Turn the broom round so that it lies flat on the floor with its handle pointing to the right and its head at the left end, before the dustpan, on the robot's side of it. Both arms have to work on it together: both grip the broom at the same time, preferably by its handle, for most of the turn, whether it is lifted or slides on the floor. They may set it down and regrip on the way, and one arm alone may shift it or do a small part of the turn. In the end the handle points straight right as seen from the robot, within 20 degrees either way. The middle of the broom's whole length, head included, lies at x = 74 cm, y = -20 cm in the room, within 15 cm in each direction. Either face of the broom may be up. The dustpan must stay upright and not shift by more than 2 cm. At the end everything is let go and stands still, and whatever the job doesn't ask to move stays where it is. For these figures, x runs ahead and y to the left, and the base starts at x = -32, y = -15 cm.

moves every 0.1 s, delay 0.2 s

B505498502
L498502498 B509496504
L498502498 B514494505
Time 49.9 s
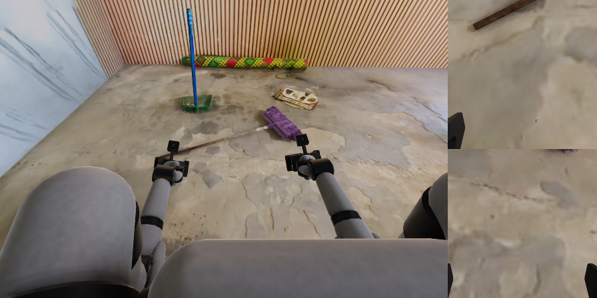C546 R584657384512565575598479503089e576606267 L444662381487567573598520499089e457607265

R500498501 L498501499 B516492506
L499501499 B517491506
B517491505
B517491505
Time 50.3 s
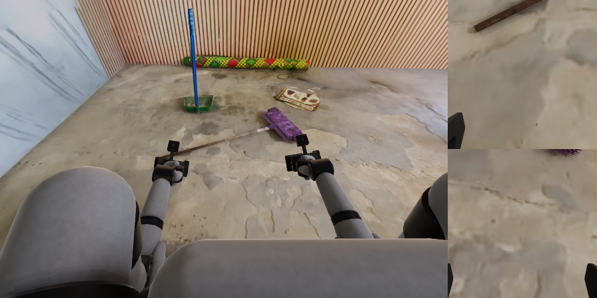C546 R586654387511566575598479504089e579603269 L445659382486567573598520500089e460604266

B518491505
B518491506
B518491506
B518491506
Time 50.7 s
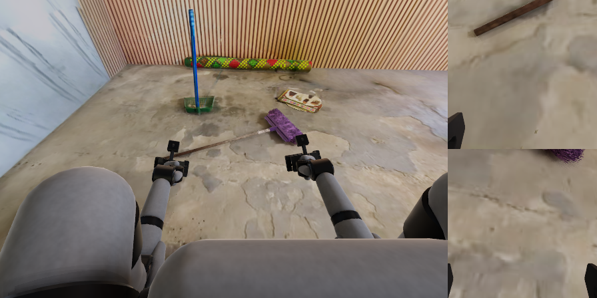C545 R586653384512566575598479504089e578602267 L445658380486567573598520500089e460603264

B517492506
B517492505
B517492505
B517491505
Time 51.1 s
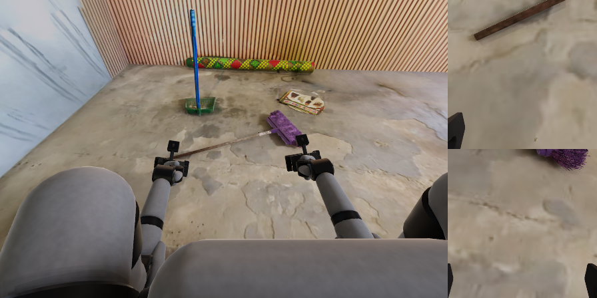C546 R581655386512566575598479503089e573604268 L440660382487567573598520499089e454605266

B517491506
B517491506
B517491506
B518491506
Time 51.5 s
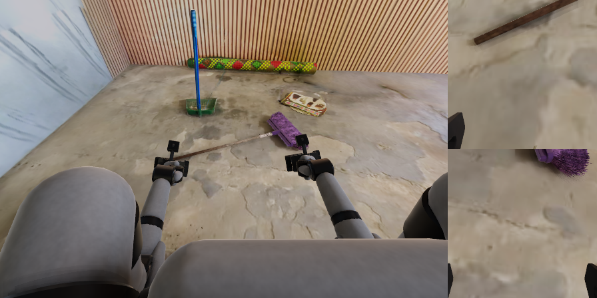C545 R583653388511566575598479505089e577602271 L443658383486567573598520501089e458603267

B518491505
B518491505
B517491506
B517492506
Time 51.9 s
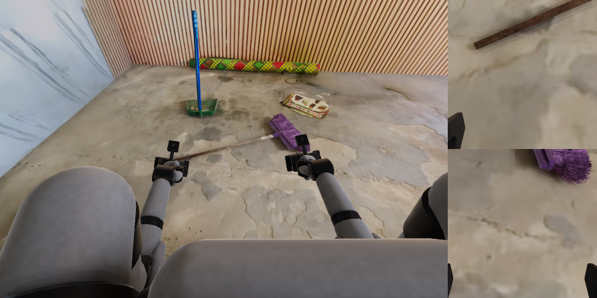C546 R585655386512566575598479504089e577604269 L444660382487567573598520500089e458605266

B517492506
B517492505
B517491505
B517491506
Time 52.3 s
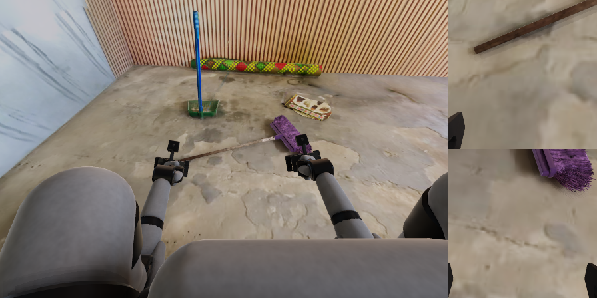C545 R581654387512566575598479503089e572603269 L440659384487567573598520499089e454604268

B517491506
B518491506
B518491505
B518491505
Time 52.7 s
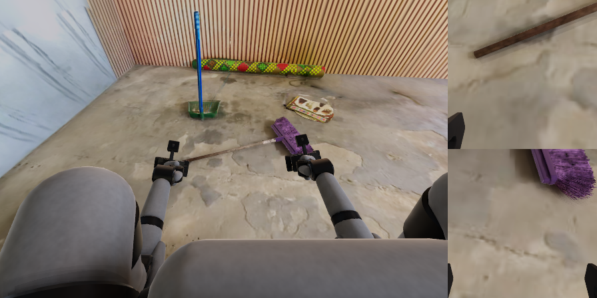C545 R584654388512566575598479503089e576603270 L443659383487567573598520500089e457604268

B517491505
B517491506
B517491506
B517491506
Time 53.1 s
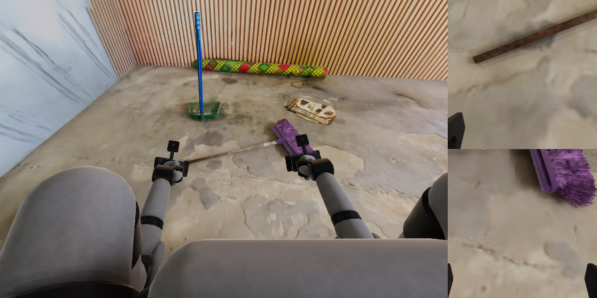C545 R579654387512566575598479504089e571603269 L438659383486567573598520500089e452604267

B517492506
B517492505
B517492505
B518491506
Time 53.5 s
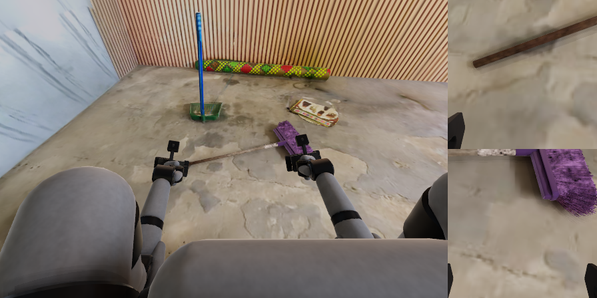C546 R585657385512566575598479503089e578606267 L445662380487567573598520500089e459607265

B518491506
B518491506
B518491506
B517491505
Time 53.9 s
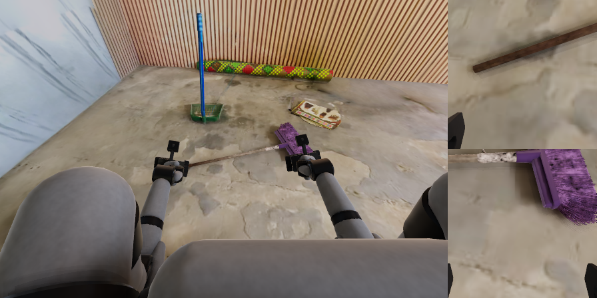C545 R586652385512566575598479503089e577601267 L445657381487567573598520500089e459602265

B517491505
B517491505
B517491506
B517491506
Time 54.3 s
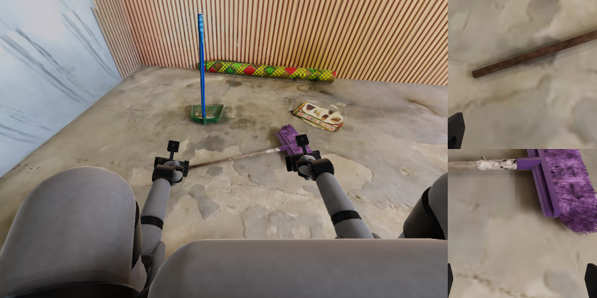C545 R582659388512566575598479503089e574608271 L441664384487567573598520500089e455609268

B517491506
B517491506
B517491505
B518491505
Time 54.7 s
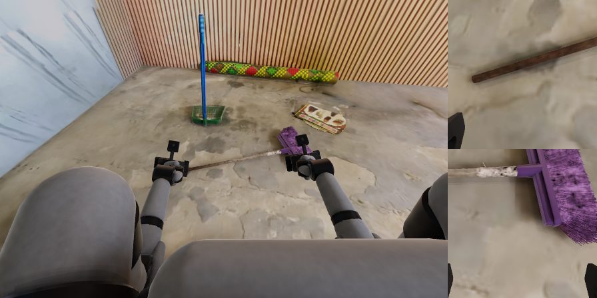C545 R581652387512566575598479504089e573601270 L441657383487567573598520500089e455602267

B518491506
B518491506
B517491506
B517491506
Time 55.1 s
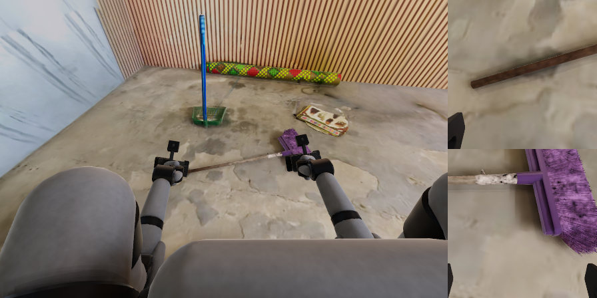C546 R580654386512566575598479503089e572603269 L439659382487567573598520500089e453604266

B517492505
B517492505
B517491506
B517491506
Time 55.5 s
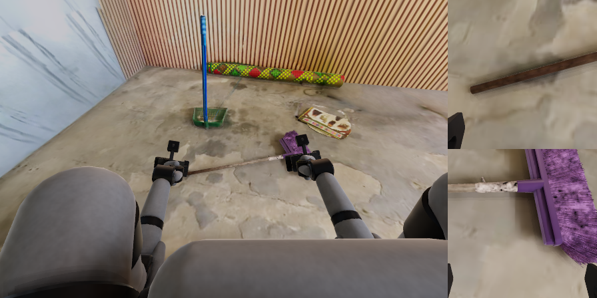C545 R581649387511566575598479504089e574598270 L441654382486567573598520500089e455599267

B517491506
B518491505
B518491505
B518491505
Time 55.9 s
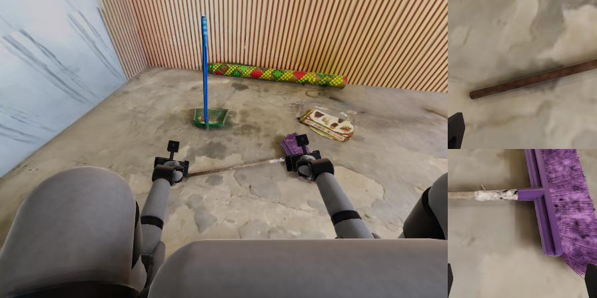C545 R580652387512566575598479503089e572601270 L440657383487567573598520500089e453602267

B517491506
B517491506
B517491506
B517491506
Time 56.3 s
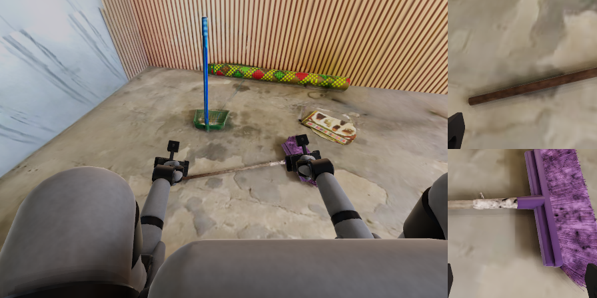C546 R580654387511566575598479504089e572602269 L439659382486567573598520500089e454603266

B517491505
B517491505
B517491506
B517491506
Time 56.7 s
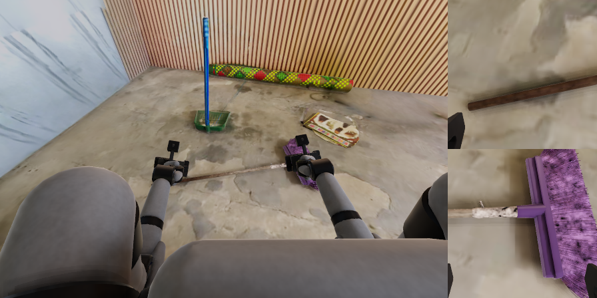C546 R579654389512566574598479503089e570603272 L438659387487567573598520499089e451604271

B517491506
B517491505
B517491505
B518491505
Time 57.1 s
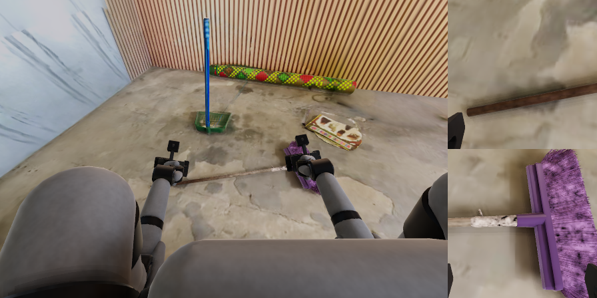C545 R582653389512566575598479504089e574602271 L441658384486567573598520500089e455603269

B518492506
B518492506
B517491506
B517491506
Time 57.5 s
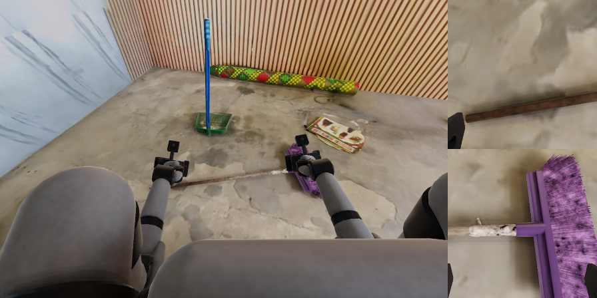C546 R582654386512566575598479503089e574602268 L441659382487567573598520500089e455603266

B517491505
B517491505
B517491506
B517491506
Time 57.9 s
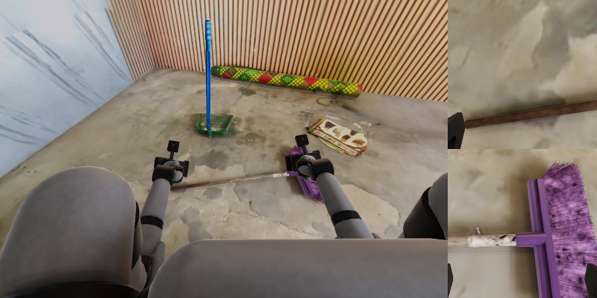C545 R578653383512566575598479503089e570602266 L438658380487567573598520500089e452603264

B517491506
B517491505
B517491505
B517491506
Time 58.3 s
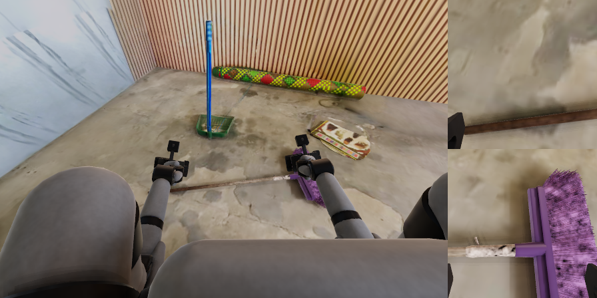C545 R586653387512566575598479503089e577602269 L445658383487567573598520500089e459603267

B517491506
B517491506
B517491505
B517491505
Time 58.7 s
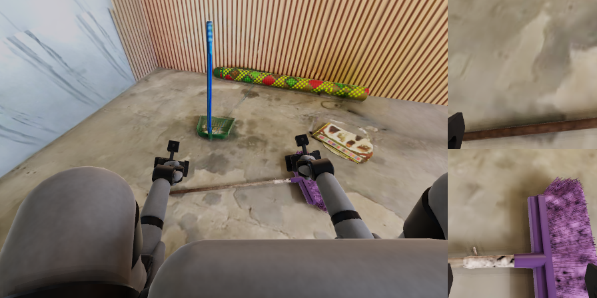C545 R582655383512566575598479504089e575604266 L442660379486567573598520500089e456605263

B517491506
B518491506
B518491506
B518491506
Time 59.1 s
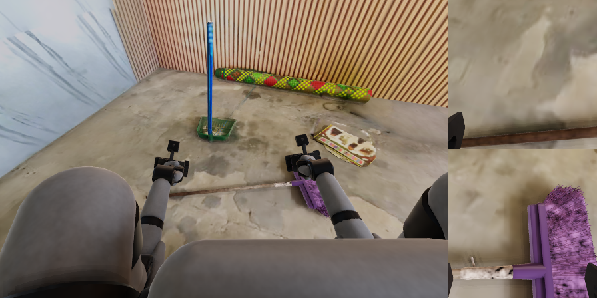C546 R583655383512566575598479503089e575604265 L442660379487567573598520500089e456605263

B517491505
B517491505
B517491505
B517491506
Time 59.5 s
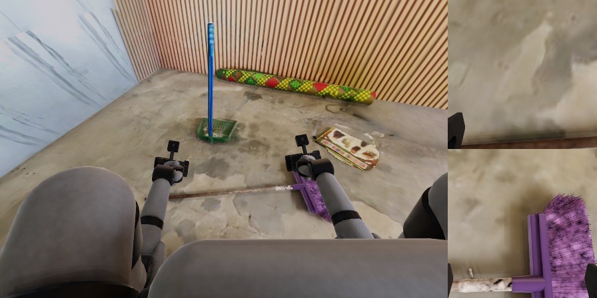C546 R586659385512566575598479503089e578607268 L445664382487567573598520499089e459609266

B517491506
B517491506
B517491505
B517491505
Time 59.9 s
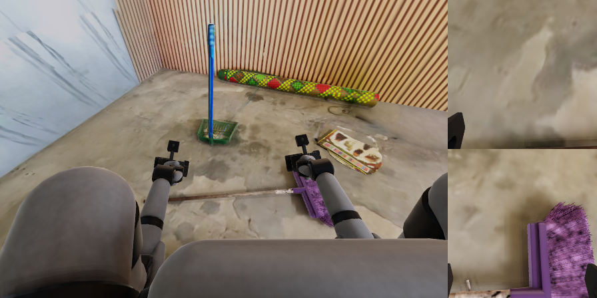C545 R583653386512566575598479504089e575601268 L442658382487567573598520500089e456602266

B517491505
B517491506
B517491506
B517491506
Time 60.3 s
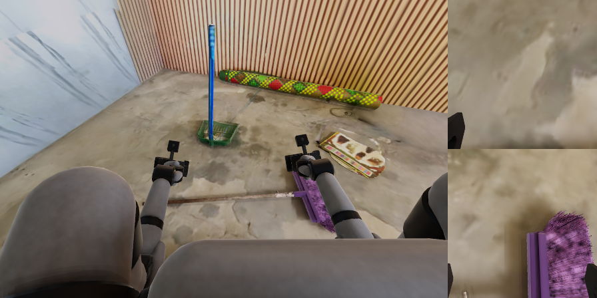C546 R582655385512566575598479503089e573604267 L441660381487567573598520499089e455605265

B517492506
B517492506
B517491505
B513493503
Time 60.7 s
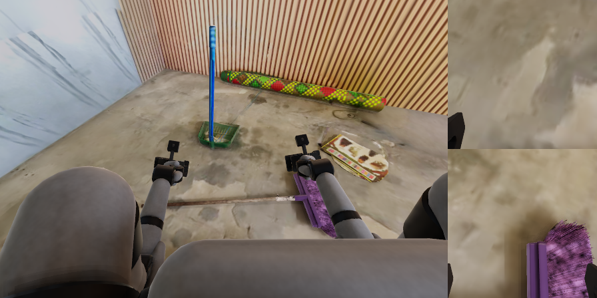C546 R586653385512566575598479504089e578602268 L445658381487567573598520500089e460603265

B508495502
B504497501
hold
hold
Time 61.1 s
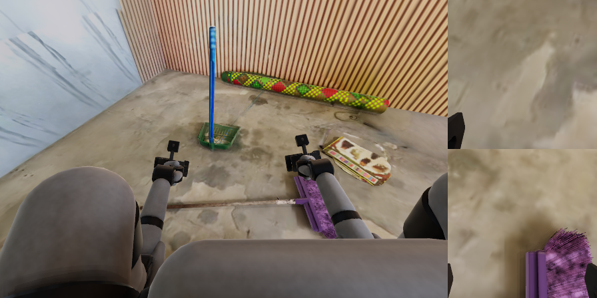C545 R581654386513566574598479502089e572603269 L440659384487567573598520499089e453604268

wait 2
R500508497495501501500 L505502501500498496500
R499515493491501502500 L510504501500496491500
R498522491487502504494 L517507502500494486495
R496527489483502505494 L520510501500493483495
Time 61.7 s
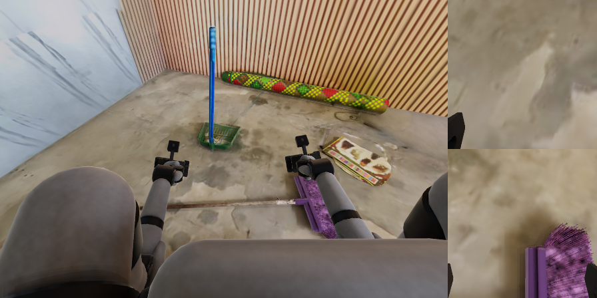C545 R581657384513570570598479502089e571602270 L442659384489567573599515501089e455604268

R496529488482502505491 L523513500499492481492
R496527490483502505494 L523512500499492481495
R495527489483503505491 L524513500499492481492
R496526489482503505494 L524512500500492481494
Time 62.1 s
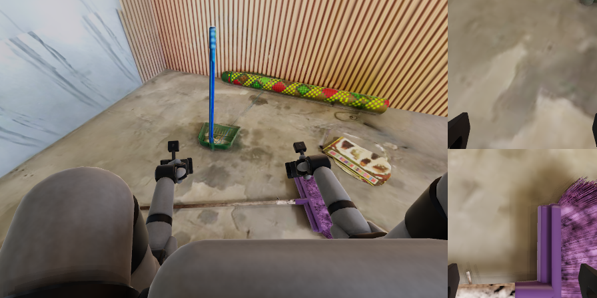C545 R581669378511586550599486503077e570598278 L449662385497569573599492512080e462605270

R496525490483503505491 L525512500500493481492
R499522493485502504494 L525511501500493481495
R496511498491501503500 L516507500500496489500e517499505
R493509498492501503495 L515506502500495489495e518510503
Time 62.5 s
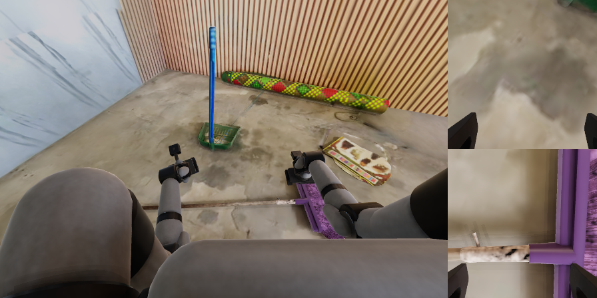C545 R581682371507597525600492501065e567590291 L457667385507569572592467522069e469606272

R493507503494500503495 L511504501500496492495
R492516495492500503500e480512513 L515509501500496488500
R494517498492500502500e482521508 L510513498499497492500
R488523490492500504494 L514516497499495489494
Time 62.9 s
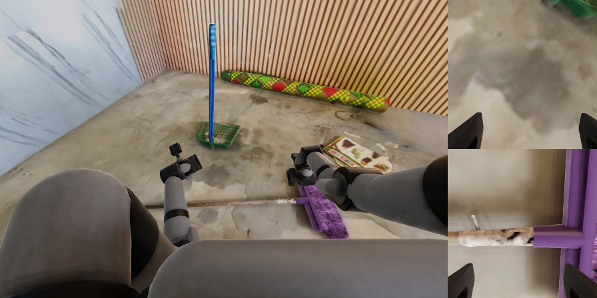C545 R583681370505599515600495501060e564581301 L462663386512566574585455526064e476607272

R491516498494500503494 L510511499500496492494
R499510504495501501500 L506510499500498496500
R500516497494501502500e496525504 L509512499500496492500
R499516497494500502500 L510512499499497492500e523526505
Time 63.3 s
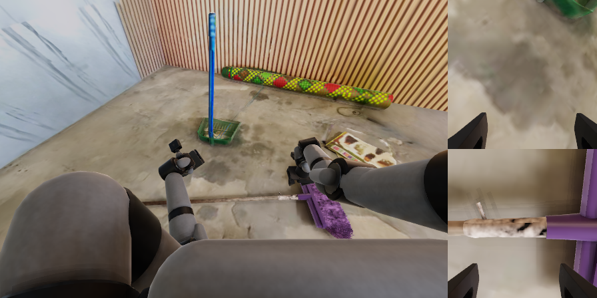C545 R585677366502600506600498500054e566577301 L470656383514566574580448531058e486606271

R500512500495500501500e496521506 L507512498499499496500e521526505
R503513511501500499500e495523505 L510510501500496492500
R501519519506500500500e494528501 L518514501500493484500
R496524514506500501500 L523518500500492481500
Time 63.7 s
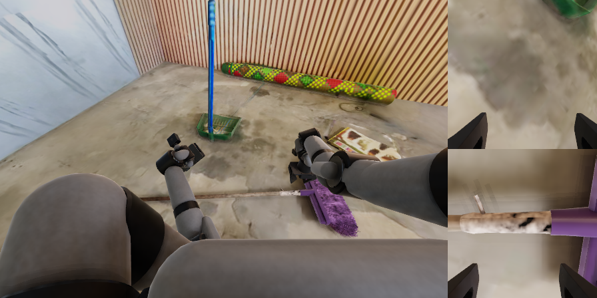C545 R583671366501600499600499500054e564576303 L470648383517564575573441534058e491605272

R494523512506500501500 L523517501500492481500
R498514505507500502500 L522515501500492481500
R500507498508500503500 L523514501499493481500
R497509481507500505500e503563451 L519511501499495486500
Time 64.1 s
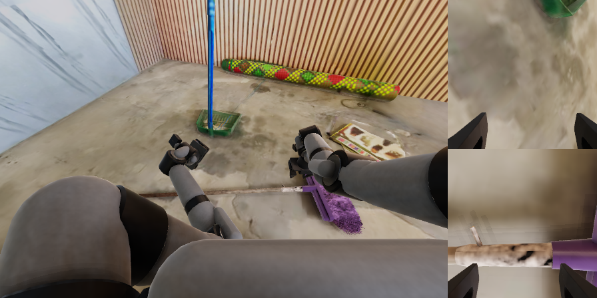C545 R580668373500600507600500499054e560576303 L475644387524559577555426539058e496600278

R501515469504501504500 L511505502500496491500
R503515471503501503500 L508501502501497494500
R501508485 L504502501500498496500
R498503491502500502500 L502503500
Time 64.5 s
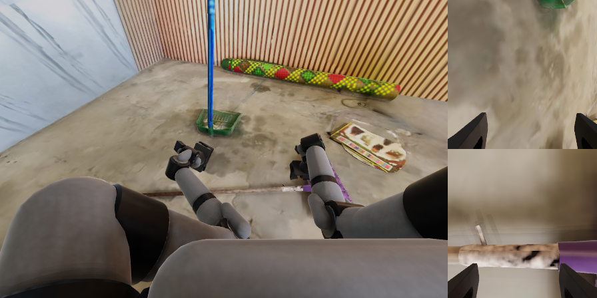C545 R580670366495598518600505499054e560595287 L482646387529555578538418543058e501597280

R497501493503500502500 L501503500e498506497
R499503490 Le497506497
R499506488501500502500 L500503499
R498504491 L499505498
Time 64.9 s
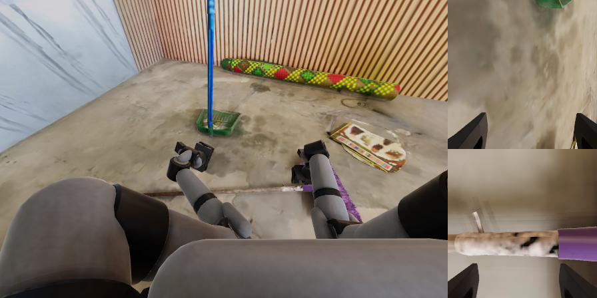C545 R580669364494598521600507499054e561600281 L482646387530554579535417543058e501596280

R498502493502499501500 L500504498
R498503492502499501500 L500502499
R498503493 L499502499
R499503496502477495500
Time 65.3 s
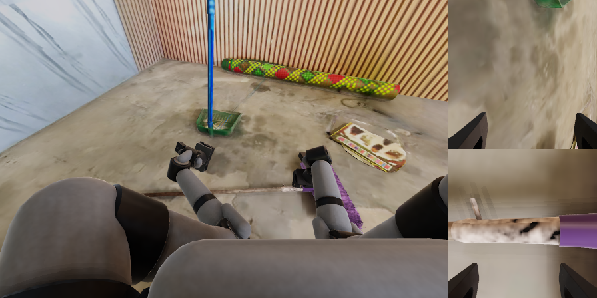C545 R580670360493597524600508499054e564603275 L482647387529554579536418544058e501597279

R498501500504455490500
R506502497505447485500e561493473
R514503494505448483500e555487478
R508502495504447484500
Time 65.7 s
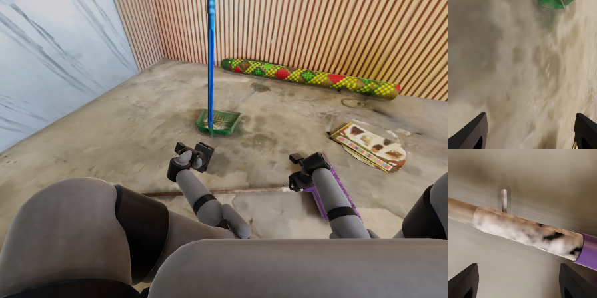C545 R578671360491596525588496548054e577601268 L482646387529554579535417544058e500597279

R505501496504446485500
R507500499505446484500
R508499501505447484500
R508500500502470490500
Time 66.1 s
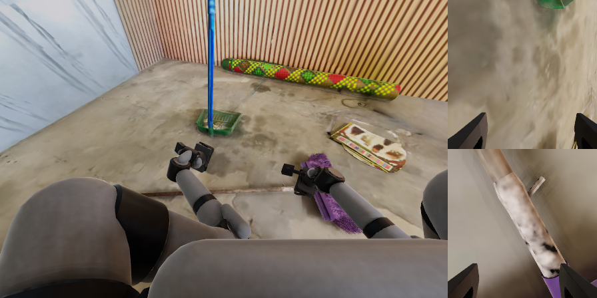C545 R578671360490596526526478594054e593594263 L482646387529554579535417544058e500597279

R509500500501492496500 Le498505497
R503500502 Le498505497
L500503499
L500504499
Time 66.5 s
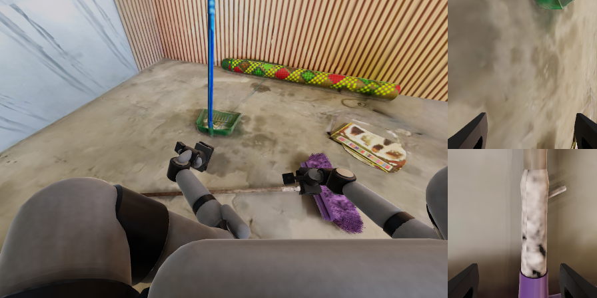C545 R580671359491597524499475597054e599588265 L482645387529554579535417543058e500597279

L501502500
hold
hold
hold
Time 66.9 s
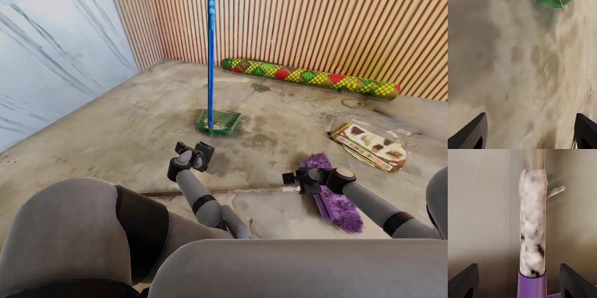C545 R580671359491596525499475597054e599588265 L482646387529554579535417544058e500598279

L499502500
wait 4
R499509504499500500500
R499516509498500500500 L500500501
R496523513494500500495 L501500501
R491525516492499501495 L501499502
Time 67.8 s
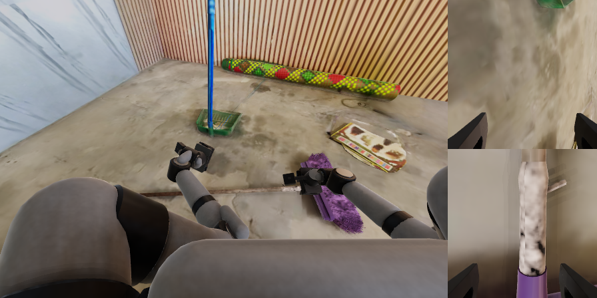C545 R582674361493597523499477597054e596589268 L482647387529554579535417544058e499598279

R490523516493499501493 L501499502
R490521513494499501500 L501499502
R492516509497499501493 L501499502
R494511506500500501495 L501499502
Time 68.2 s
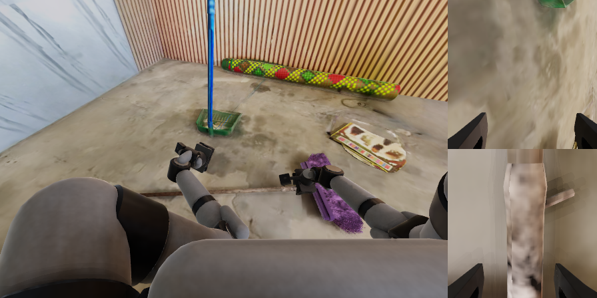C545 R581683365493599514498486599046e588589278 L482647387529555578535418544058e499598279

R495505504501500501460
R497503501500500500460
R498501501500500500475
R498500502500500500483
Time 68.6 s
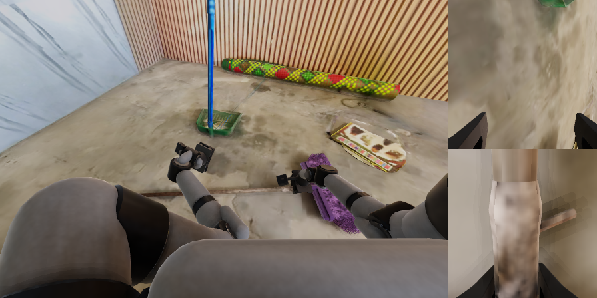C545 R580687366492599513497487599018e582589284 L482647387529555578535418544058e499598279

R499500502500500500483
R499500502500500500483
R490497505500502502490
R481493508501503503490
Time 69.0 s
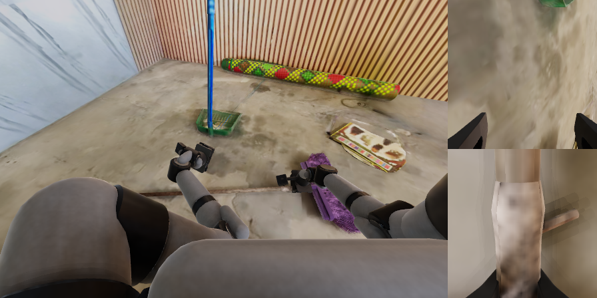C545 R580687366492599512497487599018e582589284 L482647387529555578535418544058e499598279

R469489512501505505490
R460486515501505507490
R460486515501504507490
R460486514501504506490
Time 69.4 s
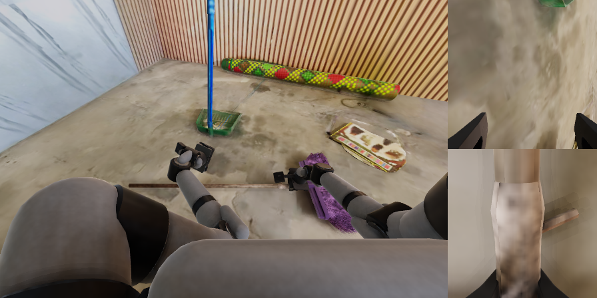C545 R573685370489598514505486599018e580590284 L482647387529555578535418544058e499598279

R461487514500505506490
R462487514500505507490
R461486515501505507490
R461486516501506507490
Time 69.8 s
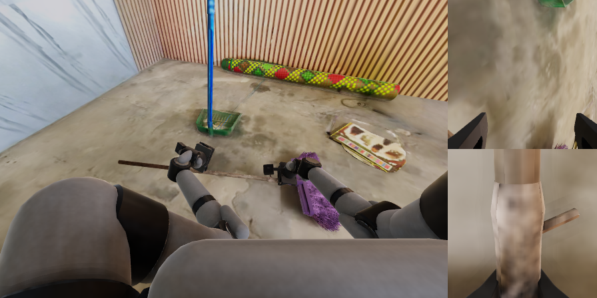C545 R560681374484597515512486598018e576591286 L482647387529555578535418544058e499598279

R463486516501505507490
R463486517501505507490
R469488515501505506490
R472489513501504505490
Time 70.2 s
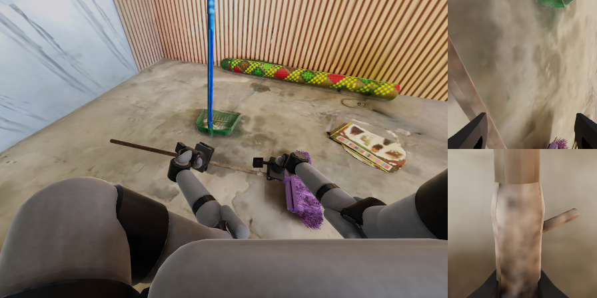C545 R548677379478596518521487597018e570591289 L482647387529555578535418544058e499598279

R476491511501504505490
R483493509501503504490
R486494508501502503490
R486495507501502503490
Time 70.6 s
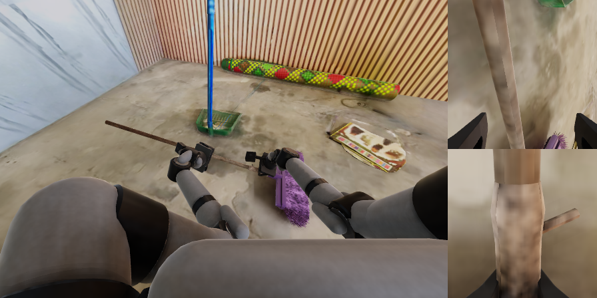C545 R540675382474595519526488596018e565590291 L482647387529555578535418544058e499598279

R486494507501502503490
R486494507501502502490
R487494507501502502490
R488494507501502502490
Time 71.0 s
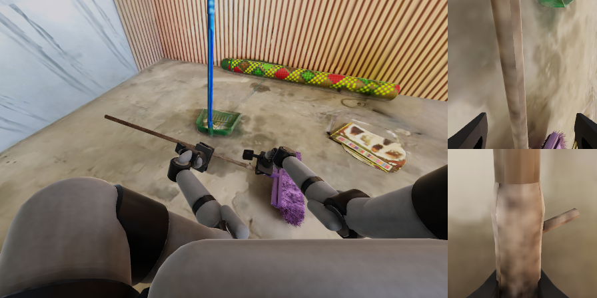C545 R537674383473594520528488595018e562590292 L482647387529555578535418544058e499598279

R489495507501502502490
R491495506
R493495505
R495497503
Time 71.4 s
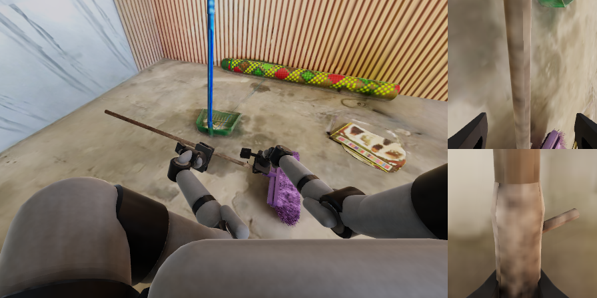C545 R534674384472594521531488594018e561589293 L482647387529555578535418544058e499598279

R496496503
R495496504
R496497503
R497497503
R499499502
R499499501
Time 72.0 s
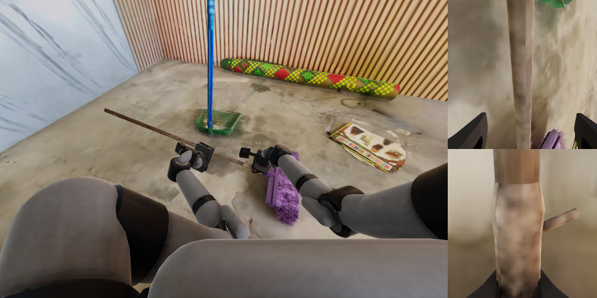C545 R533673385471593521531488594018e560589294 L482647387529555578535418544058e499598279

hold
hold
hold
hold
L505510510499499501500
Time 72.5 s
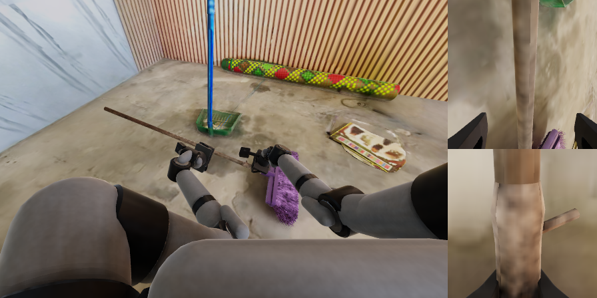C545 R533673385471593521531488594018e560589294 L482647387529555578535418544058e499597280

L509519521497498501500
L512521528496499501500
L507517530496499502500
L503506520
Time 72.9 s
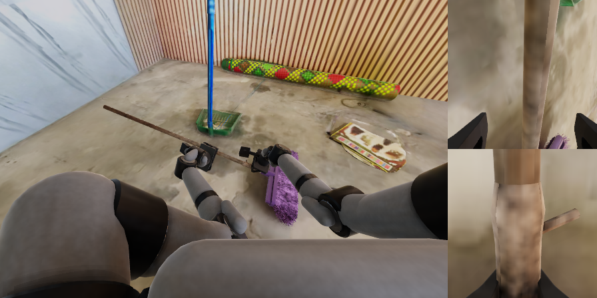C545 R533673385471593522531488594018e560589294 L487654393527559576534420549058e497595284

L501501514500500502487
L499506511500500502487
L501507506499500500460
L497501503500500500460
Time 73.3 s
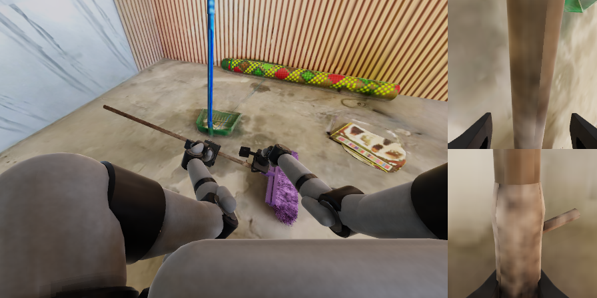C545 R533673385471593522531488594018e560589294 L489657400526561574536422552044e493590291

L495498502501500501469
L497500501501500501483
L496501501501500500483
L496501500501499500482
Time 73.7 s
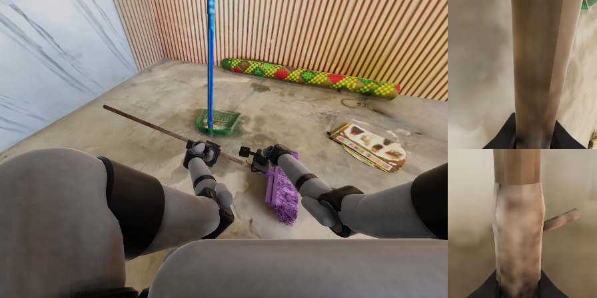C545 R533673385471593522531488594018e560589293 L489658400527562574536422552018e491589292

R501494501502501502490 L499489503502501502490
R502487502503503504490 L502479505504503504490
R508478502505505506490 L507465507506504506490
R511475499506507507490 L513459506507505507490
R513475497507508507490 L516457504508507508490
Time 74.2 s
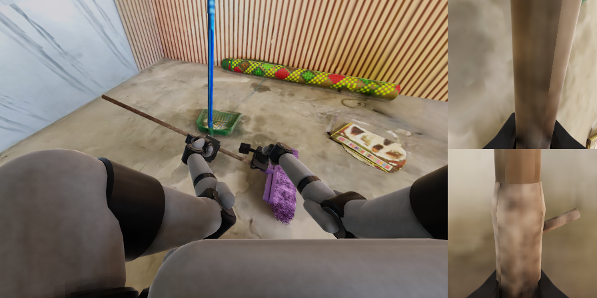C545 R532665388466590529536484592018e563592289 L490647403527558577542421545018e494589291

R512476497507508507490 L516457504509507508490
R513477496509508508490 L518457502510508508490
R514477496510509508490 L520456500510508509490
R513482494509509507490 L519464497509507508490
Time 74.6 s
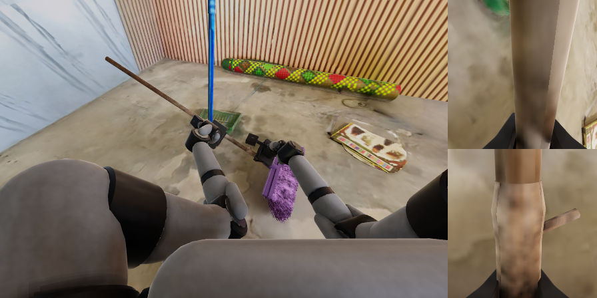C545 R536652388460581544548478585018e568599279 L498627406529551581556423529018e498591288

R511488493507508506490 L516472496508506507490
R509492492506507506490 L515476495507506506490
R510492491506506507490 L516475493507505507490
R510491491506506507490 L518474492508505507490
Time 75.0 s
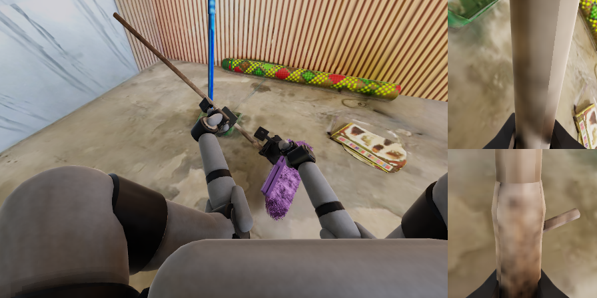C545 R539643387459570558560473575018e568604270 L507612405533544583566426513018e499593285

R512491492506506507490 L519474492508505507490
R511494490506506508490 L519477490507505507490
R512495488506506508490 L522477488506505508490
R512495488505506508490 L521478488506505508490e508502492
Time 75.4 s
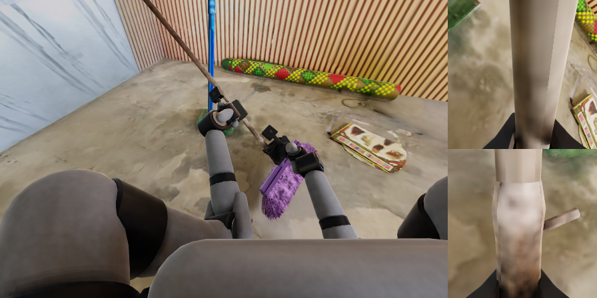C545 R543637385457559568569473568018e566608262 L515601402536540585575433500018e499595282

R513498486504507509490 L524483488505506509490e509501493
R516500486504508509490 L527486488504506508490
R516502486503508509490 L527488488503506508490
R514512484500508509490 L526500491501506508490
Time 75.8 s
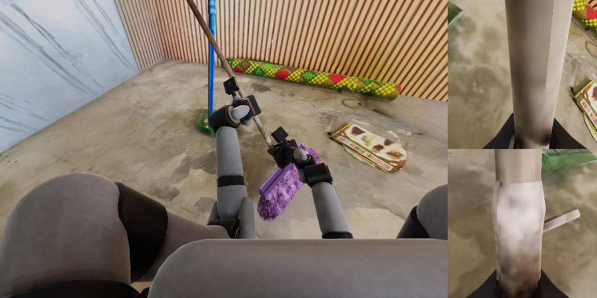C545 R548634380456549575578478559018e563610254 L527594397539539584582445488018e500596280

R515520483498509509490e491505481 L529512492499508508490
R516522483497510508490 L529513494498508508490e507496502
R513520486498508506490 L524512496498507506490e509496501
R512519489498508505490 L519513498498505504490
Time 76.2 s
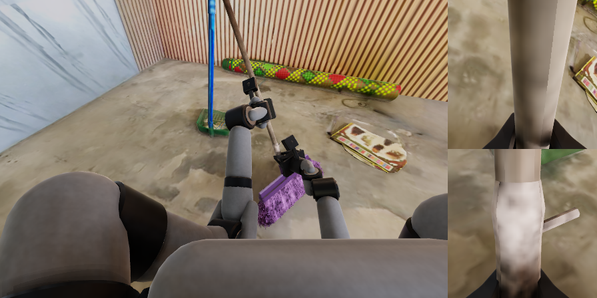C545 R552640374459545579586490551018e559612248 L538598393542546578587455479018e500595280

R509518493499505502524 L512513498499503501490
R503518497499502502524 L503511500
R506505491500498502520 L499502502
R511498481499496504500
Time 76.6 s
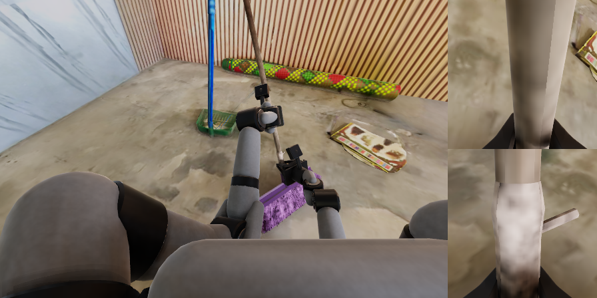C545 R555645371462544581589494546037e557613243 L543603392544549575588459476018e501595280

R516495473499491507500
R517495472499487509500 Le507500497
R513490485499485510500 Le507500497
R504483499499485511500
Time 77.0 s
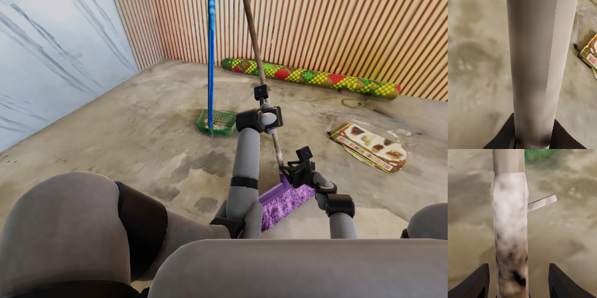C545 R561641363449540576584502555040e561612242 L543603393544549576588459475018e501595280

R499474512500486510500
R500472516499489509500
R499477514498491507500
R498477514498492507500
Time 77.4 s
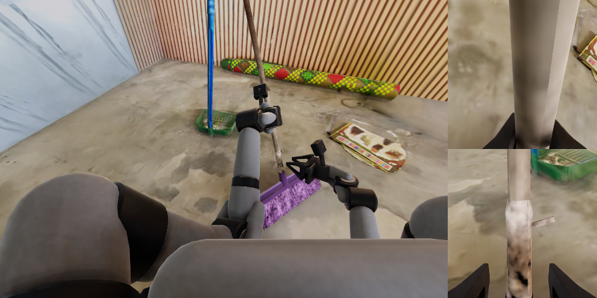C545 R561630366430530565570513570040e567611247 L543603393544548576588458476018e502595280

R498476515498493507500
R498475516498493507500
R497473517499493507500e515489526
R497474518498493507500e514488527
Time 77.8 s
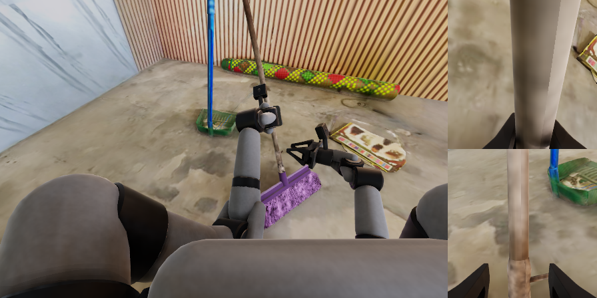C545 R559618372421524556560519577040e572608258 L542603393544548576588458476018e502595280

R495475517498493506500
R492473518498493506500
R491473518498494506500
R492474518498494506500
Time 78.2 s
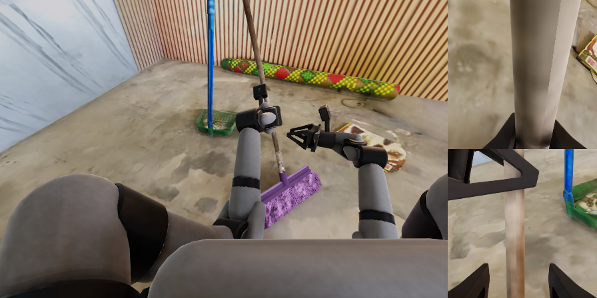C545 R557608379415519549553524582040e576603268 L543603393544548576588458476018e503595280

R491474518498494506500
R490474519498494507500
R489473518499494507500e508479525
R489473518498495506500e509477524
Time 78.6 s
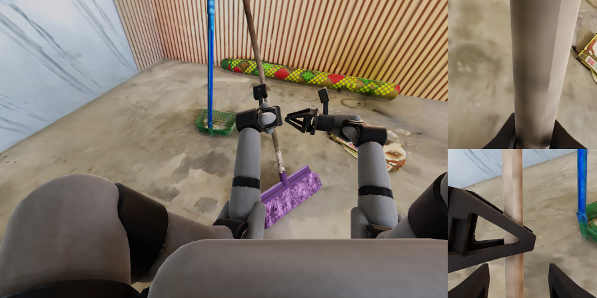C545 R553595387410512541543530585040e578595280 L543603393544548576587458476018e503595280

R491475519497496504500
R493475521498496504500
R488475520498495506500
R485473518498495506500
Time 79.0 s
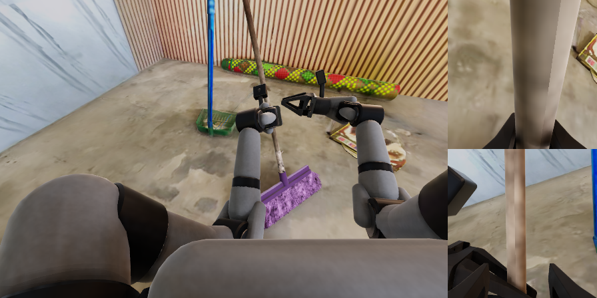C545 R549583395406507535535534587040e579586290 L543603393544548576588458476018e503595280

R486473517499495506500e499469523
R485473516499496504514e500470520
R488478516499499501514
R492482514499501501508
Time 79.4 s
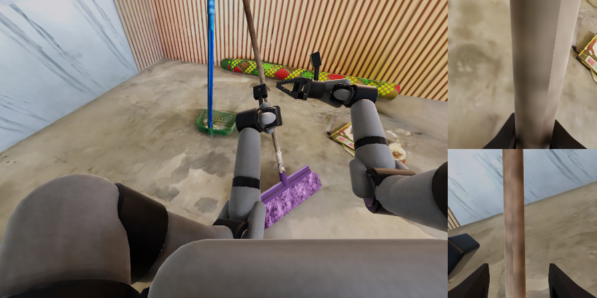C545 R542572401404500527525538589046e577575299 L543603393544548576588458476018e503595280

R492487511
R495496508
R497499507
R496500507e501490504
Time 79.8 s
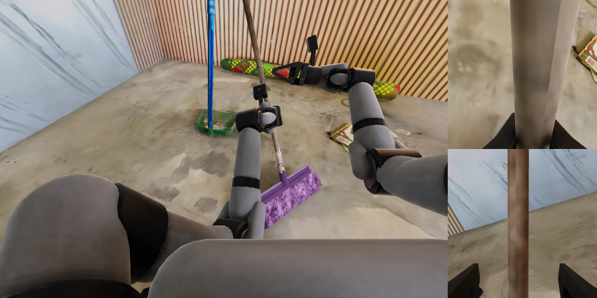C545 R539563406404499527525537590053e576568304 L543603393544548576588458476018e503595280

R495499506e501490504
R497499505
R501499506
R499500505
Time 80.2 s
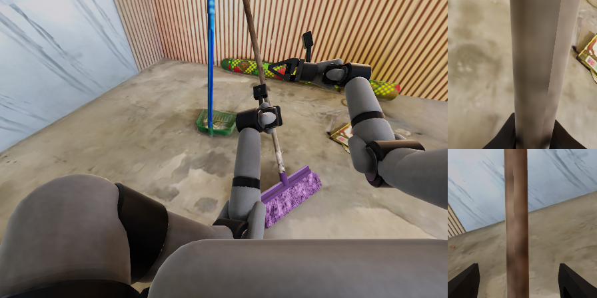C545 R536562407404499526524538589053e576565305 L543603393544548576588458476018e503595280

R498499505
R498501505
R500503504
R502505503
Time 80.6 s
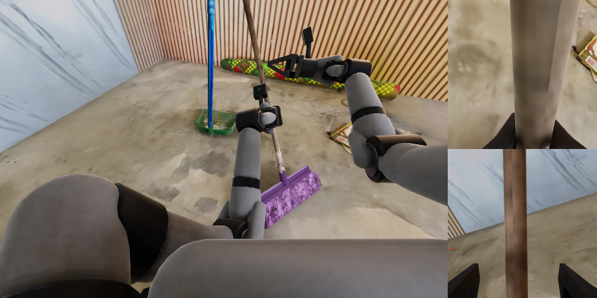C545 R535559408404499527524538589053e575563306 L543603393544548576588458476018e503595280

R502507502
R502507502
R502506502
R502506502
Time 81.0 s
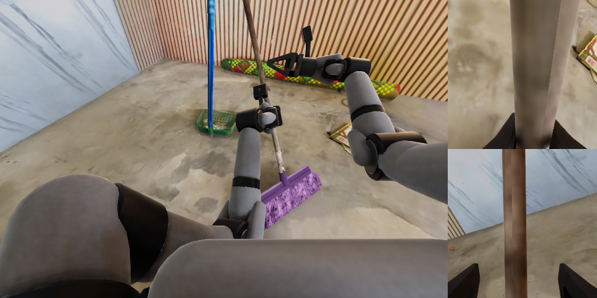C545 R535559409404499527525538589053e575562306 L543603393544548576588458476018e503595280

R502506501
R501503501
R501502500
R501502500
R501502500
hold
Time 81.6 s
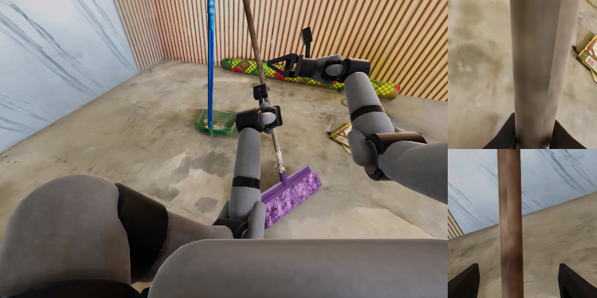C545 R536560409404499528525539589053e575562306 L543603393544548576588458476018e503595280

hold
R485500500
R470500501
R472500499
R475499500500498500492
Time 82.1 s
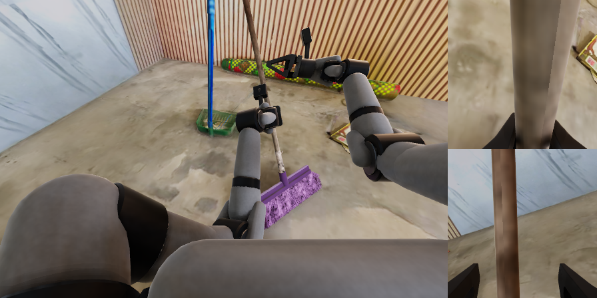C545 R532561410405500530527539588053e573563307 L543603393544548576587458476018e503595280

R479500505500499500492
R484500504500499500460
R490499500500499500460
R498499499500500499470
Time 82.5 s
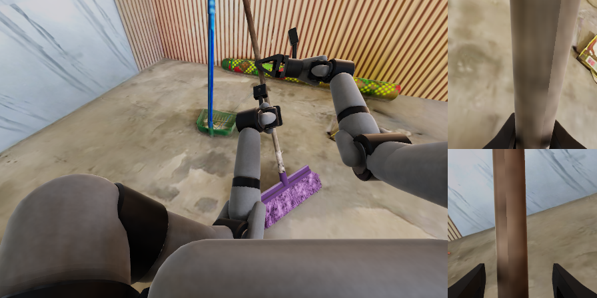C545 R524561411404499528525539588038e570563307 L543603393544548576588458476018e503595280

R500500500500500499483
R500500500500500500483
R500501500500500500483
R494499506500504499490 L492500504500504500490
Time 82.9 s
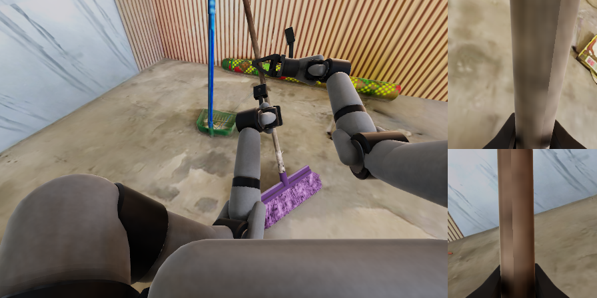C545 R523560411404499527525539589018e568563308 L543603393544548576587458476018e501595281

R488498513500507499490 L483498507500507500490
R480493519500511500490 L472493511500511501490
R476491522500513501490 L467490514501514501490
R481491518501511501490 L473491512501512501490
R482492517500512501490 L472493511501512502490
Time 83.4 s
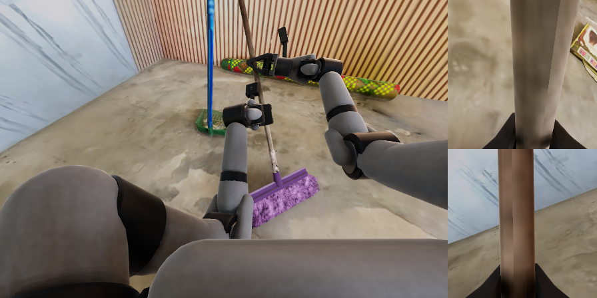C545 R517561418409502541539540583018e564564309 L534602396556548568582455464018e494594285

R481493519500514501490 L468496511499514501490
R483495514500511501490 L474496508499511502490
R482496512500511501490 L472497508500512502490
R481498515500514500490 L467499509499515501490
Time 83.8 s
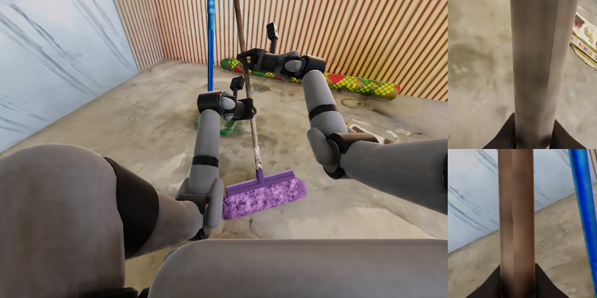C545 R509559424417503556552540575018e556565309 L523601400566548557575455452018e479590293

R483498511500510501490 L473498507500511501490
R483498509500510501490 L471499506500511502490
R481502511499514501490 L468503506499515501490
R483501507500510501490 L474501504499511501490
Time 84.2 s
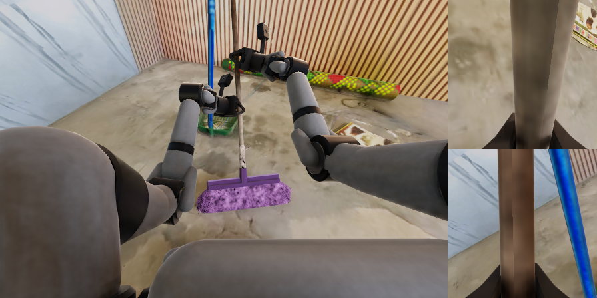C545 R505560430428505569565541564018e548566309 L515601402575548545565454440018e466583298

R483501505501509501490 L472502503499510502490
R483505507500514501490 L468505502498515501490
R485503504500510502490 L474504501498511502490
R487500501500506502490 L478502501499506502490
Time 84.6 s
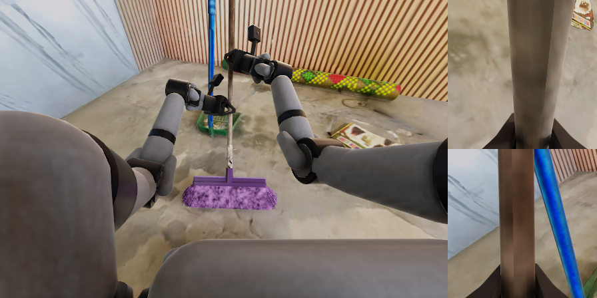C545 R501564433443507582577541549018e542567308 L505604403583549527551453429018e458573303

R491499501500507501490 L481501501499507501490
R493504500501505501490 L485505501500505501536
R494506500 L491508501500501501536
R497505500e506501501 L494509501501495503530
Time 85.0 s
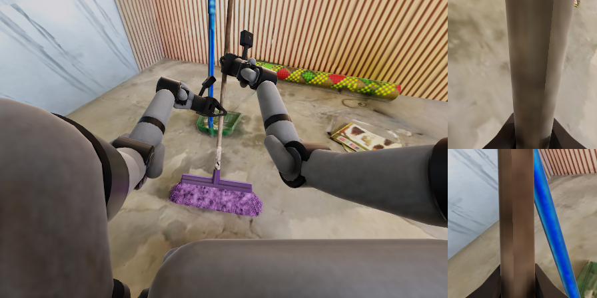C545 R497566433450508586580542543018e537568307 L499605403584550520546452425021e455566306

R497503499e507500502 L493509501501490505510
R498503499 L493511499502485507500
R498503500 L488520497501482509500
R497502500 L489522495501482509500
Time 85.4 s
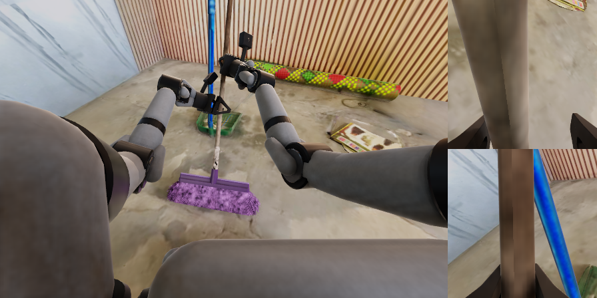C545 R497566433451505587580542543018e538568307 L501603405580553530555459427053e455570303

R497502500 L490519497502482509500
R498502499 L493515498503482508500
R499502499 L494515498503483508500
L489516498503482509500
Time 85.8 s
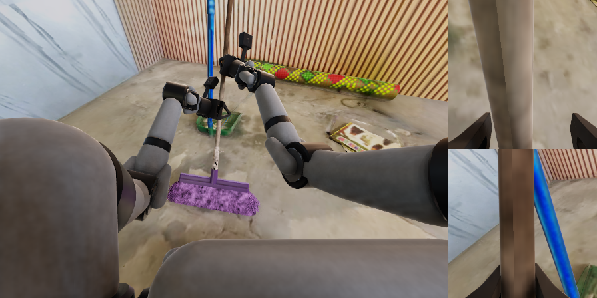C545 R496566434450506587580542543018e538568307 L500606404564558550574470440053e457582296

L488516497503482509500
L490516496503483509500
L490516496503483510500
Re505499502 L493515495503484510500
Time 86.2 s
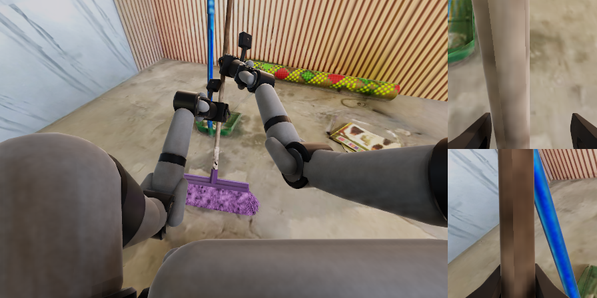C545 R496566433450506587580542543018e538568307 L498607404546559566588482456053e464590292

R500502500e506499502 L492514496504484509500
R501502501 L491514496504483510500
R500502501 L491513496504483510500
L493512495504485510500
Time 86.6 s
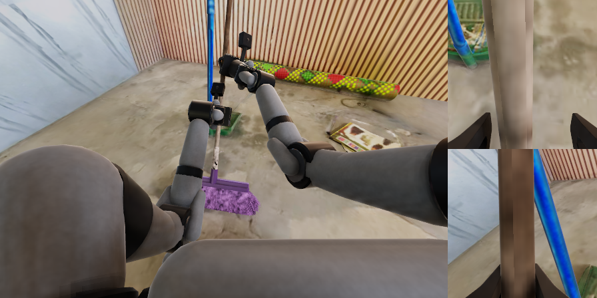C545 R496566433450505587580542543018e540568307 L496609403519558579598498478053e475596287

L491512496504484511500
L491514495504484512492
R501502500 L493515494504485511492e531504489
L493514494503487510495e531502489
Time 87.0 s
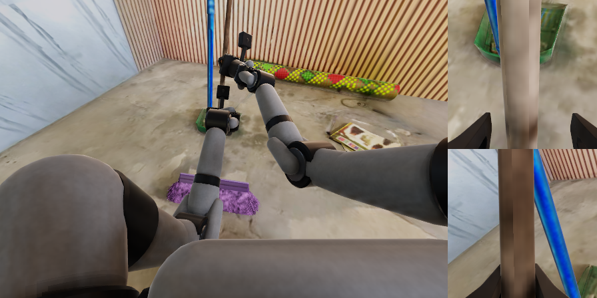C545 R496566433450506586580542543018e540568307 L494609402494551586599513500050e484598283

L496515494501488508500
L497512496500493505460
L496510497499498503460
L495509497499499502470
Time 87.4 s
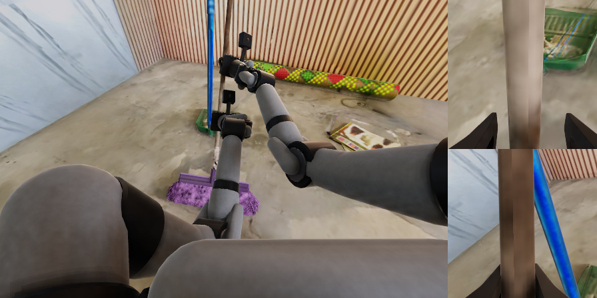C545 R496566433450506587580542543018e540568307 L494610401477546586597522514037e492598281

L499509497499500501482
L499509497498500501482
L499509497498500501482
L499508497
L499506498
L499507498
L499506498
L499507498
L500506498
L499506498
L499506498
R508500504499504501490 L503504501498504502490
R518499508498507503490 L506502504497507503490
R529499510496511505490 L510499506496511505490
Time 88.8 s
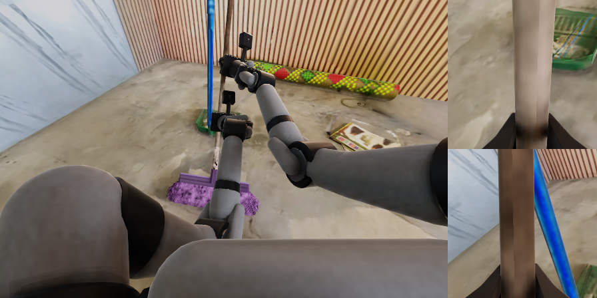C545 R497567434451506587580542542018e540568307 L493611401476545586596523515019e492598281

R534493509497512506490 L510495507496512507490e496497506
R531489508499511506490 L509491508498511507490e499497506
R531490506500511506490 L509493507497510506490
R536495505499513506490 L513495506496512506490
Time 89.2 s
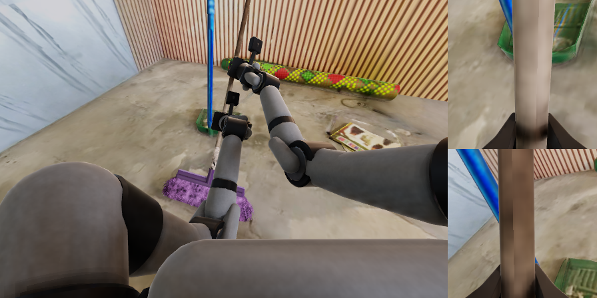C545 R509570437464511593583550526018e540568307 L497612403486549586595530499019e489597283

R534495504499512506490 L511494506497512506490
R531500503499511506490 L509498505497511507490
R533504503498512507490 L510501506497511507490
R534506502498511506490 L511503505497511507490
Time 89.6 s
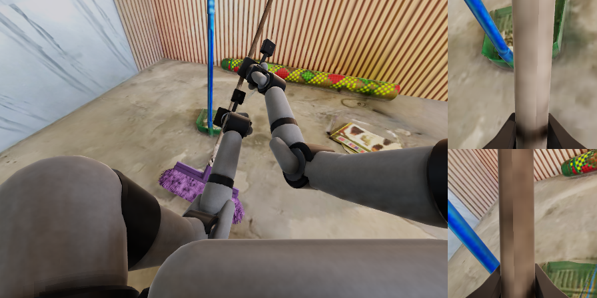C545 R521573438479514597583555510018e540570307 L502612404497554584592534482019e485596285

R531508501498511506490 L510505504497511507490
R531511500498511506490 L509507504497510507490
R532514500498511507490 L509508504496511508490
R531516498498511507490 L508510503496510508490
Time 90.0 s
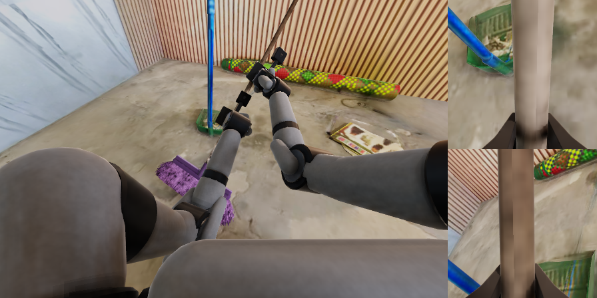C545 R532579438491518598580560497018e539571306 L506615405504558582587539469019e480594288

R528517497498510507490 L507511503497510508490
R528517497498510506490 L506512503497509507490
R526519496498510506490 L505513502497509507490
R525520495498509507490 L504513502497509508490
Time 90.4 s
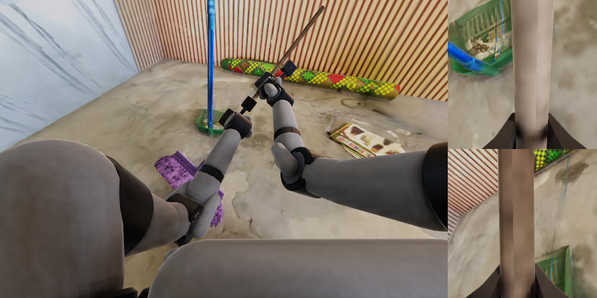C545 R544591436504525597572566480018e539573305 L510621406511564576577543453019e476591291

R525521494498509507490 L505513502497509508490
R524522493498509507490e495501499 L504514501497509508490
R521522492499509506490e494500499 L502515501498508508490
R518522492499509506490 L500514501498508508490
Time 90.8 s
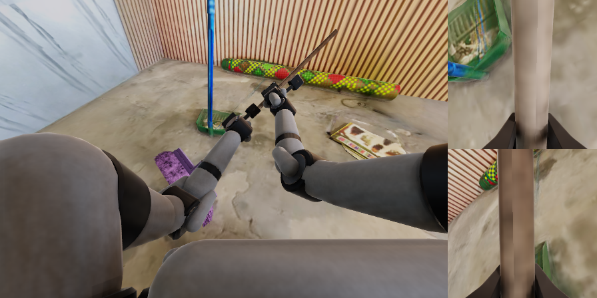C545 R553603433513531594564570468018e539574304 L514628405514570570567546441019e474588294

R518523491499508506490 L500515500498508508490
R518523490499508506490 L501514500498508507490
R518523489499509506490 L501515500498508507490
R516525487498509506490 L499516499497509507490
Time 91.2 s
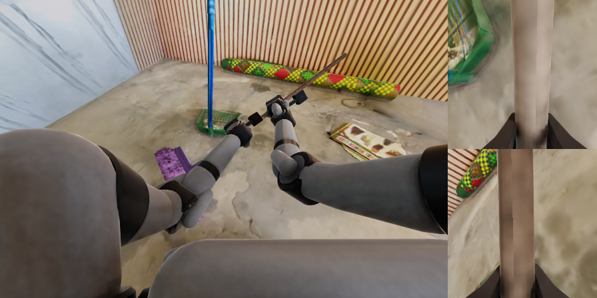C545 R560615428521537591554573458018e538575303 L515636404515574566556548433019e473586295

R515524486498509506490 L499515498497509507490
R514524486499508506490 L498515498498508507490
R513525485499508506490 L497516497498508507490
R511526484498508505490 L496517496498508507490
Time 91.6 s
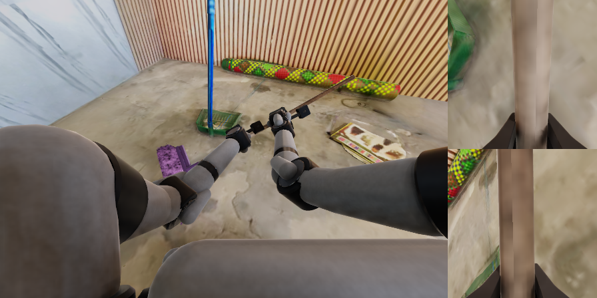C545 R565627422528543586544574449018e538578302 L516644402517578560545548425019e473585297

R510526483498508505490 L496516496498508507490
R510525482498509505490e495500499 L496516496498508507490
R509526482498509505490e495499499 L496516496498508507490
R507522484499508504490 L495515497498508506490
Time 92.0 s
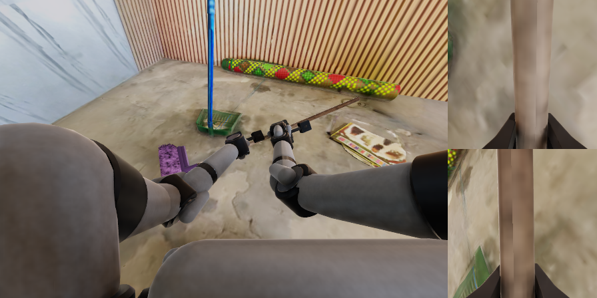C545 R568640413534549580533574441018e537580300 L517653398518582554533547418019e473584297

R507521483499508504490 L495514497498508506490
R507523481499508504490 L494516496498508506490
R506525480499508504490 L494517495498508506490
R504525480499508504490 L493517494498507506490
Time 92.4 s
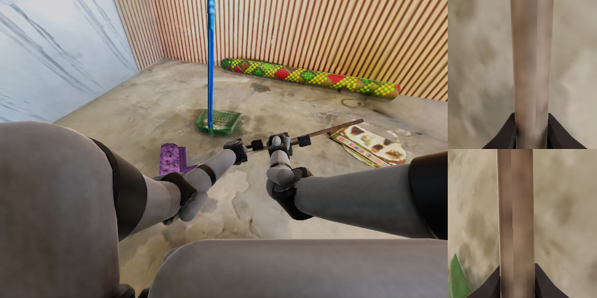C545 R569651405539555574522573435018e536581299 L516661395518585549522545413019e473583298

R503524480499508504490 L493516495499507506490
R504523480499508503490 L493516495499507505490
R503522479500507503532 L492516493499507505490
R504522478500507503532e494501497 L493515492499507505490
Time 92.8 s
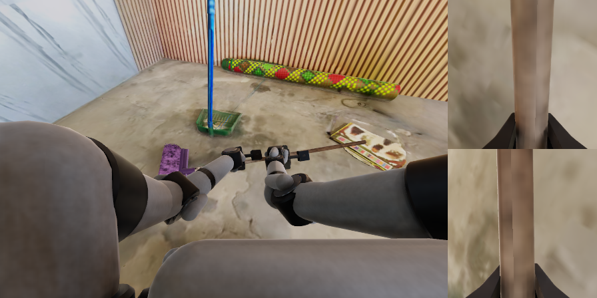C545 R569662396543559568513571430018e535583297 L515668391518588544512543410019e474583298

R504514484500505502527e496498500 L495509496500505504490
R503505481499503501512 L496504499501503503490
R503497476500503502506 L496504498501503502490
R506495468501505503500 L496508494501505503490
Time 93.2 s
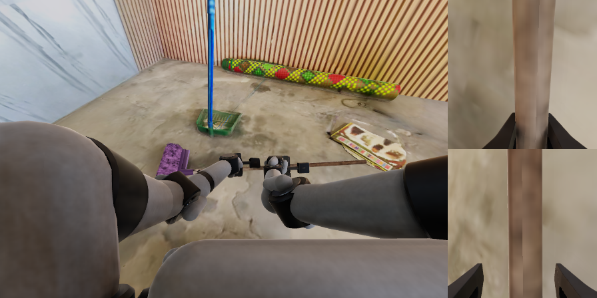C545 R570668388546562564505570429051e531586293 L513674387517590541503541409019e474583298

R507504457498505504500 L495510491500506503490
R519504467498503502500 L494516484500507505490
R527500484499503500500 L493517483500506505490
R520492500e510509496 L495509491501504503490
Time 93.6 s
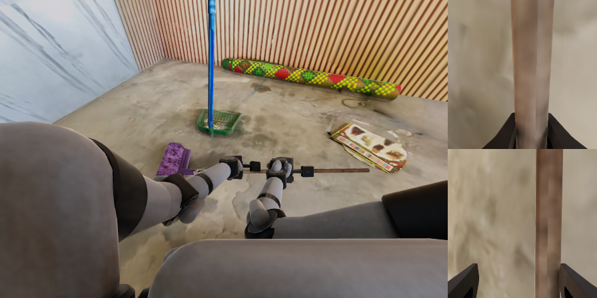C545 R571664380546561564501572431054e522592282 L513677384517590540496541409019e473584297

R517490506503501499500e512509498 L496506495502503501490
R518494505503500499500 L498506494502503501490
R519498503 L498507494502503501490
R515497504502500499500 L497506496
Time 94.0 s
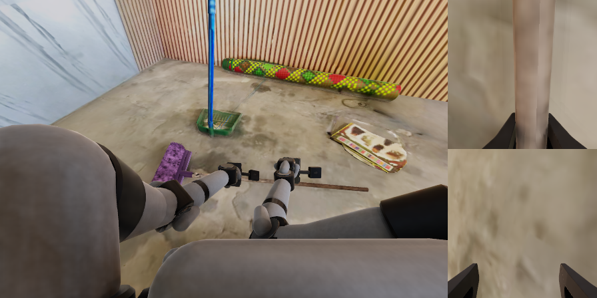C545 R578661380546560565499574433054e524595280 L512681378516591538489540409019e470586295

R510496505 L497504497501501501490
R508500504502500500500 L496504497501502501490
R508501503 L496504497
R509500504502500499500 L496504497502501501490
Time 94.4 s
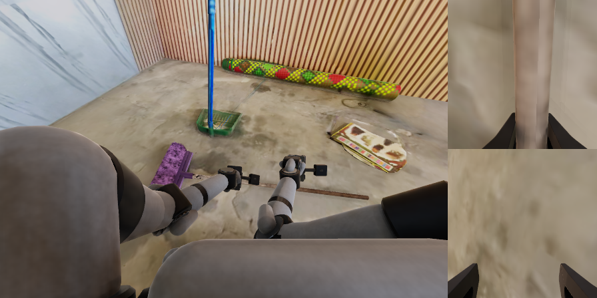C545 R582659382547558567500576435054e526595281 L512683376516591538486540410019e469587293

R509499505 L496504496502502502490
R507501502 L496503498
R506501499 L496501502
R505502498 L497499504
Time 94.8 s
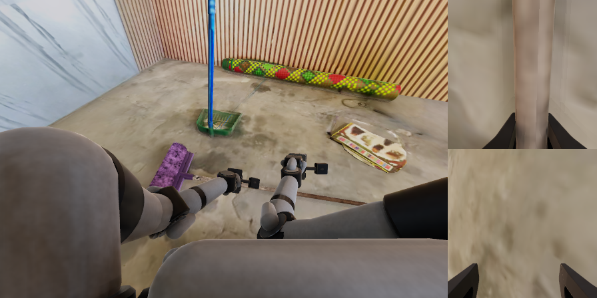C545 R583658384546557568500577436054e528595282 L512685373516591538483541410019e468588293

R505502498 L497499504
R505502498 L497499504
R505502498 L497499504
R504502498 L497499504
R503502499 L498499503
R502502499 L498499503
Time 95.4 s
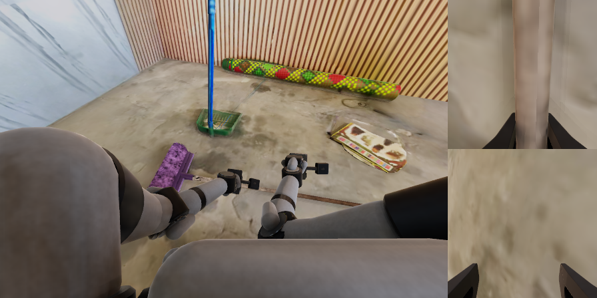C545 R583658384547557568500577436054e528595283 L512685373516591538483540410019e468588292

L498499503
L498500503
L498500502
hold
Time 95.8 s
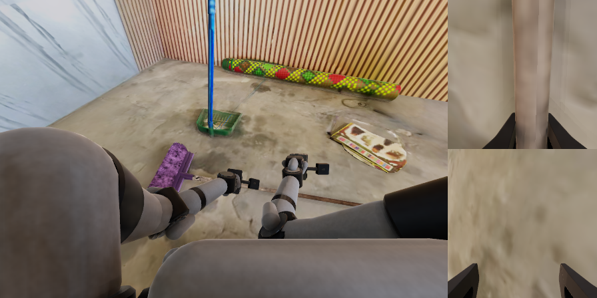C545 R584658384547557568500577436054e529595283 L512685373515591539482541411019e468588292

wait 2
L500501500499499500520
L500501499499499500520
L500502499499500499518
L502501499
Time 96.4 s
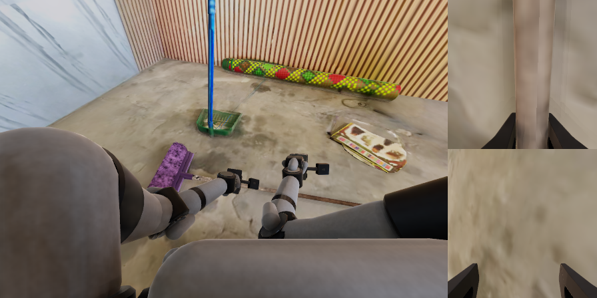C545 R584658384547557568500577436054e529595282 L511685374515591539483542411034e468588292

L500502499
L499502499
hold
L500494497501500500500
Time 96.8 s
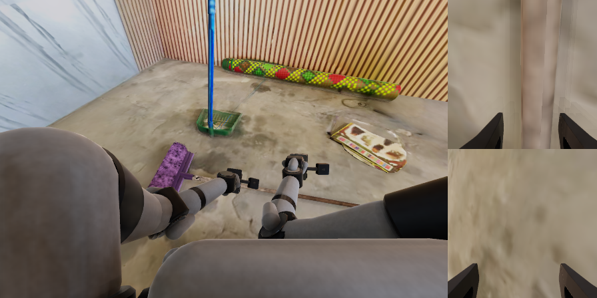C545 R584658384547557568500577436054e529595282 L511685374515591539483542411037e467588292

L499487494503500500500
L496478490504500500513
L491474489504499499513
L489478491504499500507
L491481496504499501506
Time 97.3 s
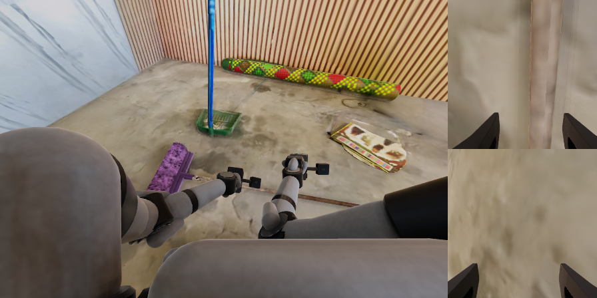C545 R584658384547557568500577436054e529595282 L512676370518588544484547413048e459588289

L495483499503500501505
L498483501503500500500
L497485502503500500500
L496489501
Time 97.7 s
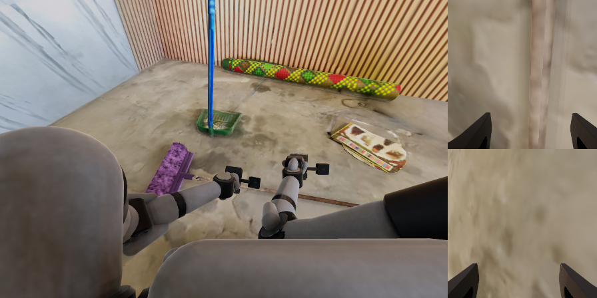C545 R584658384547557568500577436054e529595282 L511669368517586548484550415053e451587286

L497491501502500500500
L498490503
L499491502
L499491502502500500500
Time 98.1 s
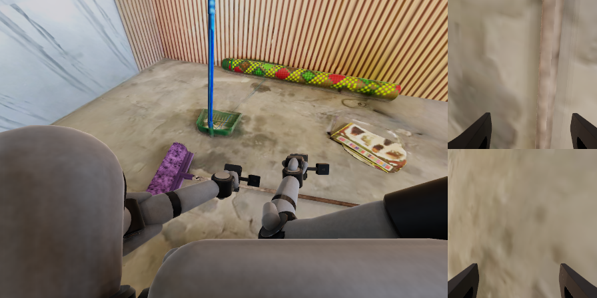C545 R584658384547557568500577436054e529595282 L510666368518585549484552416053e448586286

L499492502
L499496501
L499497503
L499497503
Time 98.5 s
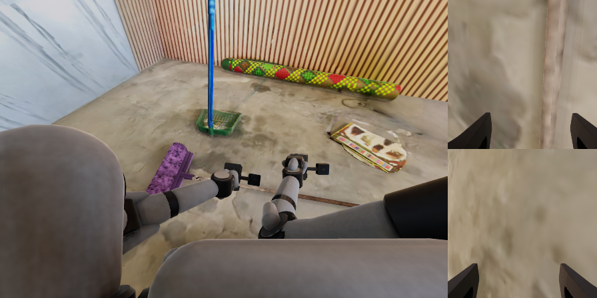C545 R584658384547557568500577436054e529595282 L510664368518585550484553416053e447585286

L499497503
L499498503
L500498503
L500499502
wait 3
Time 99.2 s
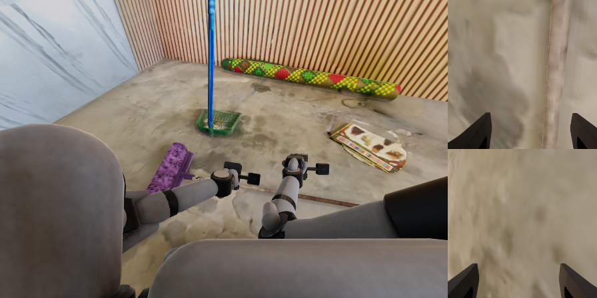C545 R584658384547557568500577436054e529595282 L509663368518584551484553417053e447585286

hold
hold
hold
hold
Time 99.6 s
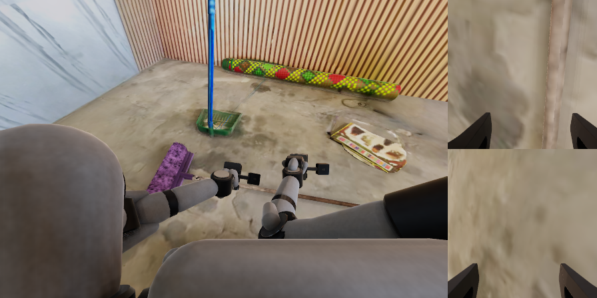C545 R584658384547557568500577436054e529595282 L509663368518584551484553417053e447584286

hold
hold
hold
hold
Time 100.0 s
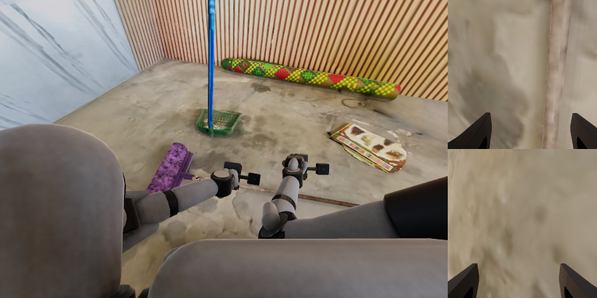C545 R584658384547557568500577436054e529595282 L509663368518584551484553417053e447584286

hold
hold
hold
hold
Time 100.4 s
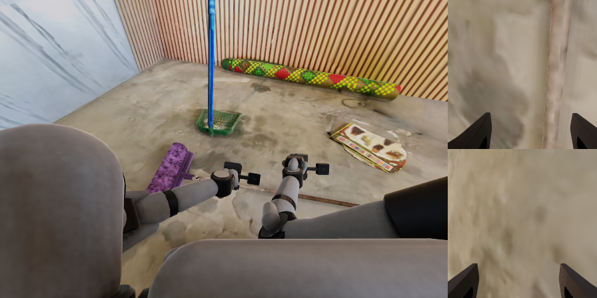C545 R584658384547557568500577436054e529595282 L509663368518584551484553417053e447584286

done
